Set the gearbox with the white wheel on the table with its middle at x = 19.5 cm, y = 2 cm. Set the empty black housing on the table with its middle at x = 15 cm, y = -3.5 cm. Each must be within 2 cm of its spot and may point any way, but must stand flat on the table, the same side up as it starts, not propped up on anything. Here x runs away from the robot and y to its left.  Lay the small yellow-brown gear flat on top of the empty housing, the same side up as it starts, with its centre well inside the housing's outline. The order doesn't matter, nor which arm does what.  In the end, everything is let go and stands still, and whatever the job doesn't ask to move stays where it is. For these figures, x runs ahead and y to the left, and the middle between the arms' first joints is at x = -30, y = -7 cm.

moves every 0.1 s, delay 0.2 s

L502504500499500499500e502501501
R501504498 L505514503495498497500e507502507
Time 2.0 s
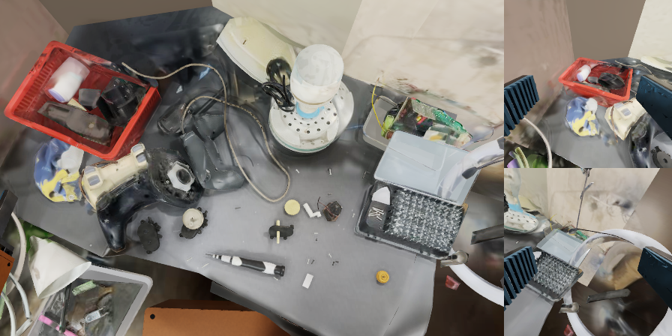C575 R595622243501535594596474509088e612604097 L403618269502534594600502498088e399616124

R500504498 L512528504491496494500e514504513
R500502499 L522539504487495492500e521505518
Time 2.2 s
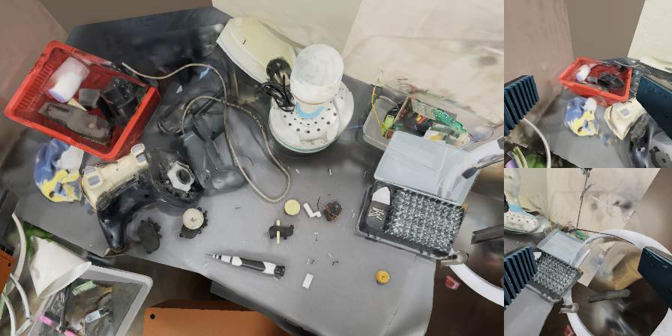C575 R595622243501535594596474509088e612604097 L403619269502536593600500498088e400617124

L531546503483494490500e527506524
R500502499 L540548501481493489500e532505528
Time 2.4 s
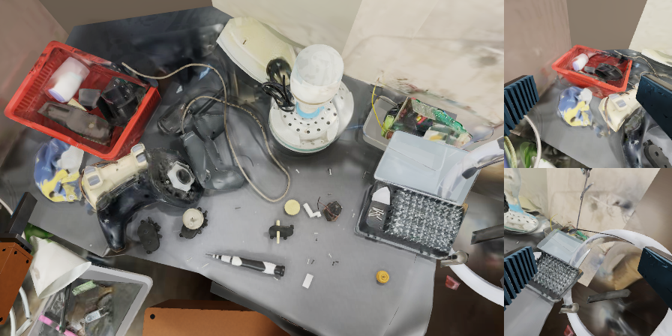C575 R595622243501535594596474509088e612604097 L407627269501544590600495502088e403617127

R501502499 L548546498480492489500e536503531
R501501499 L555541494479492490500e539500534
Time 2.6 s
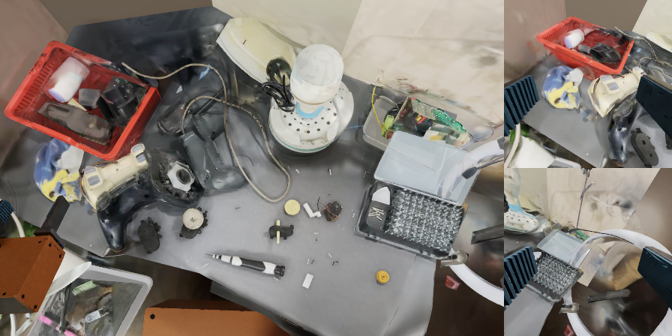C575 R595622243501535594596474509088e612604097 L415639268500557582599488508088e409619132

L558533491478492492500e541498536
R500502499 L560521489479492494500e541494537
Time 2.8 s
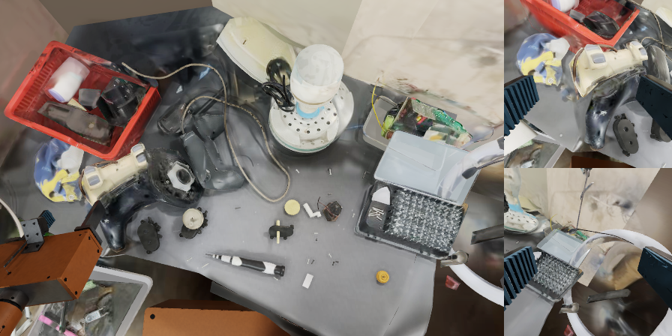C575 R595622243501535594596474509088e612604097 L426649266500570572597483516088e417619138

R500502499 L559510487480492496500e540491537
L554499486483492498500e538489534
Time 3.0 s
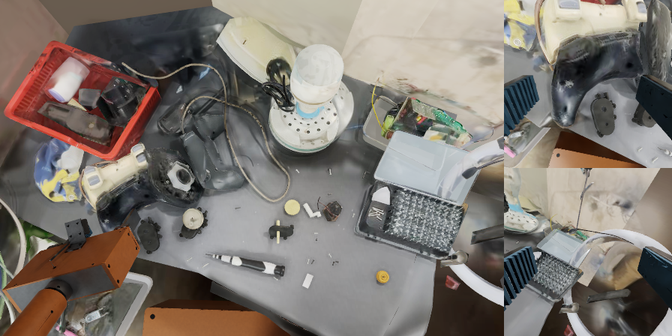C575 R595622243501535594596474509088e612604097 L438657263500582558595482526088e426618145

L548491486485493501500e536486532
L541485487487494503500e532486529
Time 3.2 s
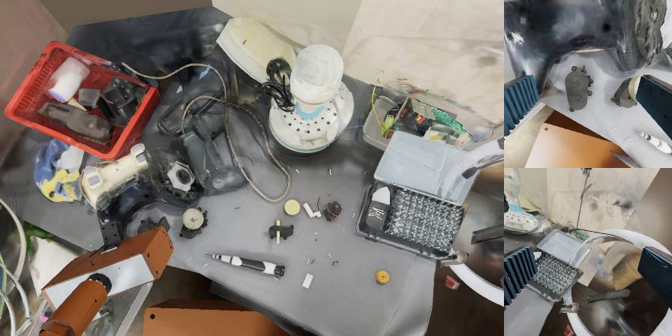C575 R595622243501535594596474509088e612604097 L451659258499590545593484534088e435616152

L533481489490494503500e527486525
L525481491493495503500e522487519
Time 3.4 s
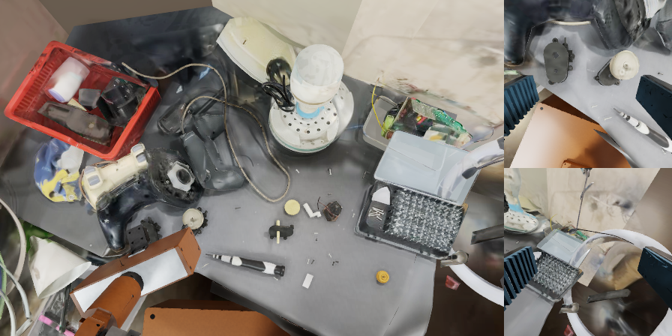C575 R595622243501535594596474509088e612604097 L458658255496593536591489539088e441614157

L517484494495496503500e516490514
L509490498498498502500e509494509
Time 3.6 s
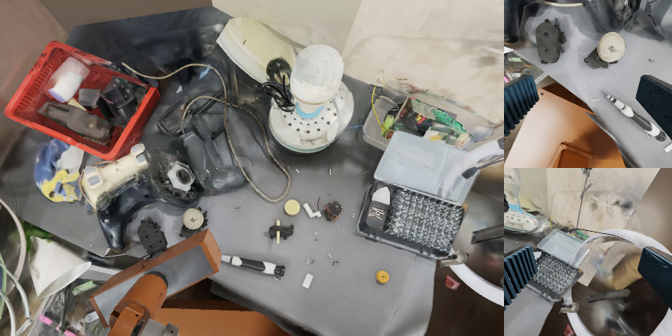C575 R595622243501535594596474509088e612604097 L467654251491596526589496545088e448611163

L502495501e503498503
L499498501
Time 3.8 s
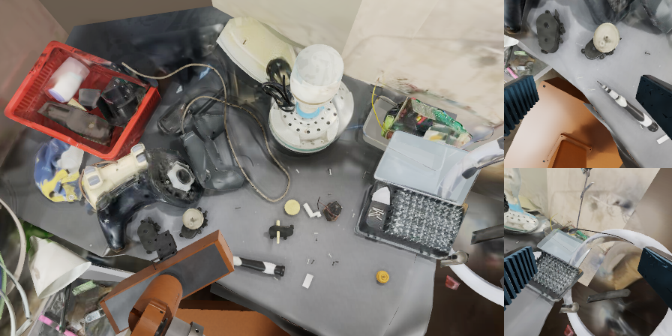C575 R595622243501535594596474509088e612604097 L470651249489597523588499547088e451609165

L499499502
L499499502
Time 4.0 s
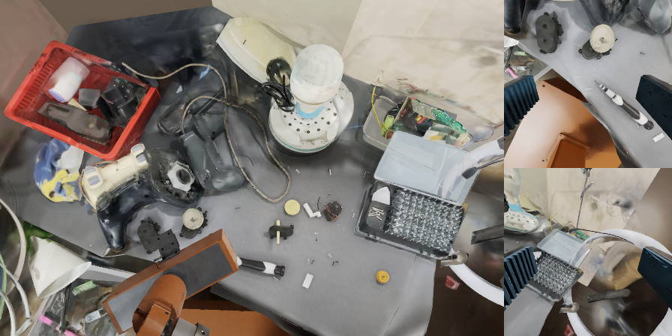C575 R595622243501535594596474509088e612604097 L471650249489597523588499547088e452608166

L498499501
L499499502
L499499502
L499499502
L498499501
L498499501
L499499502
L499499502
L499499502
L499499502
L499499501
L498499501
L498499502
L499499502
hold
L501508512e492501512
L502528535501502500500e472504535
L493541548500501501500e457503551
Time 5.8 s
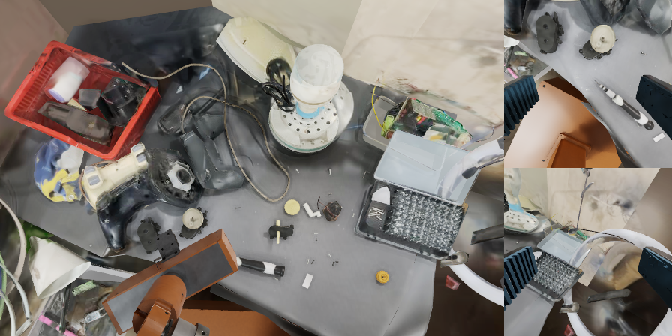C575 R595622243501535594596474509088e612604097 L471651250489597523588499547088e450609167

L483532538499498501500e464499543
L487511519e484499519
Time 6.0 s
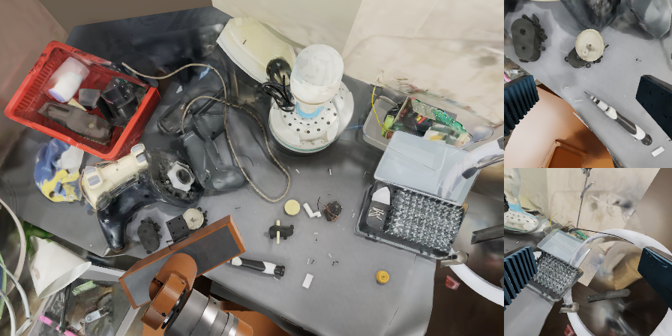C575 R595622243501535594596474509088e612604097 L473659258490597523589499546088e445609175

L496499505
hold
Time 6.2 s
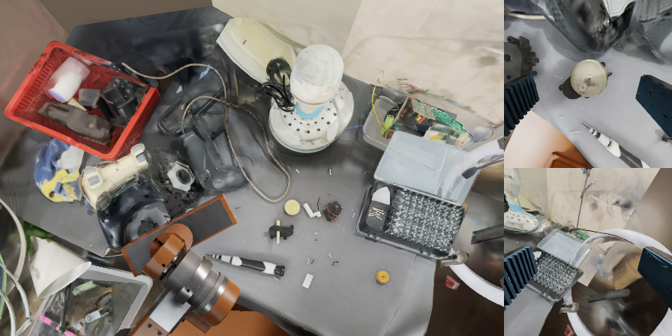C575 R595622243501535594596474509088e612604097 L469664265488597522588500547088e438609183

hold
hold
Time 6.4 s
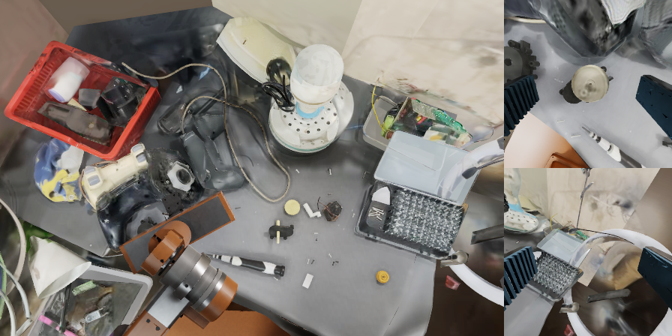C575 R595622243501535594596474509088e612604097 L468664266488597522588500548088e438609183

L500502500500500501463
L500504501500500501463
L501504501500500500473
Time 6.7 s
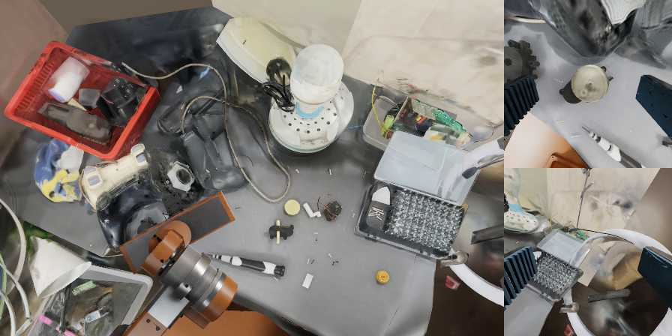C575 R595622243501535594596474509088e612604097 L468664266488597522588500548083e438609183

L501503501501499500485
L500503500
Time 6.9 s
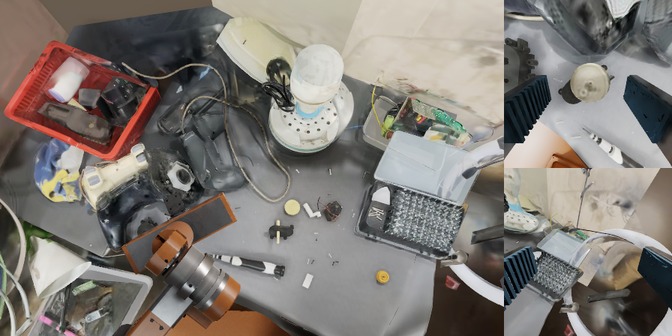C575 R595622243501535594596474509088e612604097 L469665265488597522588500547060e438609183

L500503500
L500504501e494500505
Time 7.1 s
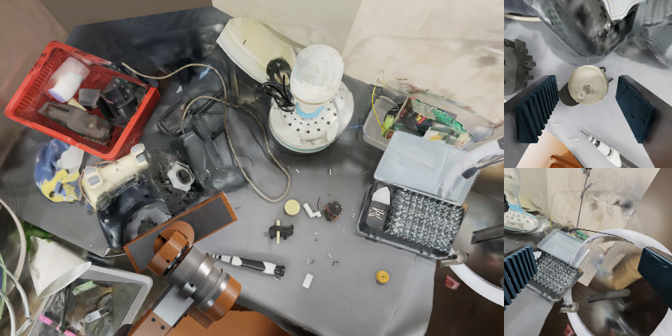C575 R595622243501535594596474509088e612604097 L469666266488597523588500548051e438609183

L500504501e493500505
L498504501
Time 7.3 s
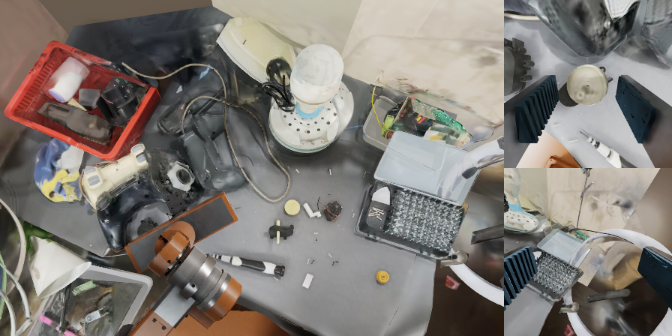C575 R595622243501535594596474509088e612604097 L469667266488597523588500548051e437609184

L499503501
L499503501
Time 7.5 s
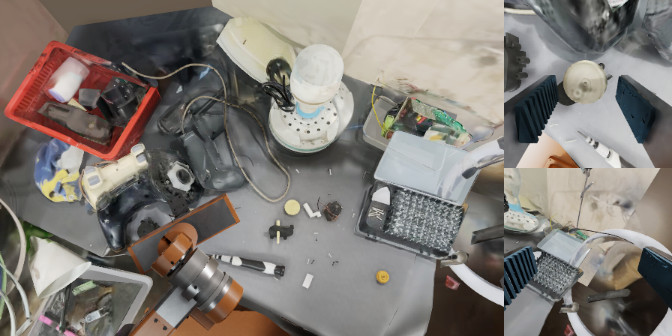C575 R595622243501535594596474509088e612604097 L470667266488597523588500548051e436609184

L499504501
L499504501
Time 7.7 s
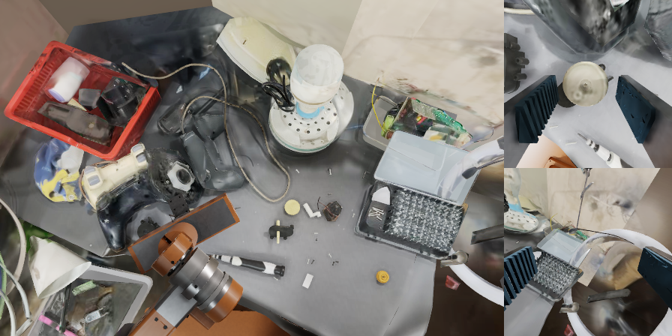C575 R595622243501535594596474509088e612604097 L470668266488597523588500548051e436610184

L499504501
L499503501
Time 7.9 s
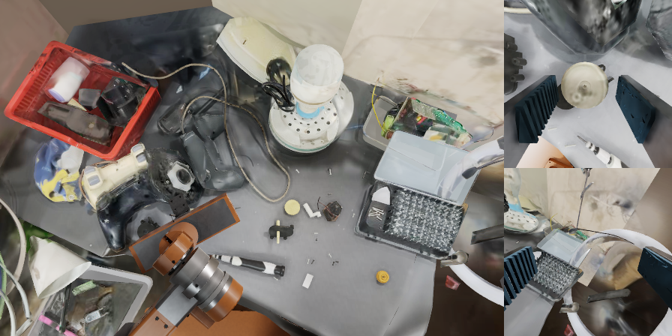C575 R595622243501535594596474509088e612604097 L470669266488597523588500548051e436610184

L499501501500500500460
L500500500500500500460
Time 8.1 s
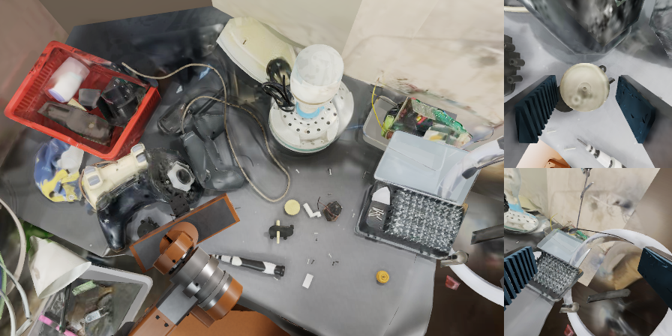C575 R595622243501535594596474509088e612604097 L469670266488597523588500548051e436610184

L500500500500500500460
L500500500500500500463
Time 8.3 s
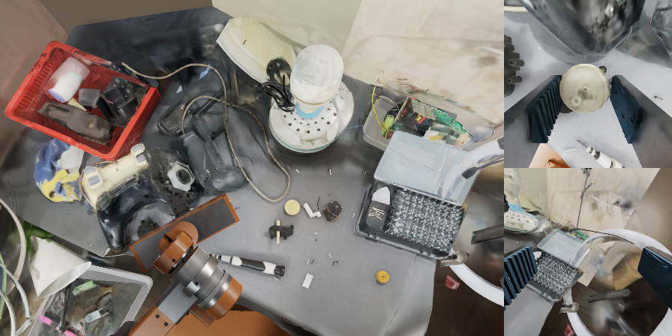C575 R595622243501535594596474509088e612604097 L469670266488597523588500548039e436610184

L500500500500500500463
L500500501500500500463
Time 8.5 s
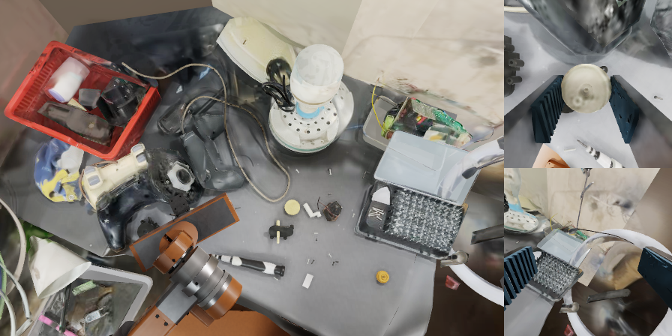C575 R595622243501535594596474509088e612604097 L469670266488597523588500548038e436610184

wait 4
L507490503500503500490
L514480506500506500490
L509487505500504500490
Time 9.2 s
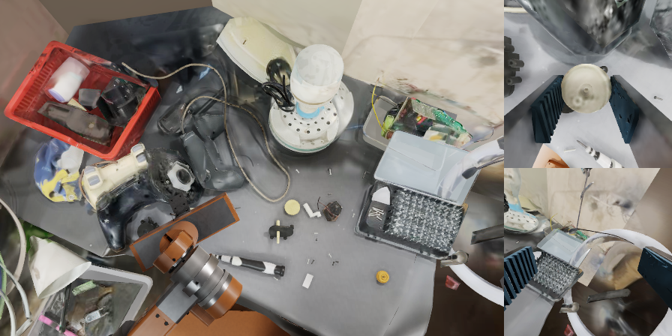C575 R595622243501535594596474509088e612604097 L469670267488597523588500547038e436609185

L503496502
hold
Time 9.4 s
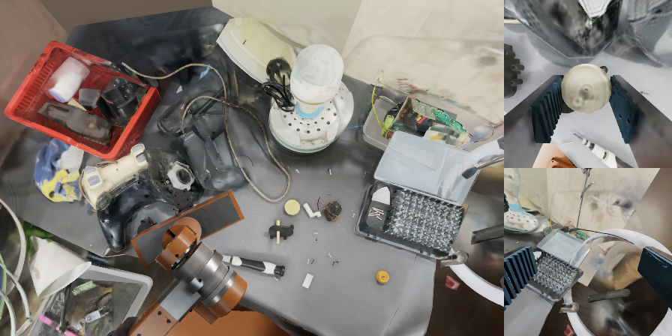C575 R595622243501535594596474509088e612604097 L472666268489597524590500544038e437608187

hold
hold
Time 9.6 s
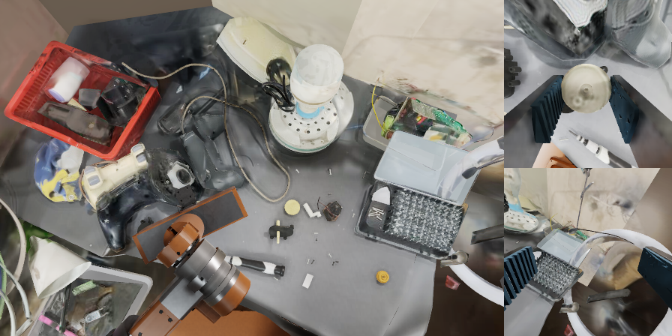C575 R595622243501535594596474509088e612604097 L473664269490596524590499543038e438608187

L506503504500501500490e503497504
L517507512500504500490e508492512
L519508512500505500490e508491512
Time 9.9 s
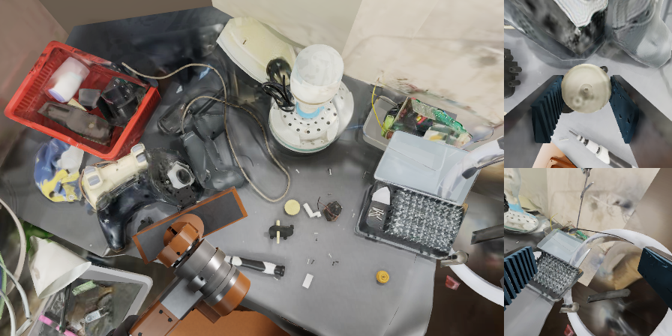C575 R595622243501535594596474509088e612604097 L473665269489597524590500543038e438607188

L509503506e504495506
hold
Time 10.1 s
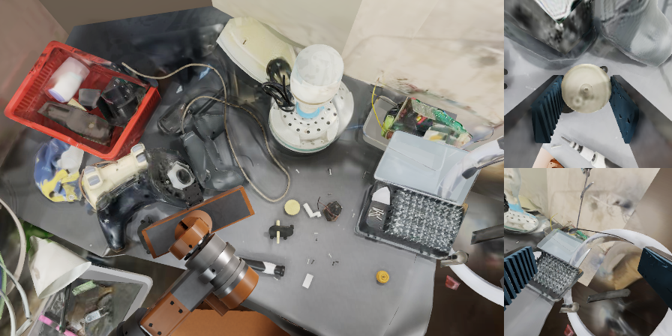C575 R595622243501535594596474509088e612604097 L475667270489597523591500541038e439606189

hold
hold
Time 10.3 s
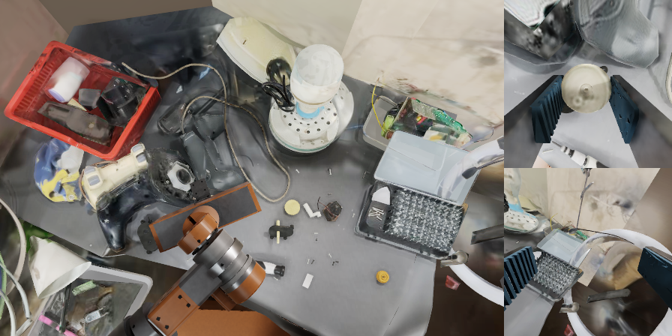C575 R595622243501535594596474509088e612604097 L478668272490596524592500539038e440605191

hold
L500502500
L500505500
L500505500
L500504500
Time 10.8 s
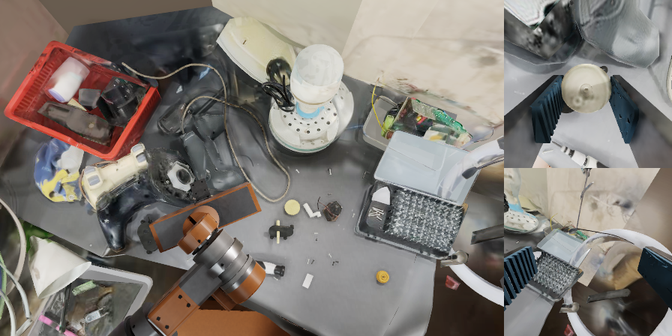C575 R595622243501535594596474509088e612604097 L478668272490597524592500538038e440605191

L500503500
Le494500504
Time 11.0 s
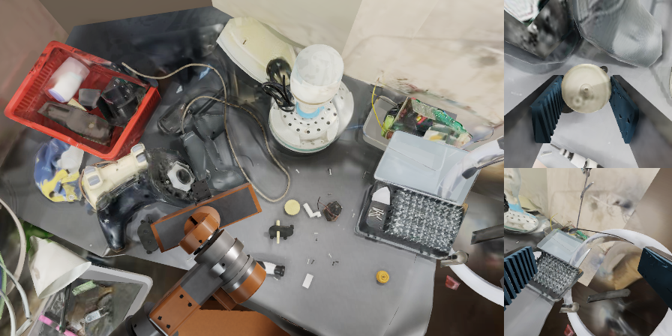C575 R595622243501535594596474509088e612604097 L478669272490596524592500538038e440605191

L500500500500500500514e494500504
L499500501500500501510
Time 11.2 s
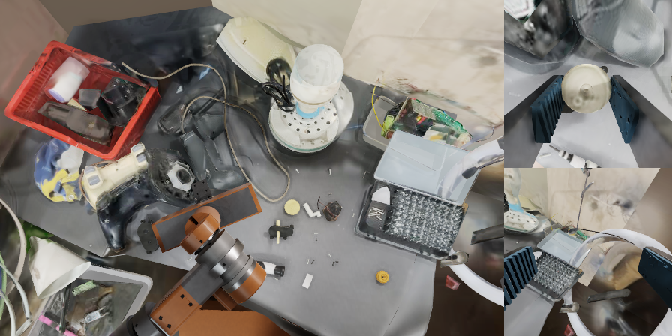C575 R595622243501535594596474509088e612604097 L479670272491597524592499538038e439605191

L499500501500500500507
hold
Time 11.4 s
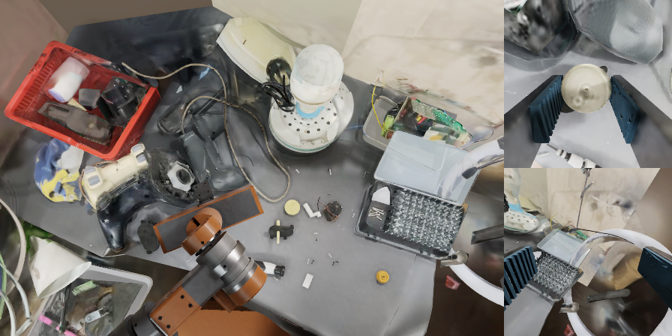C575 R595622243501535594596474509088e612604097 L479670272491597524592499538044e439605192

hold
hold
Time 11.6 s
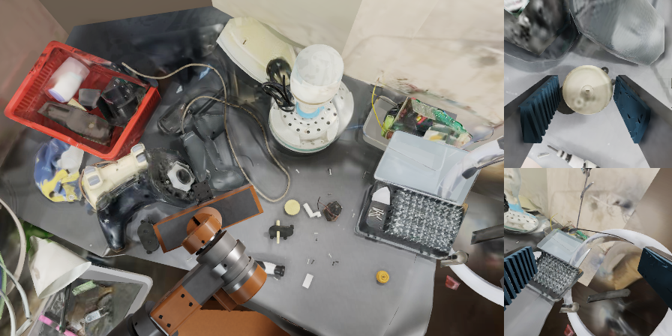C575 R595622243501535594596474509088e612604097 L479670272490597524592500538047e439605192

L496485494499499500500
L492471488
L483471485497498498500
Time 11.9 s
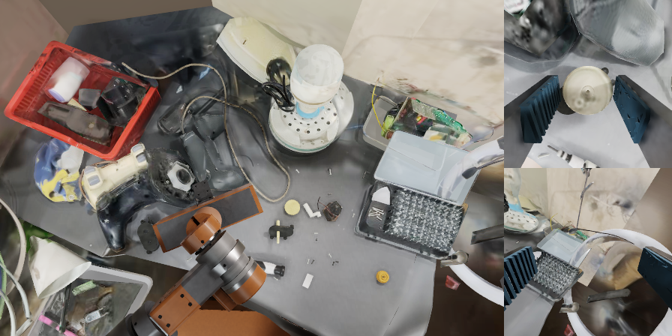C575 R595622243501535594596474509088e612604097 L478669271490597524592500538047e438605192

L474473483495496496500
L484485491497497498500
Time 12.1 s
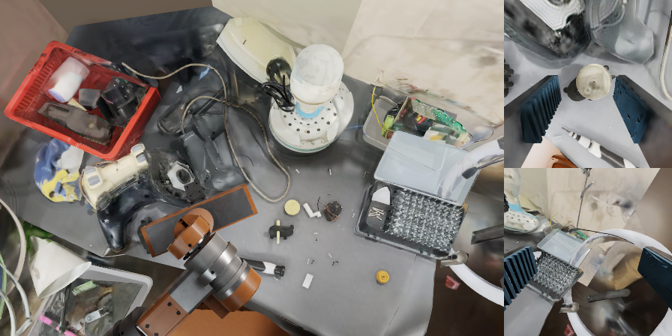C575 R595622243501535594596474509088e612604097 L476661269491597522592500539047e438606191

L497497499
hold
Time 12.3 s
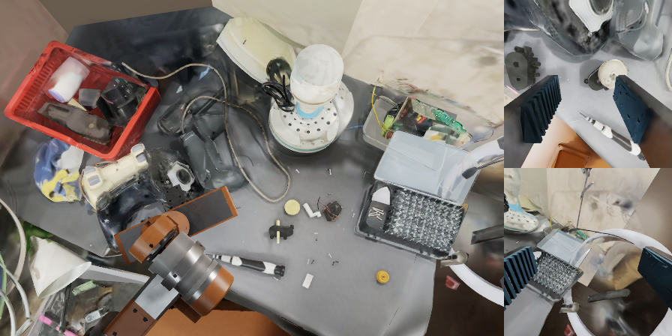C575 R595622243501535594596474509088e612604097 L470657266492598519591500542047e436607189

hold
hold
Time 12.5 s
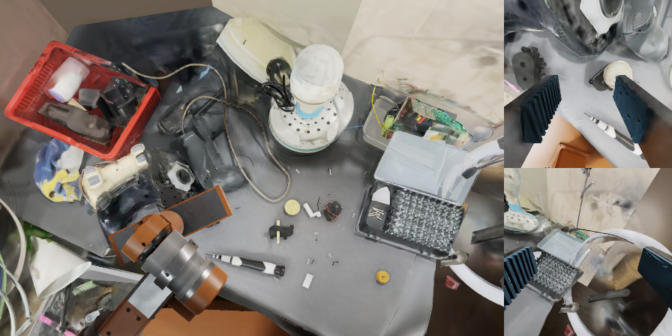C575 R595622243501535594596474509088e612604097 L469657266492598518591500543047e435608189

L479514489498499499500e484510488
L439538468495497497500e457525465
L430540463495496498500e452525460
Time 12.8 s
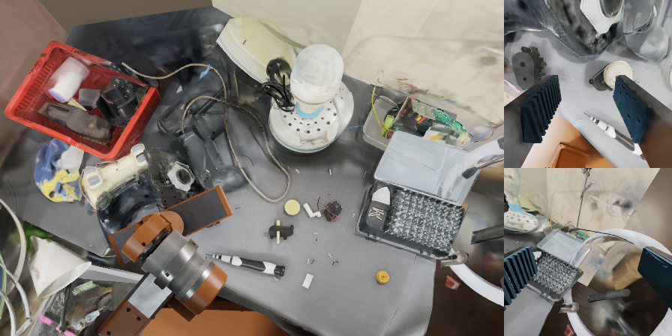C575 R595622243501535594596474509088e612604097 L469657266491598518591500543047e435608189

L464520480497498500500e476511479
L493504496
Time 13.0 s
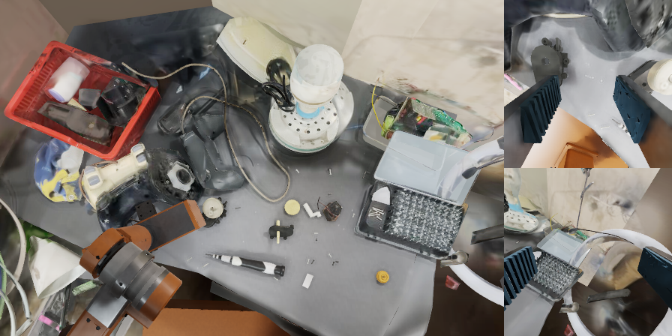C575 R595622243501535594596474509088e612604097 L454666258494599514589499545047e425613182

hold
hold
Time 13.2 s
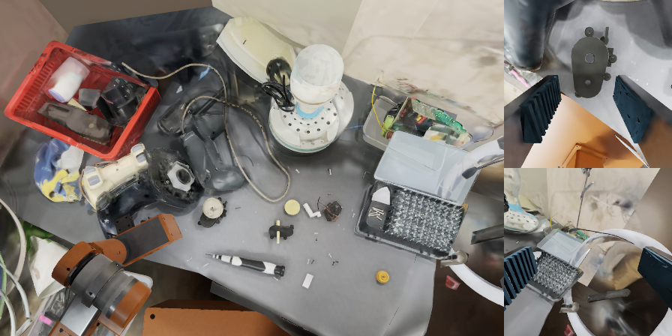C575 R595622243501535594596474509088e612604097 L448669255493599511589501546047e420615178

hold
L501501501500500500506
L501503501500501500506
L501503501
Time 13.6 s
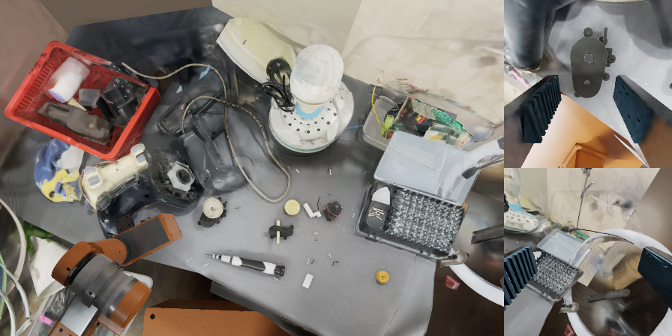C575 R595622243501535594596474509088e612604097 L448669255494599512589500545049e420615178

L501504501500501500500
L501504501
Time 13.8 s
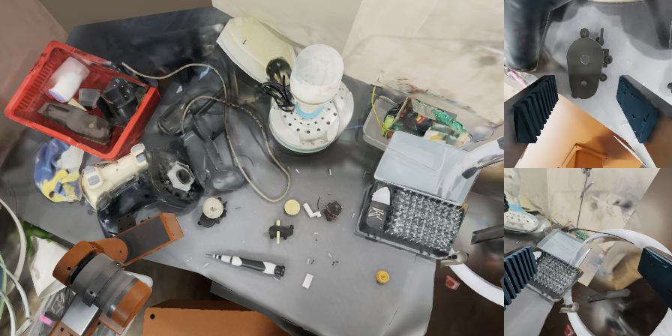C575 R595622243501535594596474509088e612604097 L449670255494599512589500545053e420615178

L500503501
L500504501
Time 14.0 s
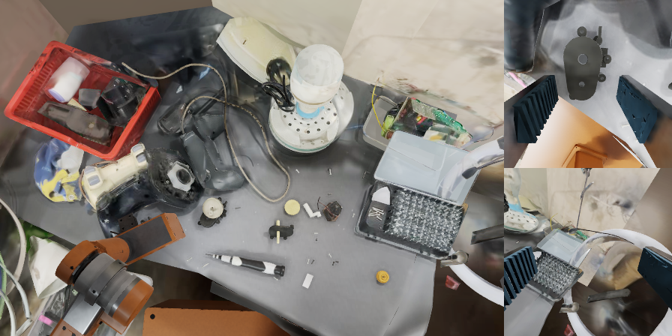C575 R595622243501535594596474509088e612604097 L449671255494599512590500544053e420615178

L500504501
L500504500
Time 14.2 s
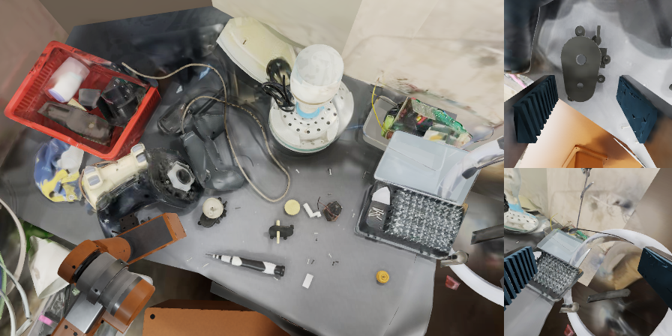C575 R595622243501535594596474509088e612604097 L449671256494599512590500544053e420615178

L500504500
L499503500
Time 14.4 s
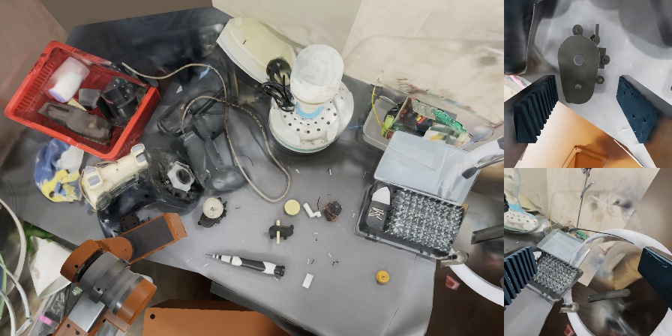C575 R595622243501535594596474509088e612604097 L450672256494599512590500544053e420615178

L500504500
L500504501
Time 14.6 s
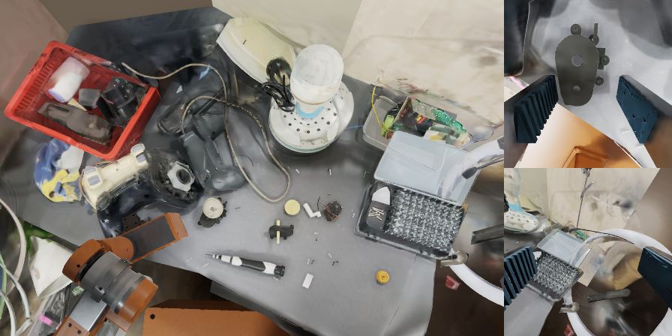C575 R595622243501535594596474509088e612604097 L450673256494599512590500544053e420615178

L499504500
L499504500
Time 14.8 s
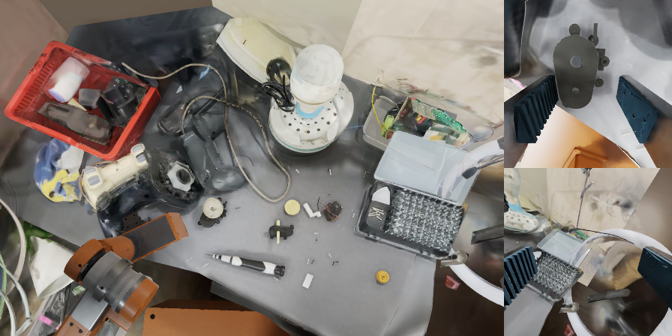C575 R595622243501535594596474509088e612604097 L450674256494599512590500544053e420615178

L500502500500500500460
L500500500500500500460
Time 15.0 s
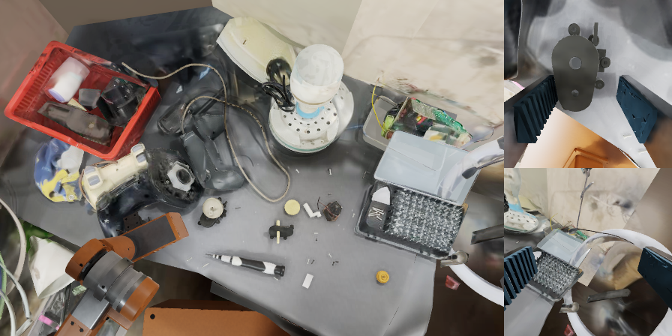C575 R595622243501535594596474509088e612604097 L450674256494599512590500543053e420615178

L500500500500500500460
L500500500500500500463
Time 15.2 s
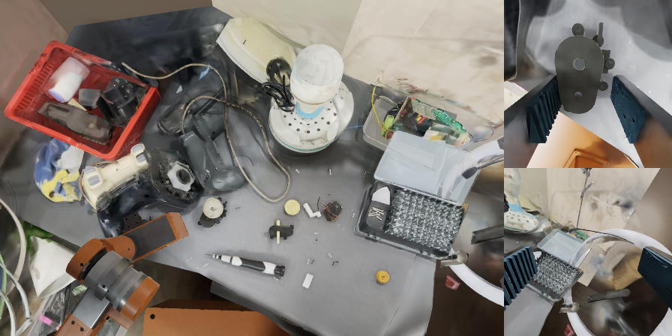C575 R595622243501535594596474509088e612604097 L450675256494599512590500543040e420615178

L500500500500500500463
L500500500500500500463
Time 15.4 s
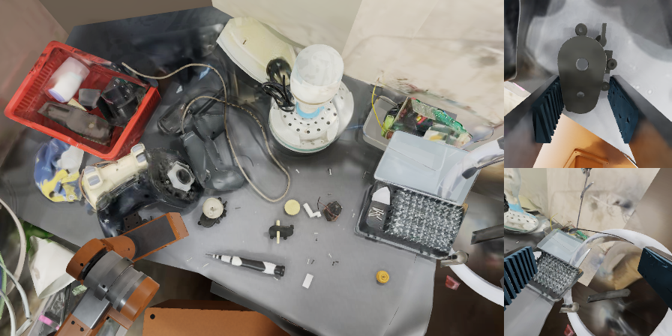C575 R595622243501535594596474509088e612604097 L450675256494599512590500543037e420615178

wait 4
L508490500500502500490
L516480500500504500490
L527475501501507500490
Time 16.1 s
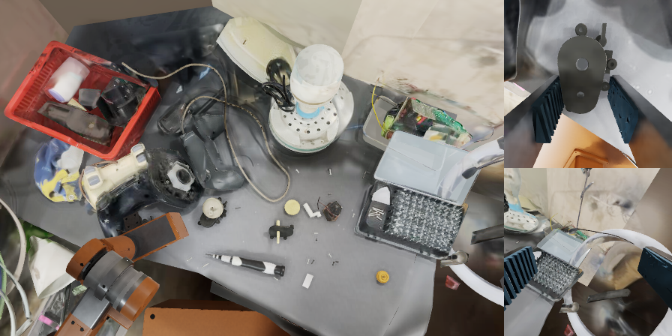C575 R595622243501535594596474509088e612604097 L450674256494599512590500543037e420615178

L536472502501510500490
L538472501500511499490
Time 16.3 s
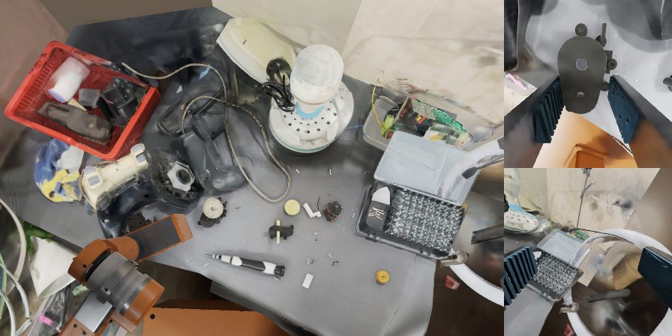C575 R595622243501535594596474509088e612604097 L454670256494599512592500540037e422615179

L537471502500510499490
L533474502500509500490
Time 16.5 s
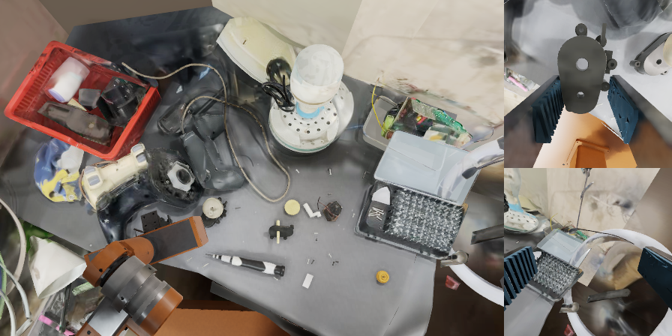C575 R595622243501535594596474509088e612604097 L461664256495599513595500532037e426613182

L531477502501508500490
L517487501501504500490
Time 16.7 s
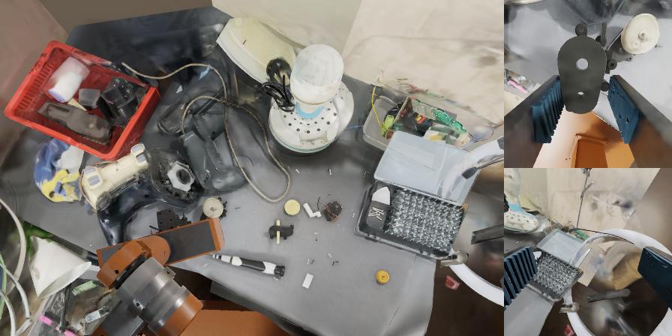C575 R595622243501535594596474509088e612604097 L469658256497599513597500525037e431611185

L504497501
hold
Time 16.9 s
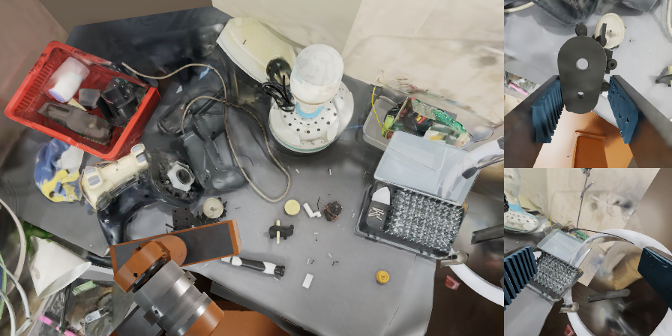C575 R595622243501535594596474509088e612604097 L475653256498599514598499520037e434609187

hold
hold
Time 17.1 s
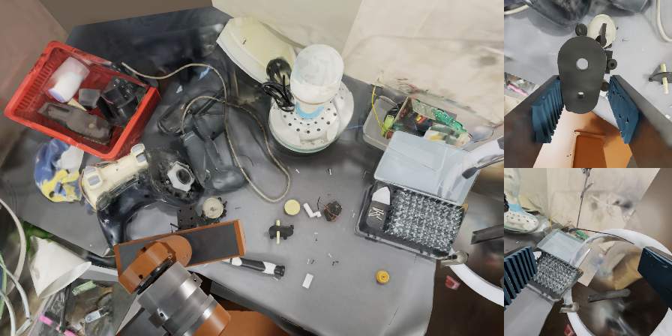C575 R595622243501535594596474509088e612604097 L476653256498599514598499520037e435609187

L508504502500503500490e498499504
L526515505501510499490e492496514
L538529506502515499490e485493524
L534539502500515500490e482489529
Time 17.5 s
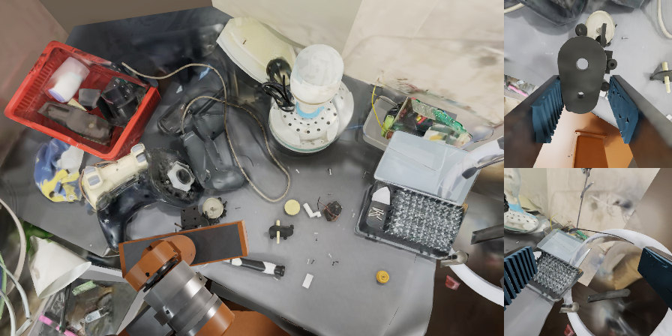C575 R595622243501535594596474509088e612604097 L479655256499599514599499515037e434608189

L520541497498512502490e484489527
L504528499499506503490e489492518
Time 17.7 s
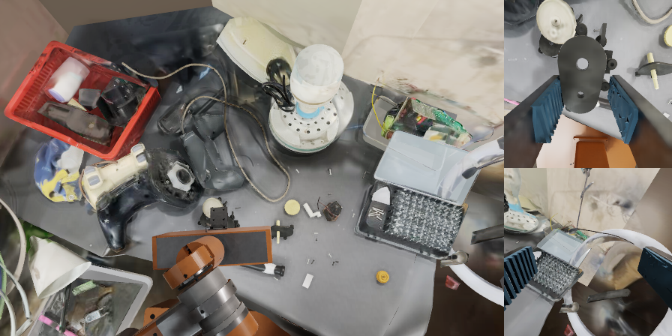C575 R595622243501535594596474509088e612604097 L489662256502599515600497503037e431607194

L499511501e495497507
L498502500
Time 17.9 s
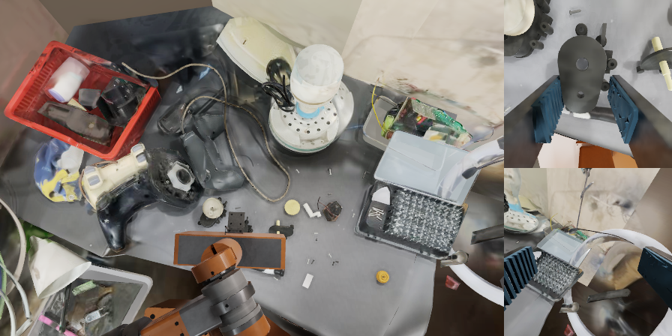C575 R595622243501535594596474509088e612604097 L492671256502599513600499496037e428605199

hold
hold
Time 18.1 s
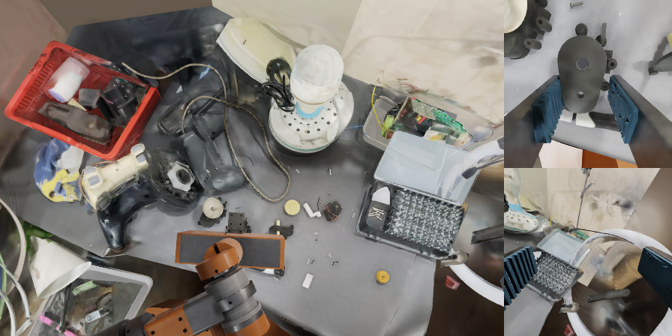C575 R595622243501535594596474509088e612604097 L491672256501599513600500495037e427604201

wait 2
L501502501
L501505501
L500505500e508505488
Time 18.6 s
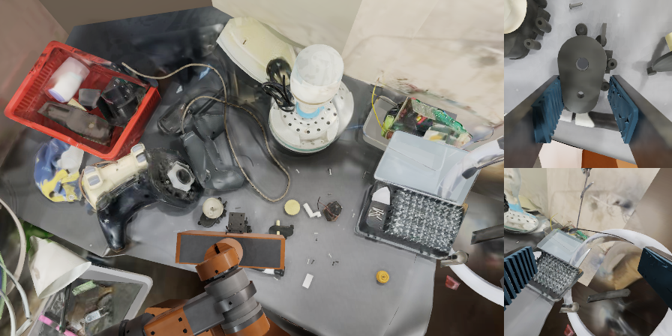C575 R595622243501535594596474509088e612604097 L491672256501599513600500495037e427604201

L500504500e510506486
L502503498
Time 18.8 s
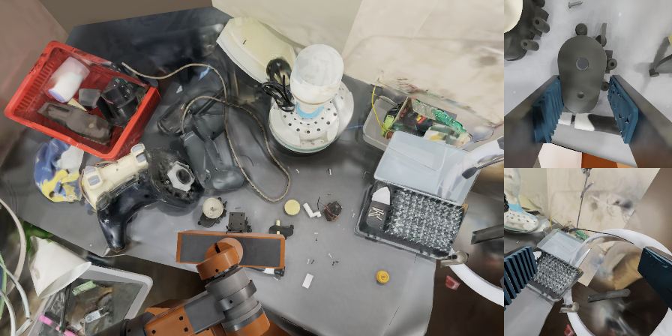C575 R595622243501535594596474509088e612604097 L491673257501599514600500495037e428604200

L500502499
L500501500500500500514
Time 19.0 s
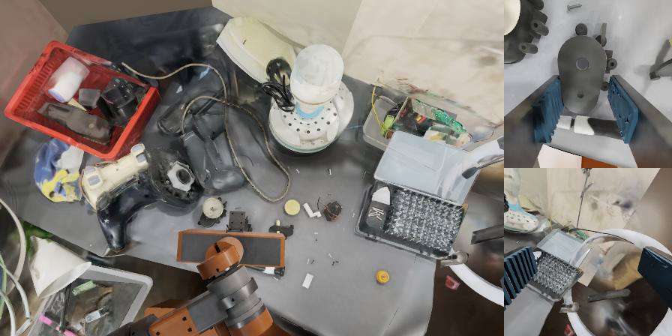C575 R595622243501535594596474509088e612604097 L491674257501599514600500495037e429605198

L500500500500500500510e503502495
L500500500500500500508e503502495
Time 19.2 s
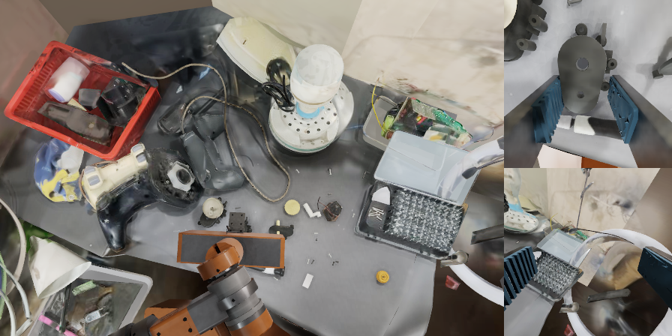C575 R595622243501535594596474509088e612604097 L491674256501599513600500495038e430605197

hold
hold
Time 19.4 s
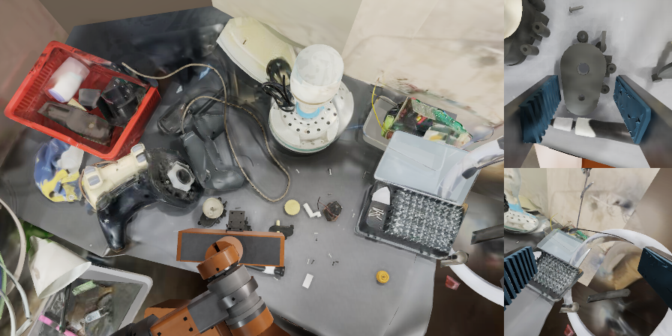C575 R595622243501535594596474509088e612604097 L491674257501599514600500495047e430605197

hold
L500485498501502499500
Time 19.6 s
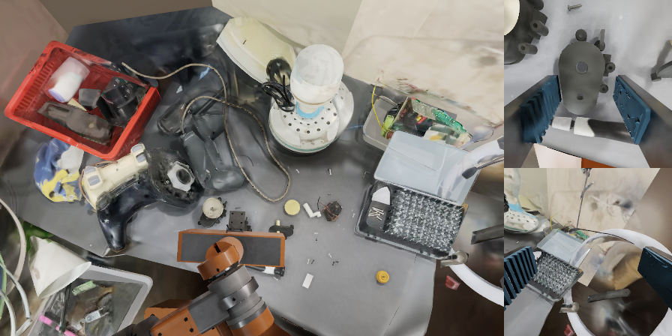C575 R595622243501535594596474509088e612604097 L491674257501599514600500495047e430606196

L500469496501503499500
L500463495502507498491
L501459495504512497491e496504495
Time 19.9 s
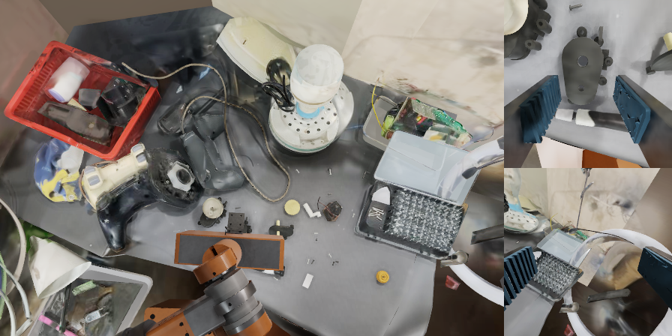C575 R595622243501535594596474509088e612604097 L491670255502599514600499494047e430606196

L501477498502507498500e501503494
L501496499
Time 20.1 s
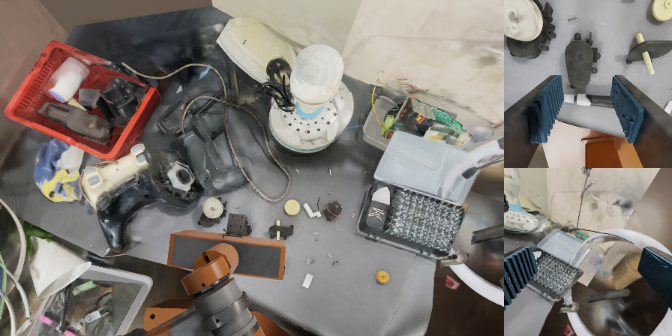C575 R595622243501535594596474509088e612604097 L491661255504599516599498486040e429606196

hold
hold
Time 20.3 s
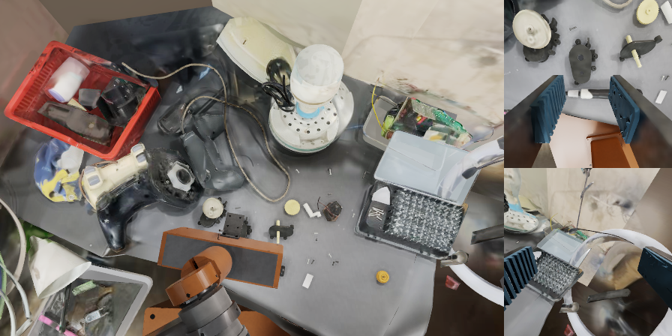C575 R595622243501535594596474509088e612604097 L491657254506598517598497483038e428607195

hold
L504501500501502500500e501500500
L515504499501507499500e504499501
L529507498501514497500e508497502
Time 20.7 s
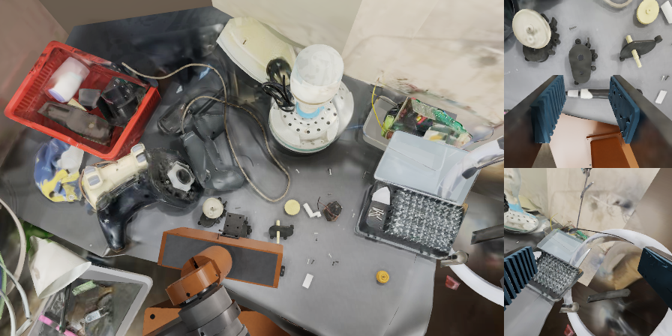C575 R595622243501535594596474509088e612604097 L492657254506598517598497482038e429607195

L541510497502520495500e510496502
L550512494504524495500e513495502
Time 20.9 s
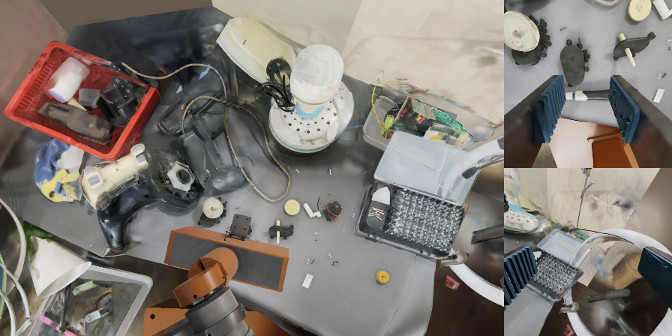C575 R595622243501535594596474509088e612604097 L496659254509598517597496475038e430607195

L556512492505527494500e515494503
L559512490506529493500e516493503
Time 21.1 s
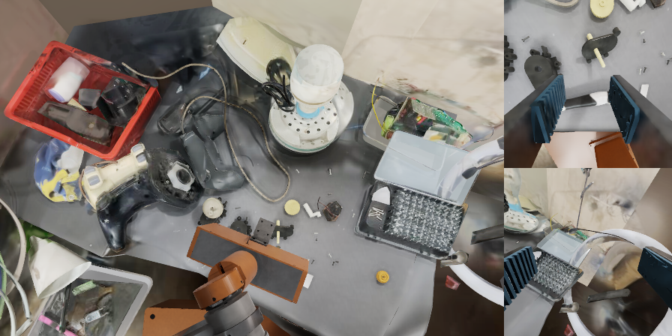C575 R595622243501535594596474509088e612604097 L506662252516597517591492459038e432606195

L558511488507529493500e516493503
L556509486508528493500e517492503
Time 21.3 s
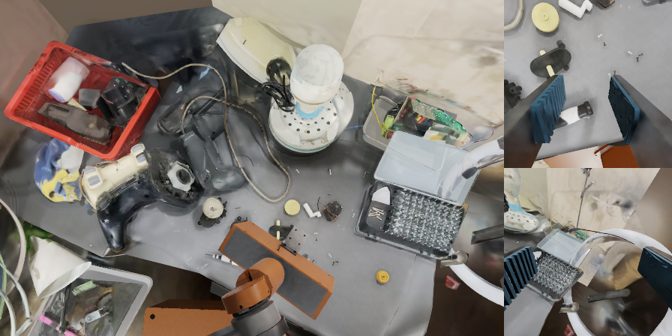C575 R595622243501535594596474509088e612604097 L519664250525595516579490440038e435605196

L552508487509526493500e516492503
L546506487509524494500e516492503
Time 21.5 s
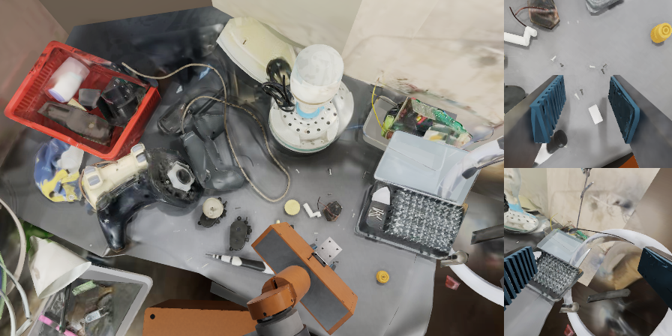C575 R595622243501535594596474509088e612604097 L532667247534593515563489423038e439603196

L540504488508521495500e514492502
L532503491507516495500e512494502
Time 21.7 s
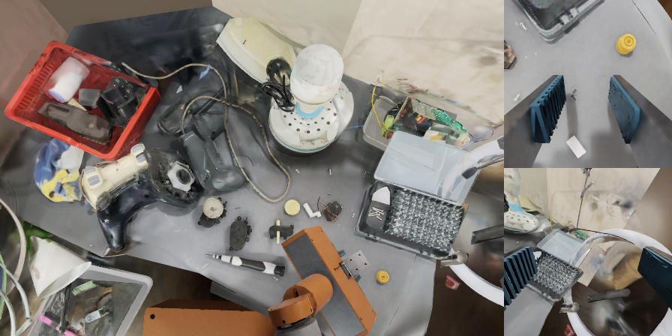C575 R595622243501535594596474509088e612604097 L543668244542589514546492411038e442601197

L523502494506511496500e508496501
L513501496504507498500e504498501
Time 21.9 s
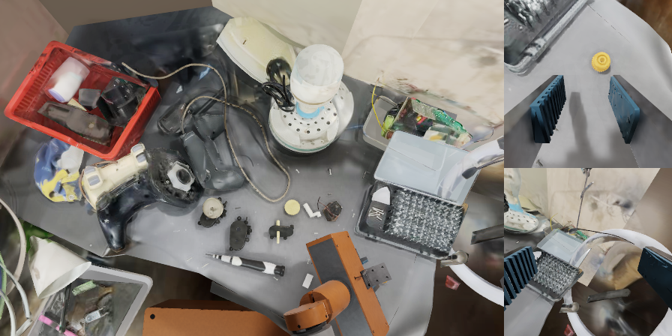C575 R595622243501535594596474509088e612604097 L552669241548587512531496405038e445600197

L504501498e502499500
hold
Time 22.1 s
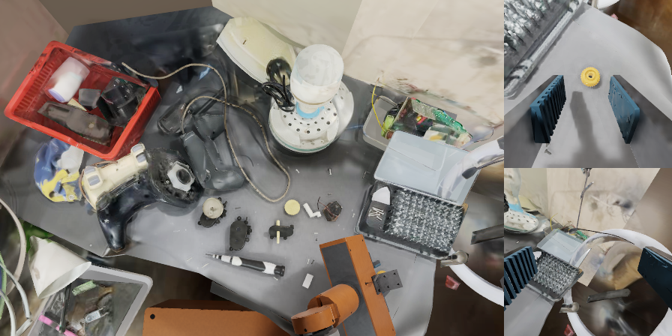C575 R595622243501535594596474509088e612604097 L555669240551585512526498403038e446599197

hold
hold
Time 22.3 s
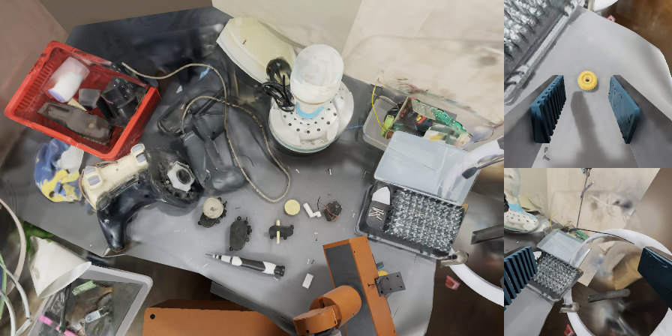C575 R595622243501535594596474509088e612604097 L556669240552585512523500403038e447599197

hold
L501500500
L503501501
L504502501e512502487
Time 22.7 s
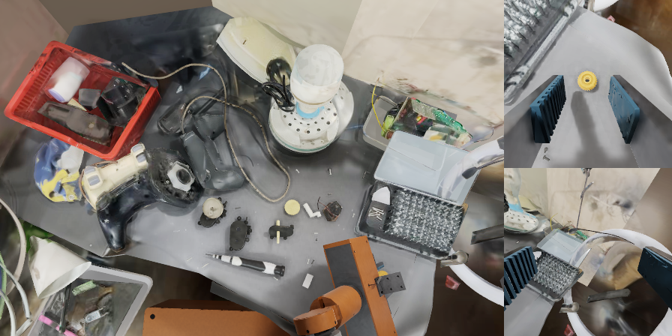C575 R595622243501535594596474509088e612604097 L556669239552585512523500403038e447599197

L503502501e514503482
L505501499
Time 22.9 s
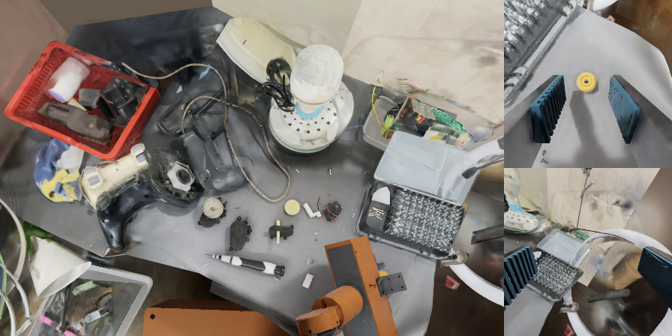C575 R595622243501535594596474509088e612604097 L557670239552585512523500403038e447598197

L503503499
L503503500
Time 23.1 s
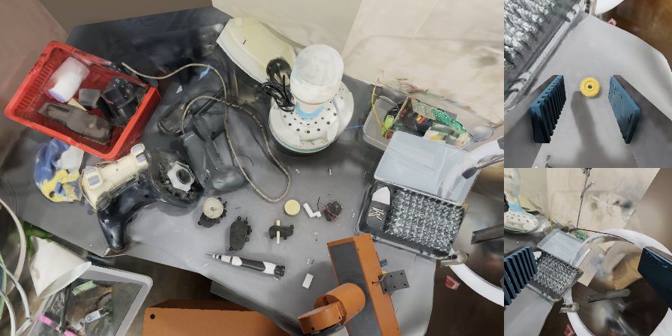C575 R595622243501535594596474509088e612604097 L558670240552584512523500403038e451599193

L503503501e512500487
L502503501e513500486
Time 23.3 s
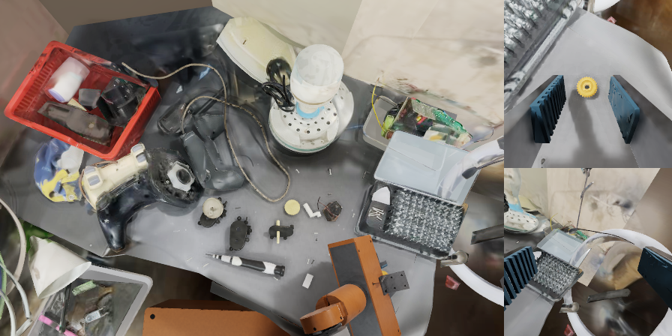C575 R595622243501535594596474509088e612604097 L558671240552585512523500403038e452599192

L504502498
L503503499
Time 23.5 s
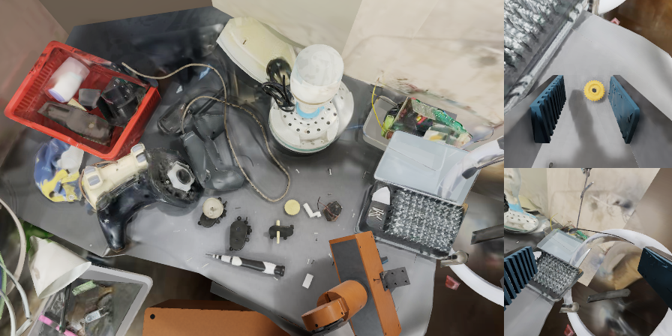C575 R595622243501535594596474509088e612604097 L559671241552584513523501403038e454599191

L502503501
L502503501
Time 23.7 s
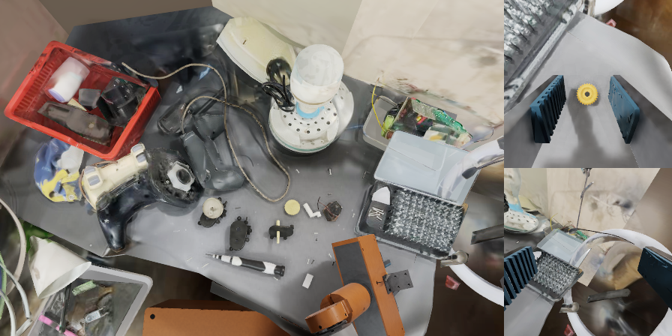C575 R595622243501535594596474509088e612604097 L560672240552584512523500403038e455598189

L503503501
L502503501e507498496
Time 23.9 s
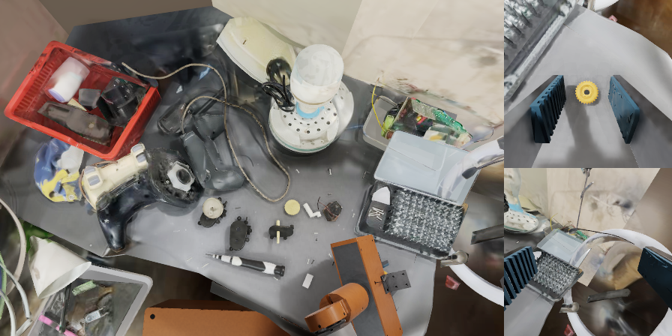C575 R595622243501535594596474509088e612604097 L560673240552585512523500403038e456598189

L501501500500499500462e505499496
L501499500500499500462
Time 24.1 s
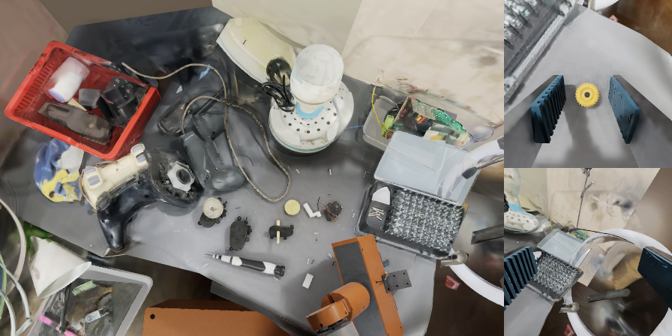C575 R595622243501535594596474509088e612604097 L560673241552585512523500403038e457597189

L500501500500500500472
L500500500500500500481
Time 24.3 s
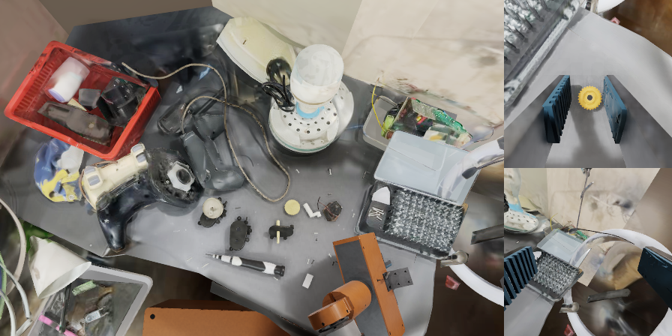C575 R595622243501535594596474509088e612604097 L561673241552585513524500403024e458597189

L500500500500500500481
L500500500500500500481
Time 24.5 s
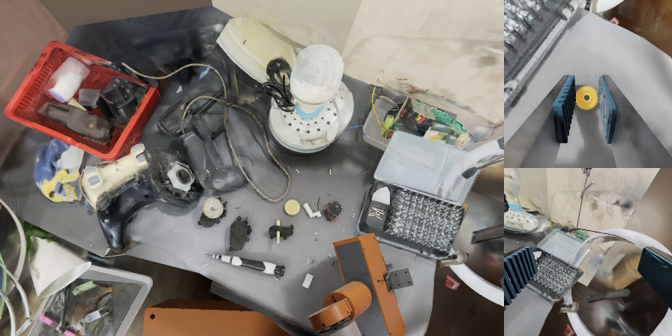C575 R595622243501535594596474509088e612604097 L561673241552584513524500403020e458597189

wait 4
L491491501
L481482503
L472477506
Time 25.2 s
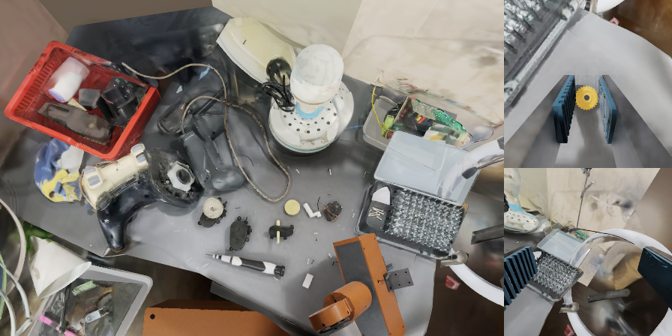C575 R595622243501535594596474509088e612604097 L560672241552584513524500403020e457598189

L466474508
L464473510
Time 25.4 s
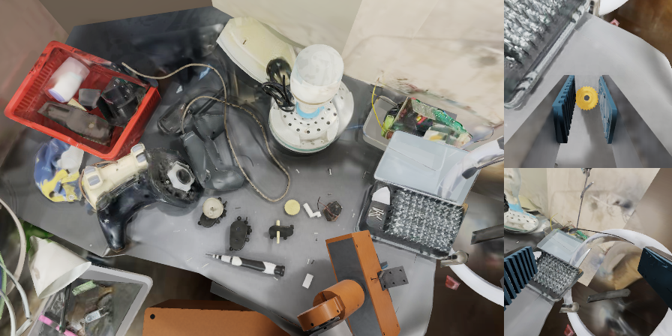C575 R595622243501535594596474509088e612604097 L556667242552584513524500403020e452601188

L464473510
L468476509
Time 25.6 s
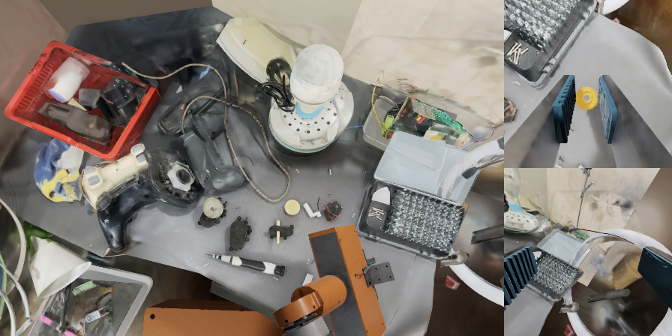C575 R595622243501535594596474509088e612604097 L548661244552584512523500403020e446604189

L471478508e486506499
L485488505e495503497
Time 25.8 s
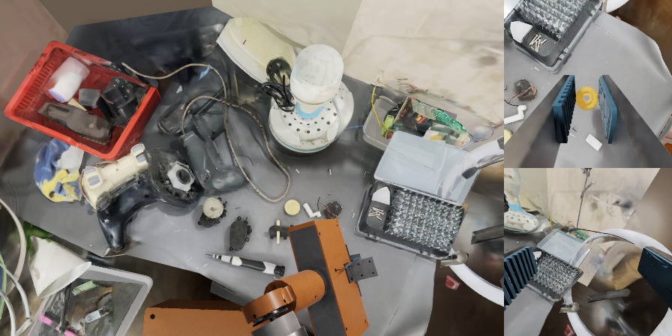C575 R595622243501535594596474509088e612604097 L541656245552585512523500403020e441606189

L497497502
hold
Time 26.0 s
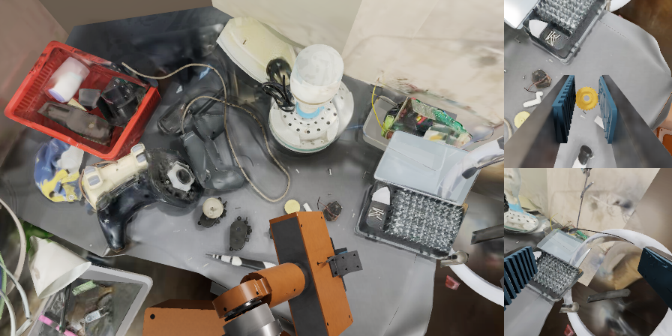C575 R595622243501535594596474509088e612604097 L535652248552584513523500403020e438607189

hold
hold
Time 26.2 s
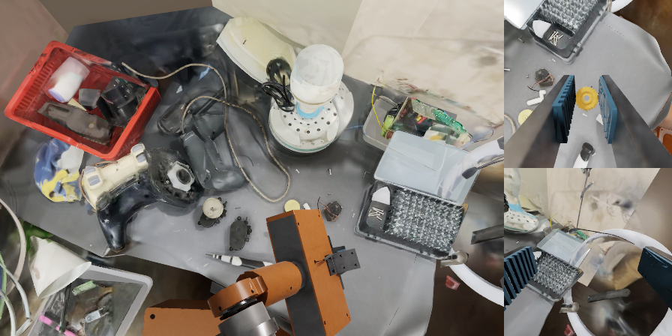C575 R595622243501535594596474509088e612604097 L535651248552584513523500403020e438607189

hold
L489505504e494502500
L459517512498500500490e475509497
L426527520e456514494
L409526524e446514491
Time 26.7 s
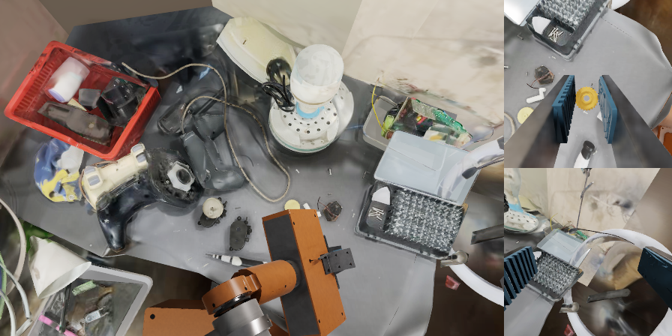C575 R595622243501535594596474509088e612604097 L531653249553584512523499403020e435608189

L413519522501499501490e449511491
L441510515e465506493
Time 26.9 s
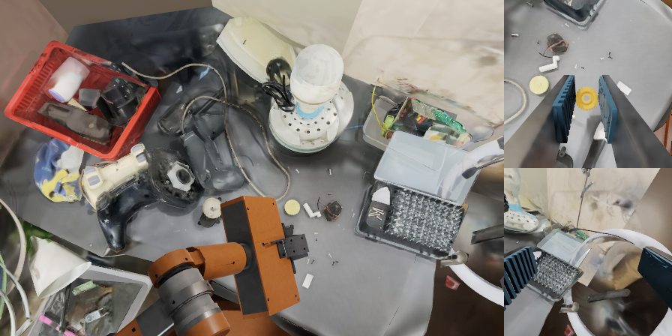C575 R595622243501535594596474509088e612604097 L514659254553584511523499403020e425611188

L475505506e486502496
L495501501
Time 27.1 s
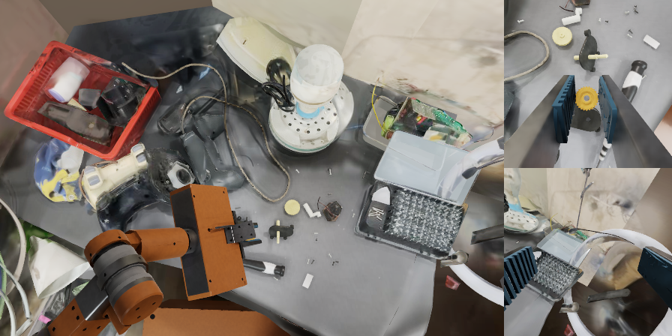C575 R595622243501535594596474509088e612604097 L499662259552585512523500403020e416613186

hold
hold
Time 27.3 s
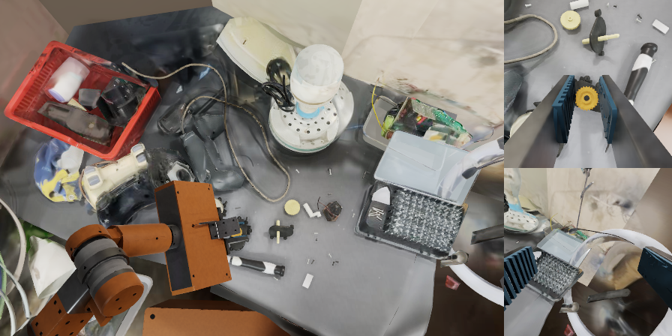C575 R595622243501535594596474509088e612604097 L492663260551585512524500403020e413613186

hold
L502504500501500499490
L504508500
L502510499
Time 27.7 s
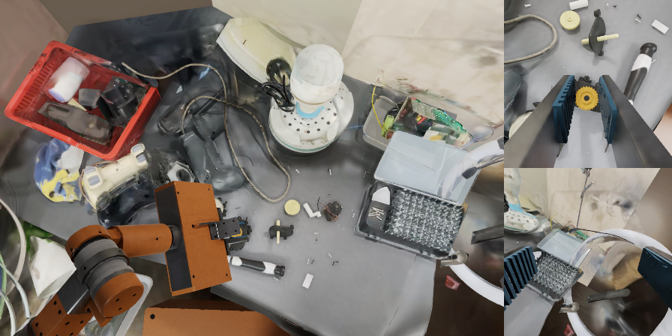C575 R595622243501535594596474509088e612604097 L493663260552585513524500403020e413613186

L501510500
L500507500
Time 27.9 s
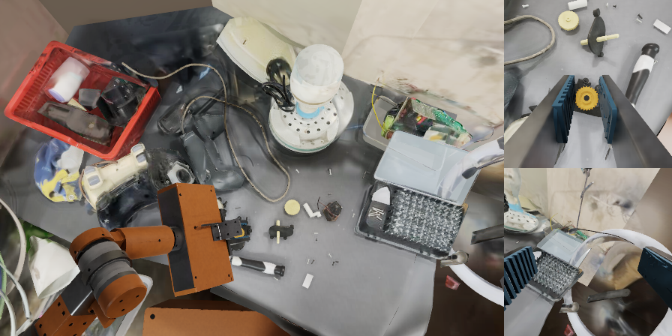C575 R595622243501535594596474509088e612604097 L494665260552584513524500403020e413614185

L500504500
L500502500
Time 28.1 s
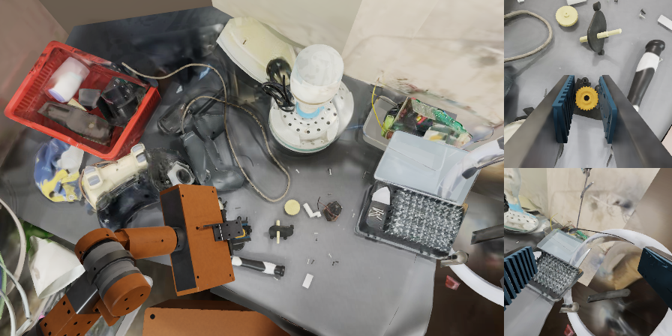C575 R595622243501535594596474509088e612604097 L494667260552584513524500403020e413614185

L500502500
L500501500501500500514
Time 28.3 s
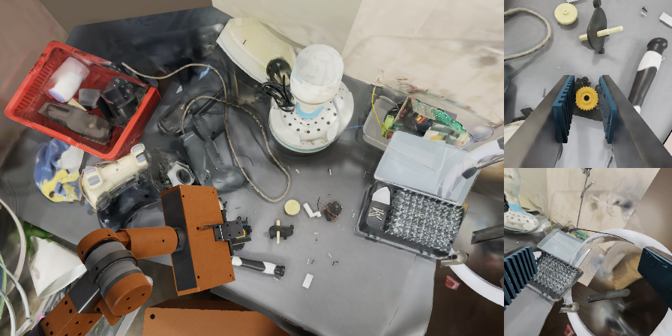C575 R595622243501535594596474509088e612604097 L494668260552584513523500403020e413614185

L500500500501500500514
L500500500500500500511
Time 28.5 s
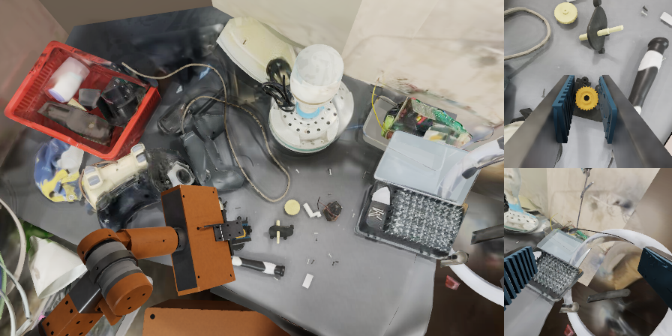C575 R595622243501535594596474509088e612604097 L494668260552584513523500403020e413614185

hold
hold
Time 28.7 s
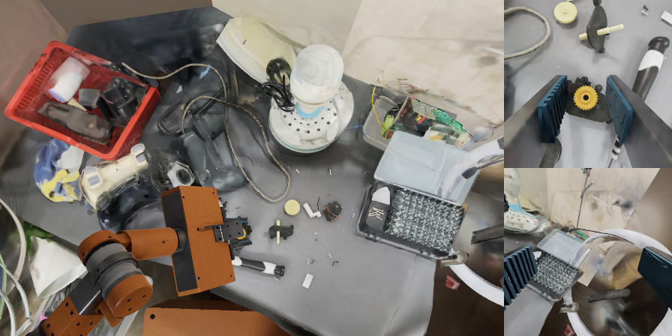C575 R595622243501535594596474509088e612604097 L494668260552584513524501403033e413614184

hold
L494491498
L489482497
L486475497
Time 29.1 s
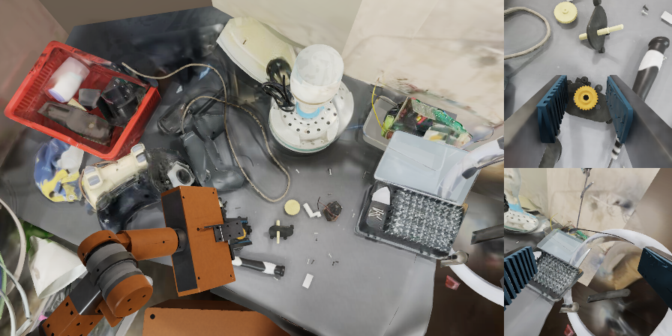C575 R595622243501535594596474509088e612604097 L494668260552584513523501403033e413614184

L484468496
L484466496
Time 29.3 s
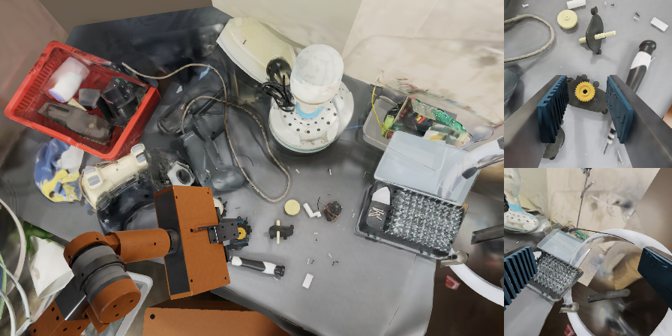C575 R595622243501535594596474509088e612604097 L491663259552584513523501403033e411614184

L485465497
L488472498
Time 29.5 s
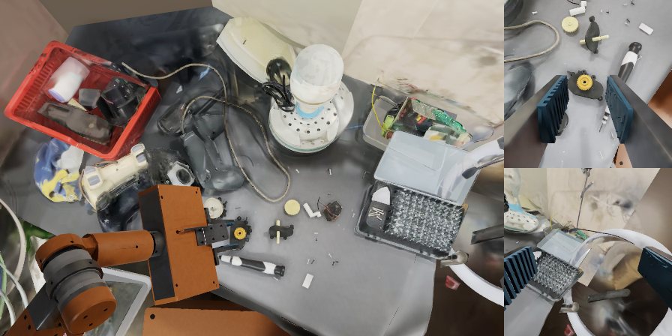C575 R595622243501535594596474509088e612604097 L488656258552584513523500403033e409614184

L490478498
L495488499
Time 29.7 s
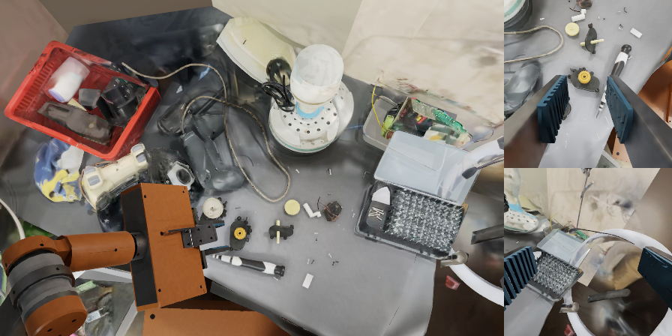C575 R595622243501535594596474509088e612604097 L485649257553584513523501403033e407614185

L499497501
hold
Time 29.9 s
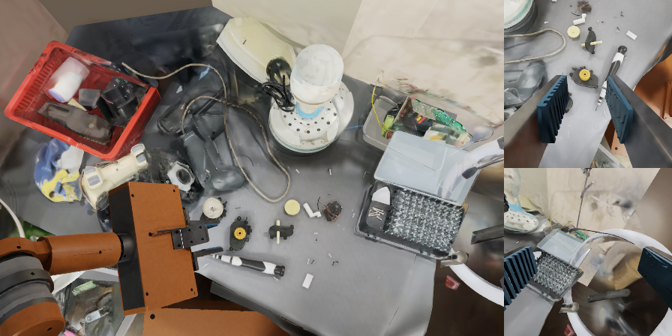C575 R595622243501535594596474509088e612604097 L483645256553584513523501403033e406614186

hold
hold
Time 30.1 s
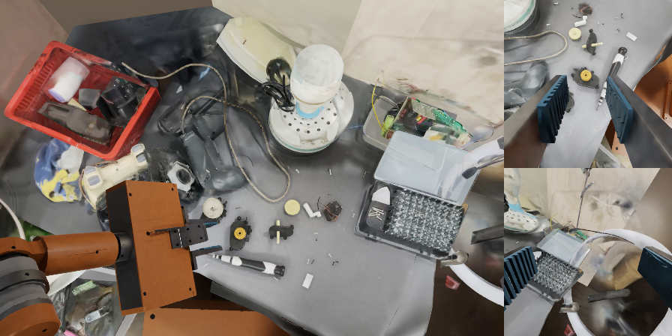C575 R595622243501535594596474509088e612604097 L483644257553584513523501403033e406614186

hold
hold
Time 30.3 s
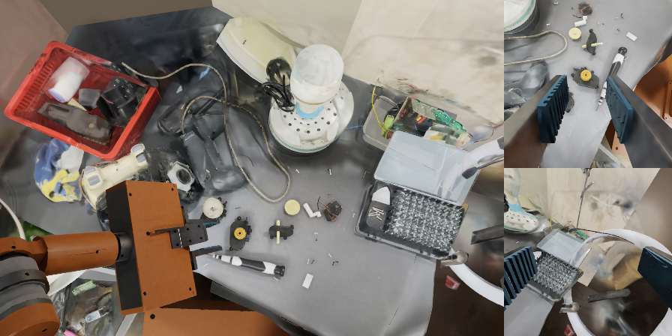C575 R595622243501535594596474509088e612604097 L483644257553584513523501403033e406614186

hold
hold
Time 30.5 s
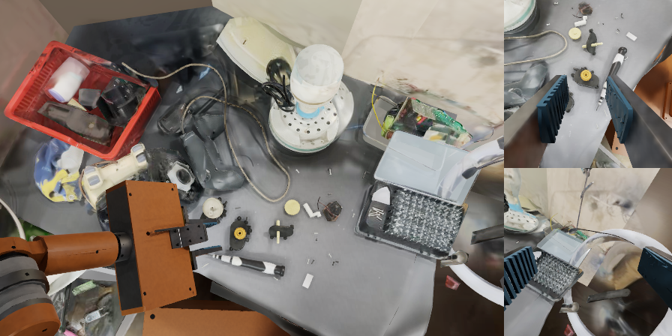C575 R595622243501535594596474509088e612604097 L483644257553584513523501403033e406614186

hold
hold
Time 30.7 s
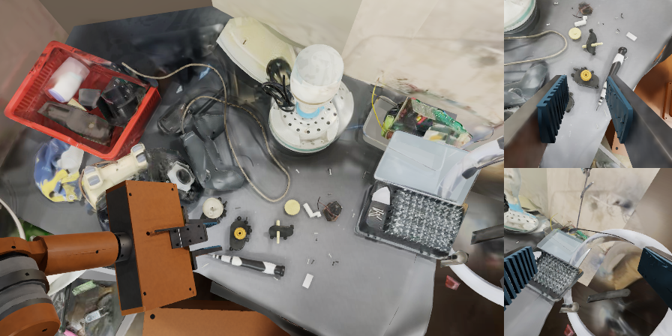C575 R595622243501535594596474509088e612604097 L483644257553584513523501403033e406614186

hold
hold
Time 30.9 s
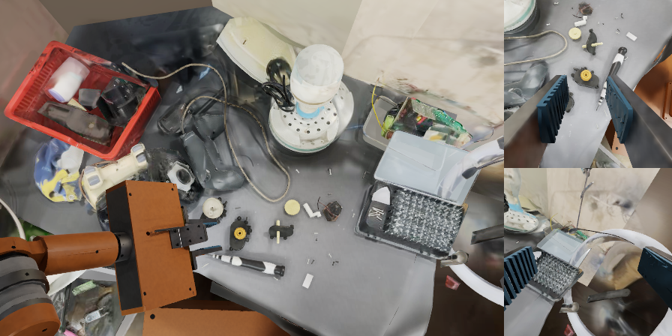C575 R595622243501535594596474509088e612604097 L483644257553584513523501403033e406614186

hold
hold
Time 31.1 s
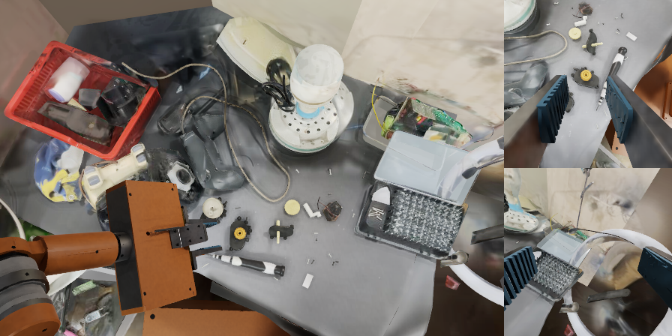C575 R595622243501535594596474509088e612604097 L483644257553584513523501403033e406614186

done
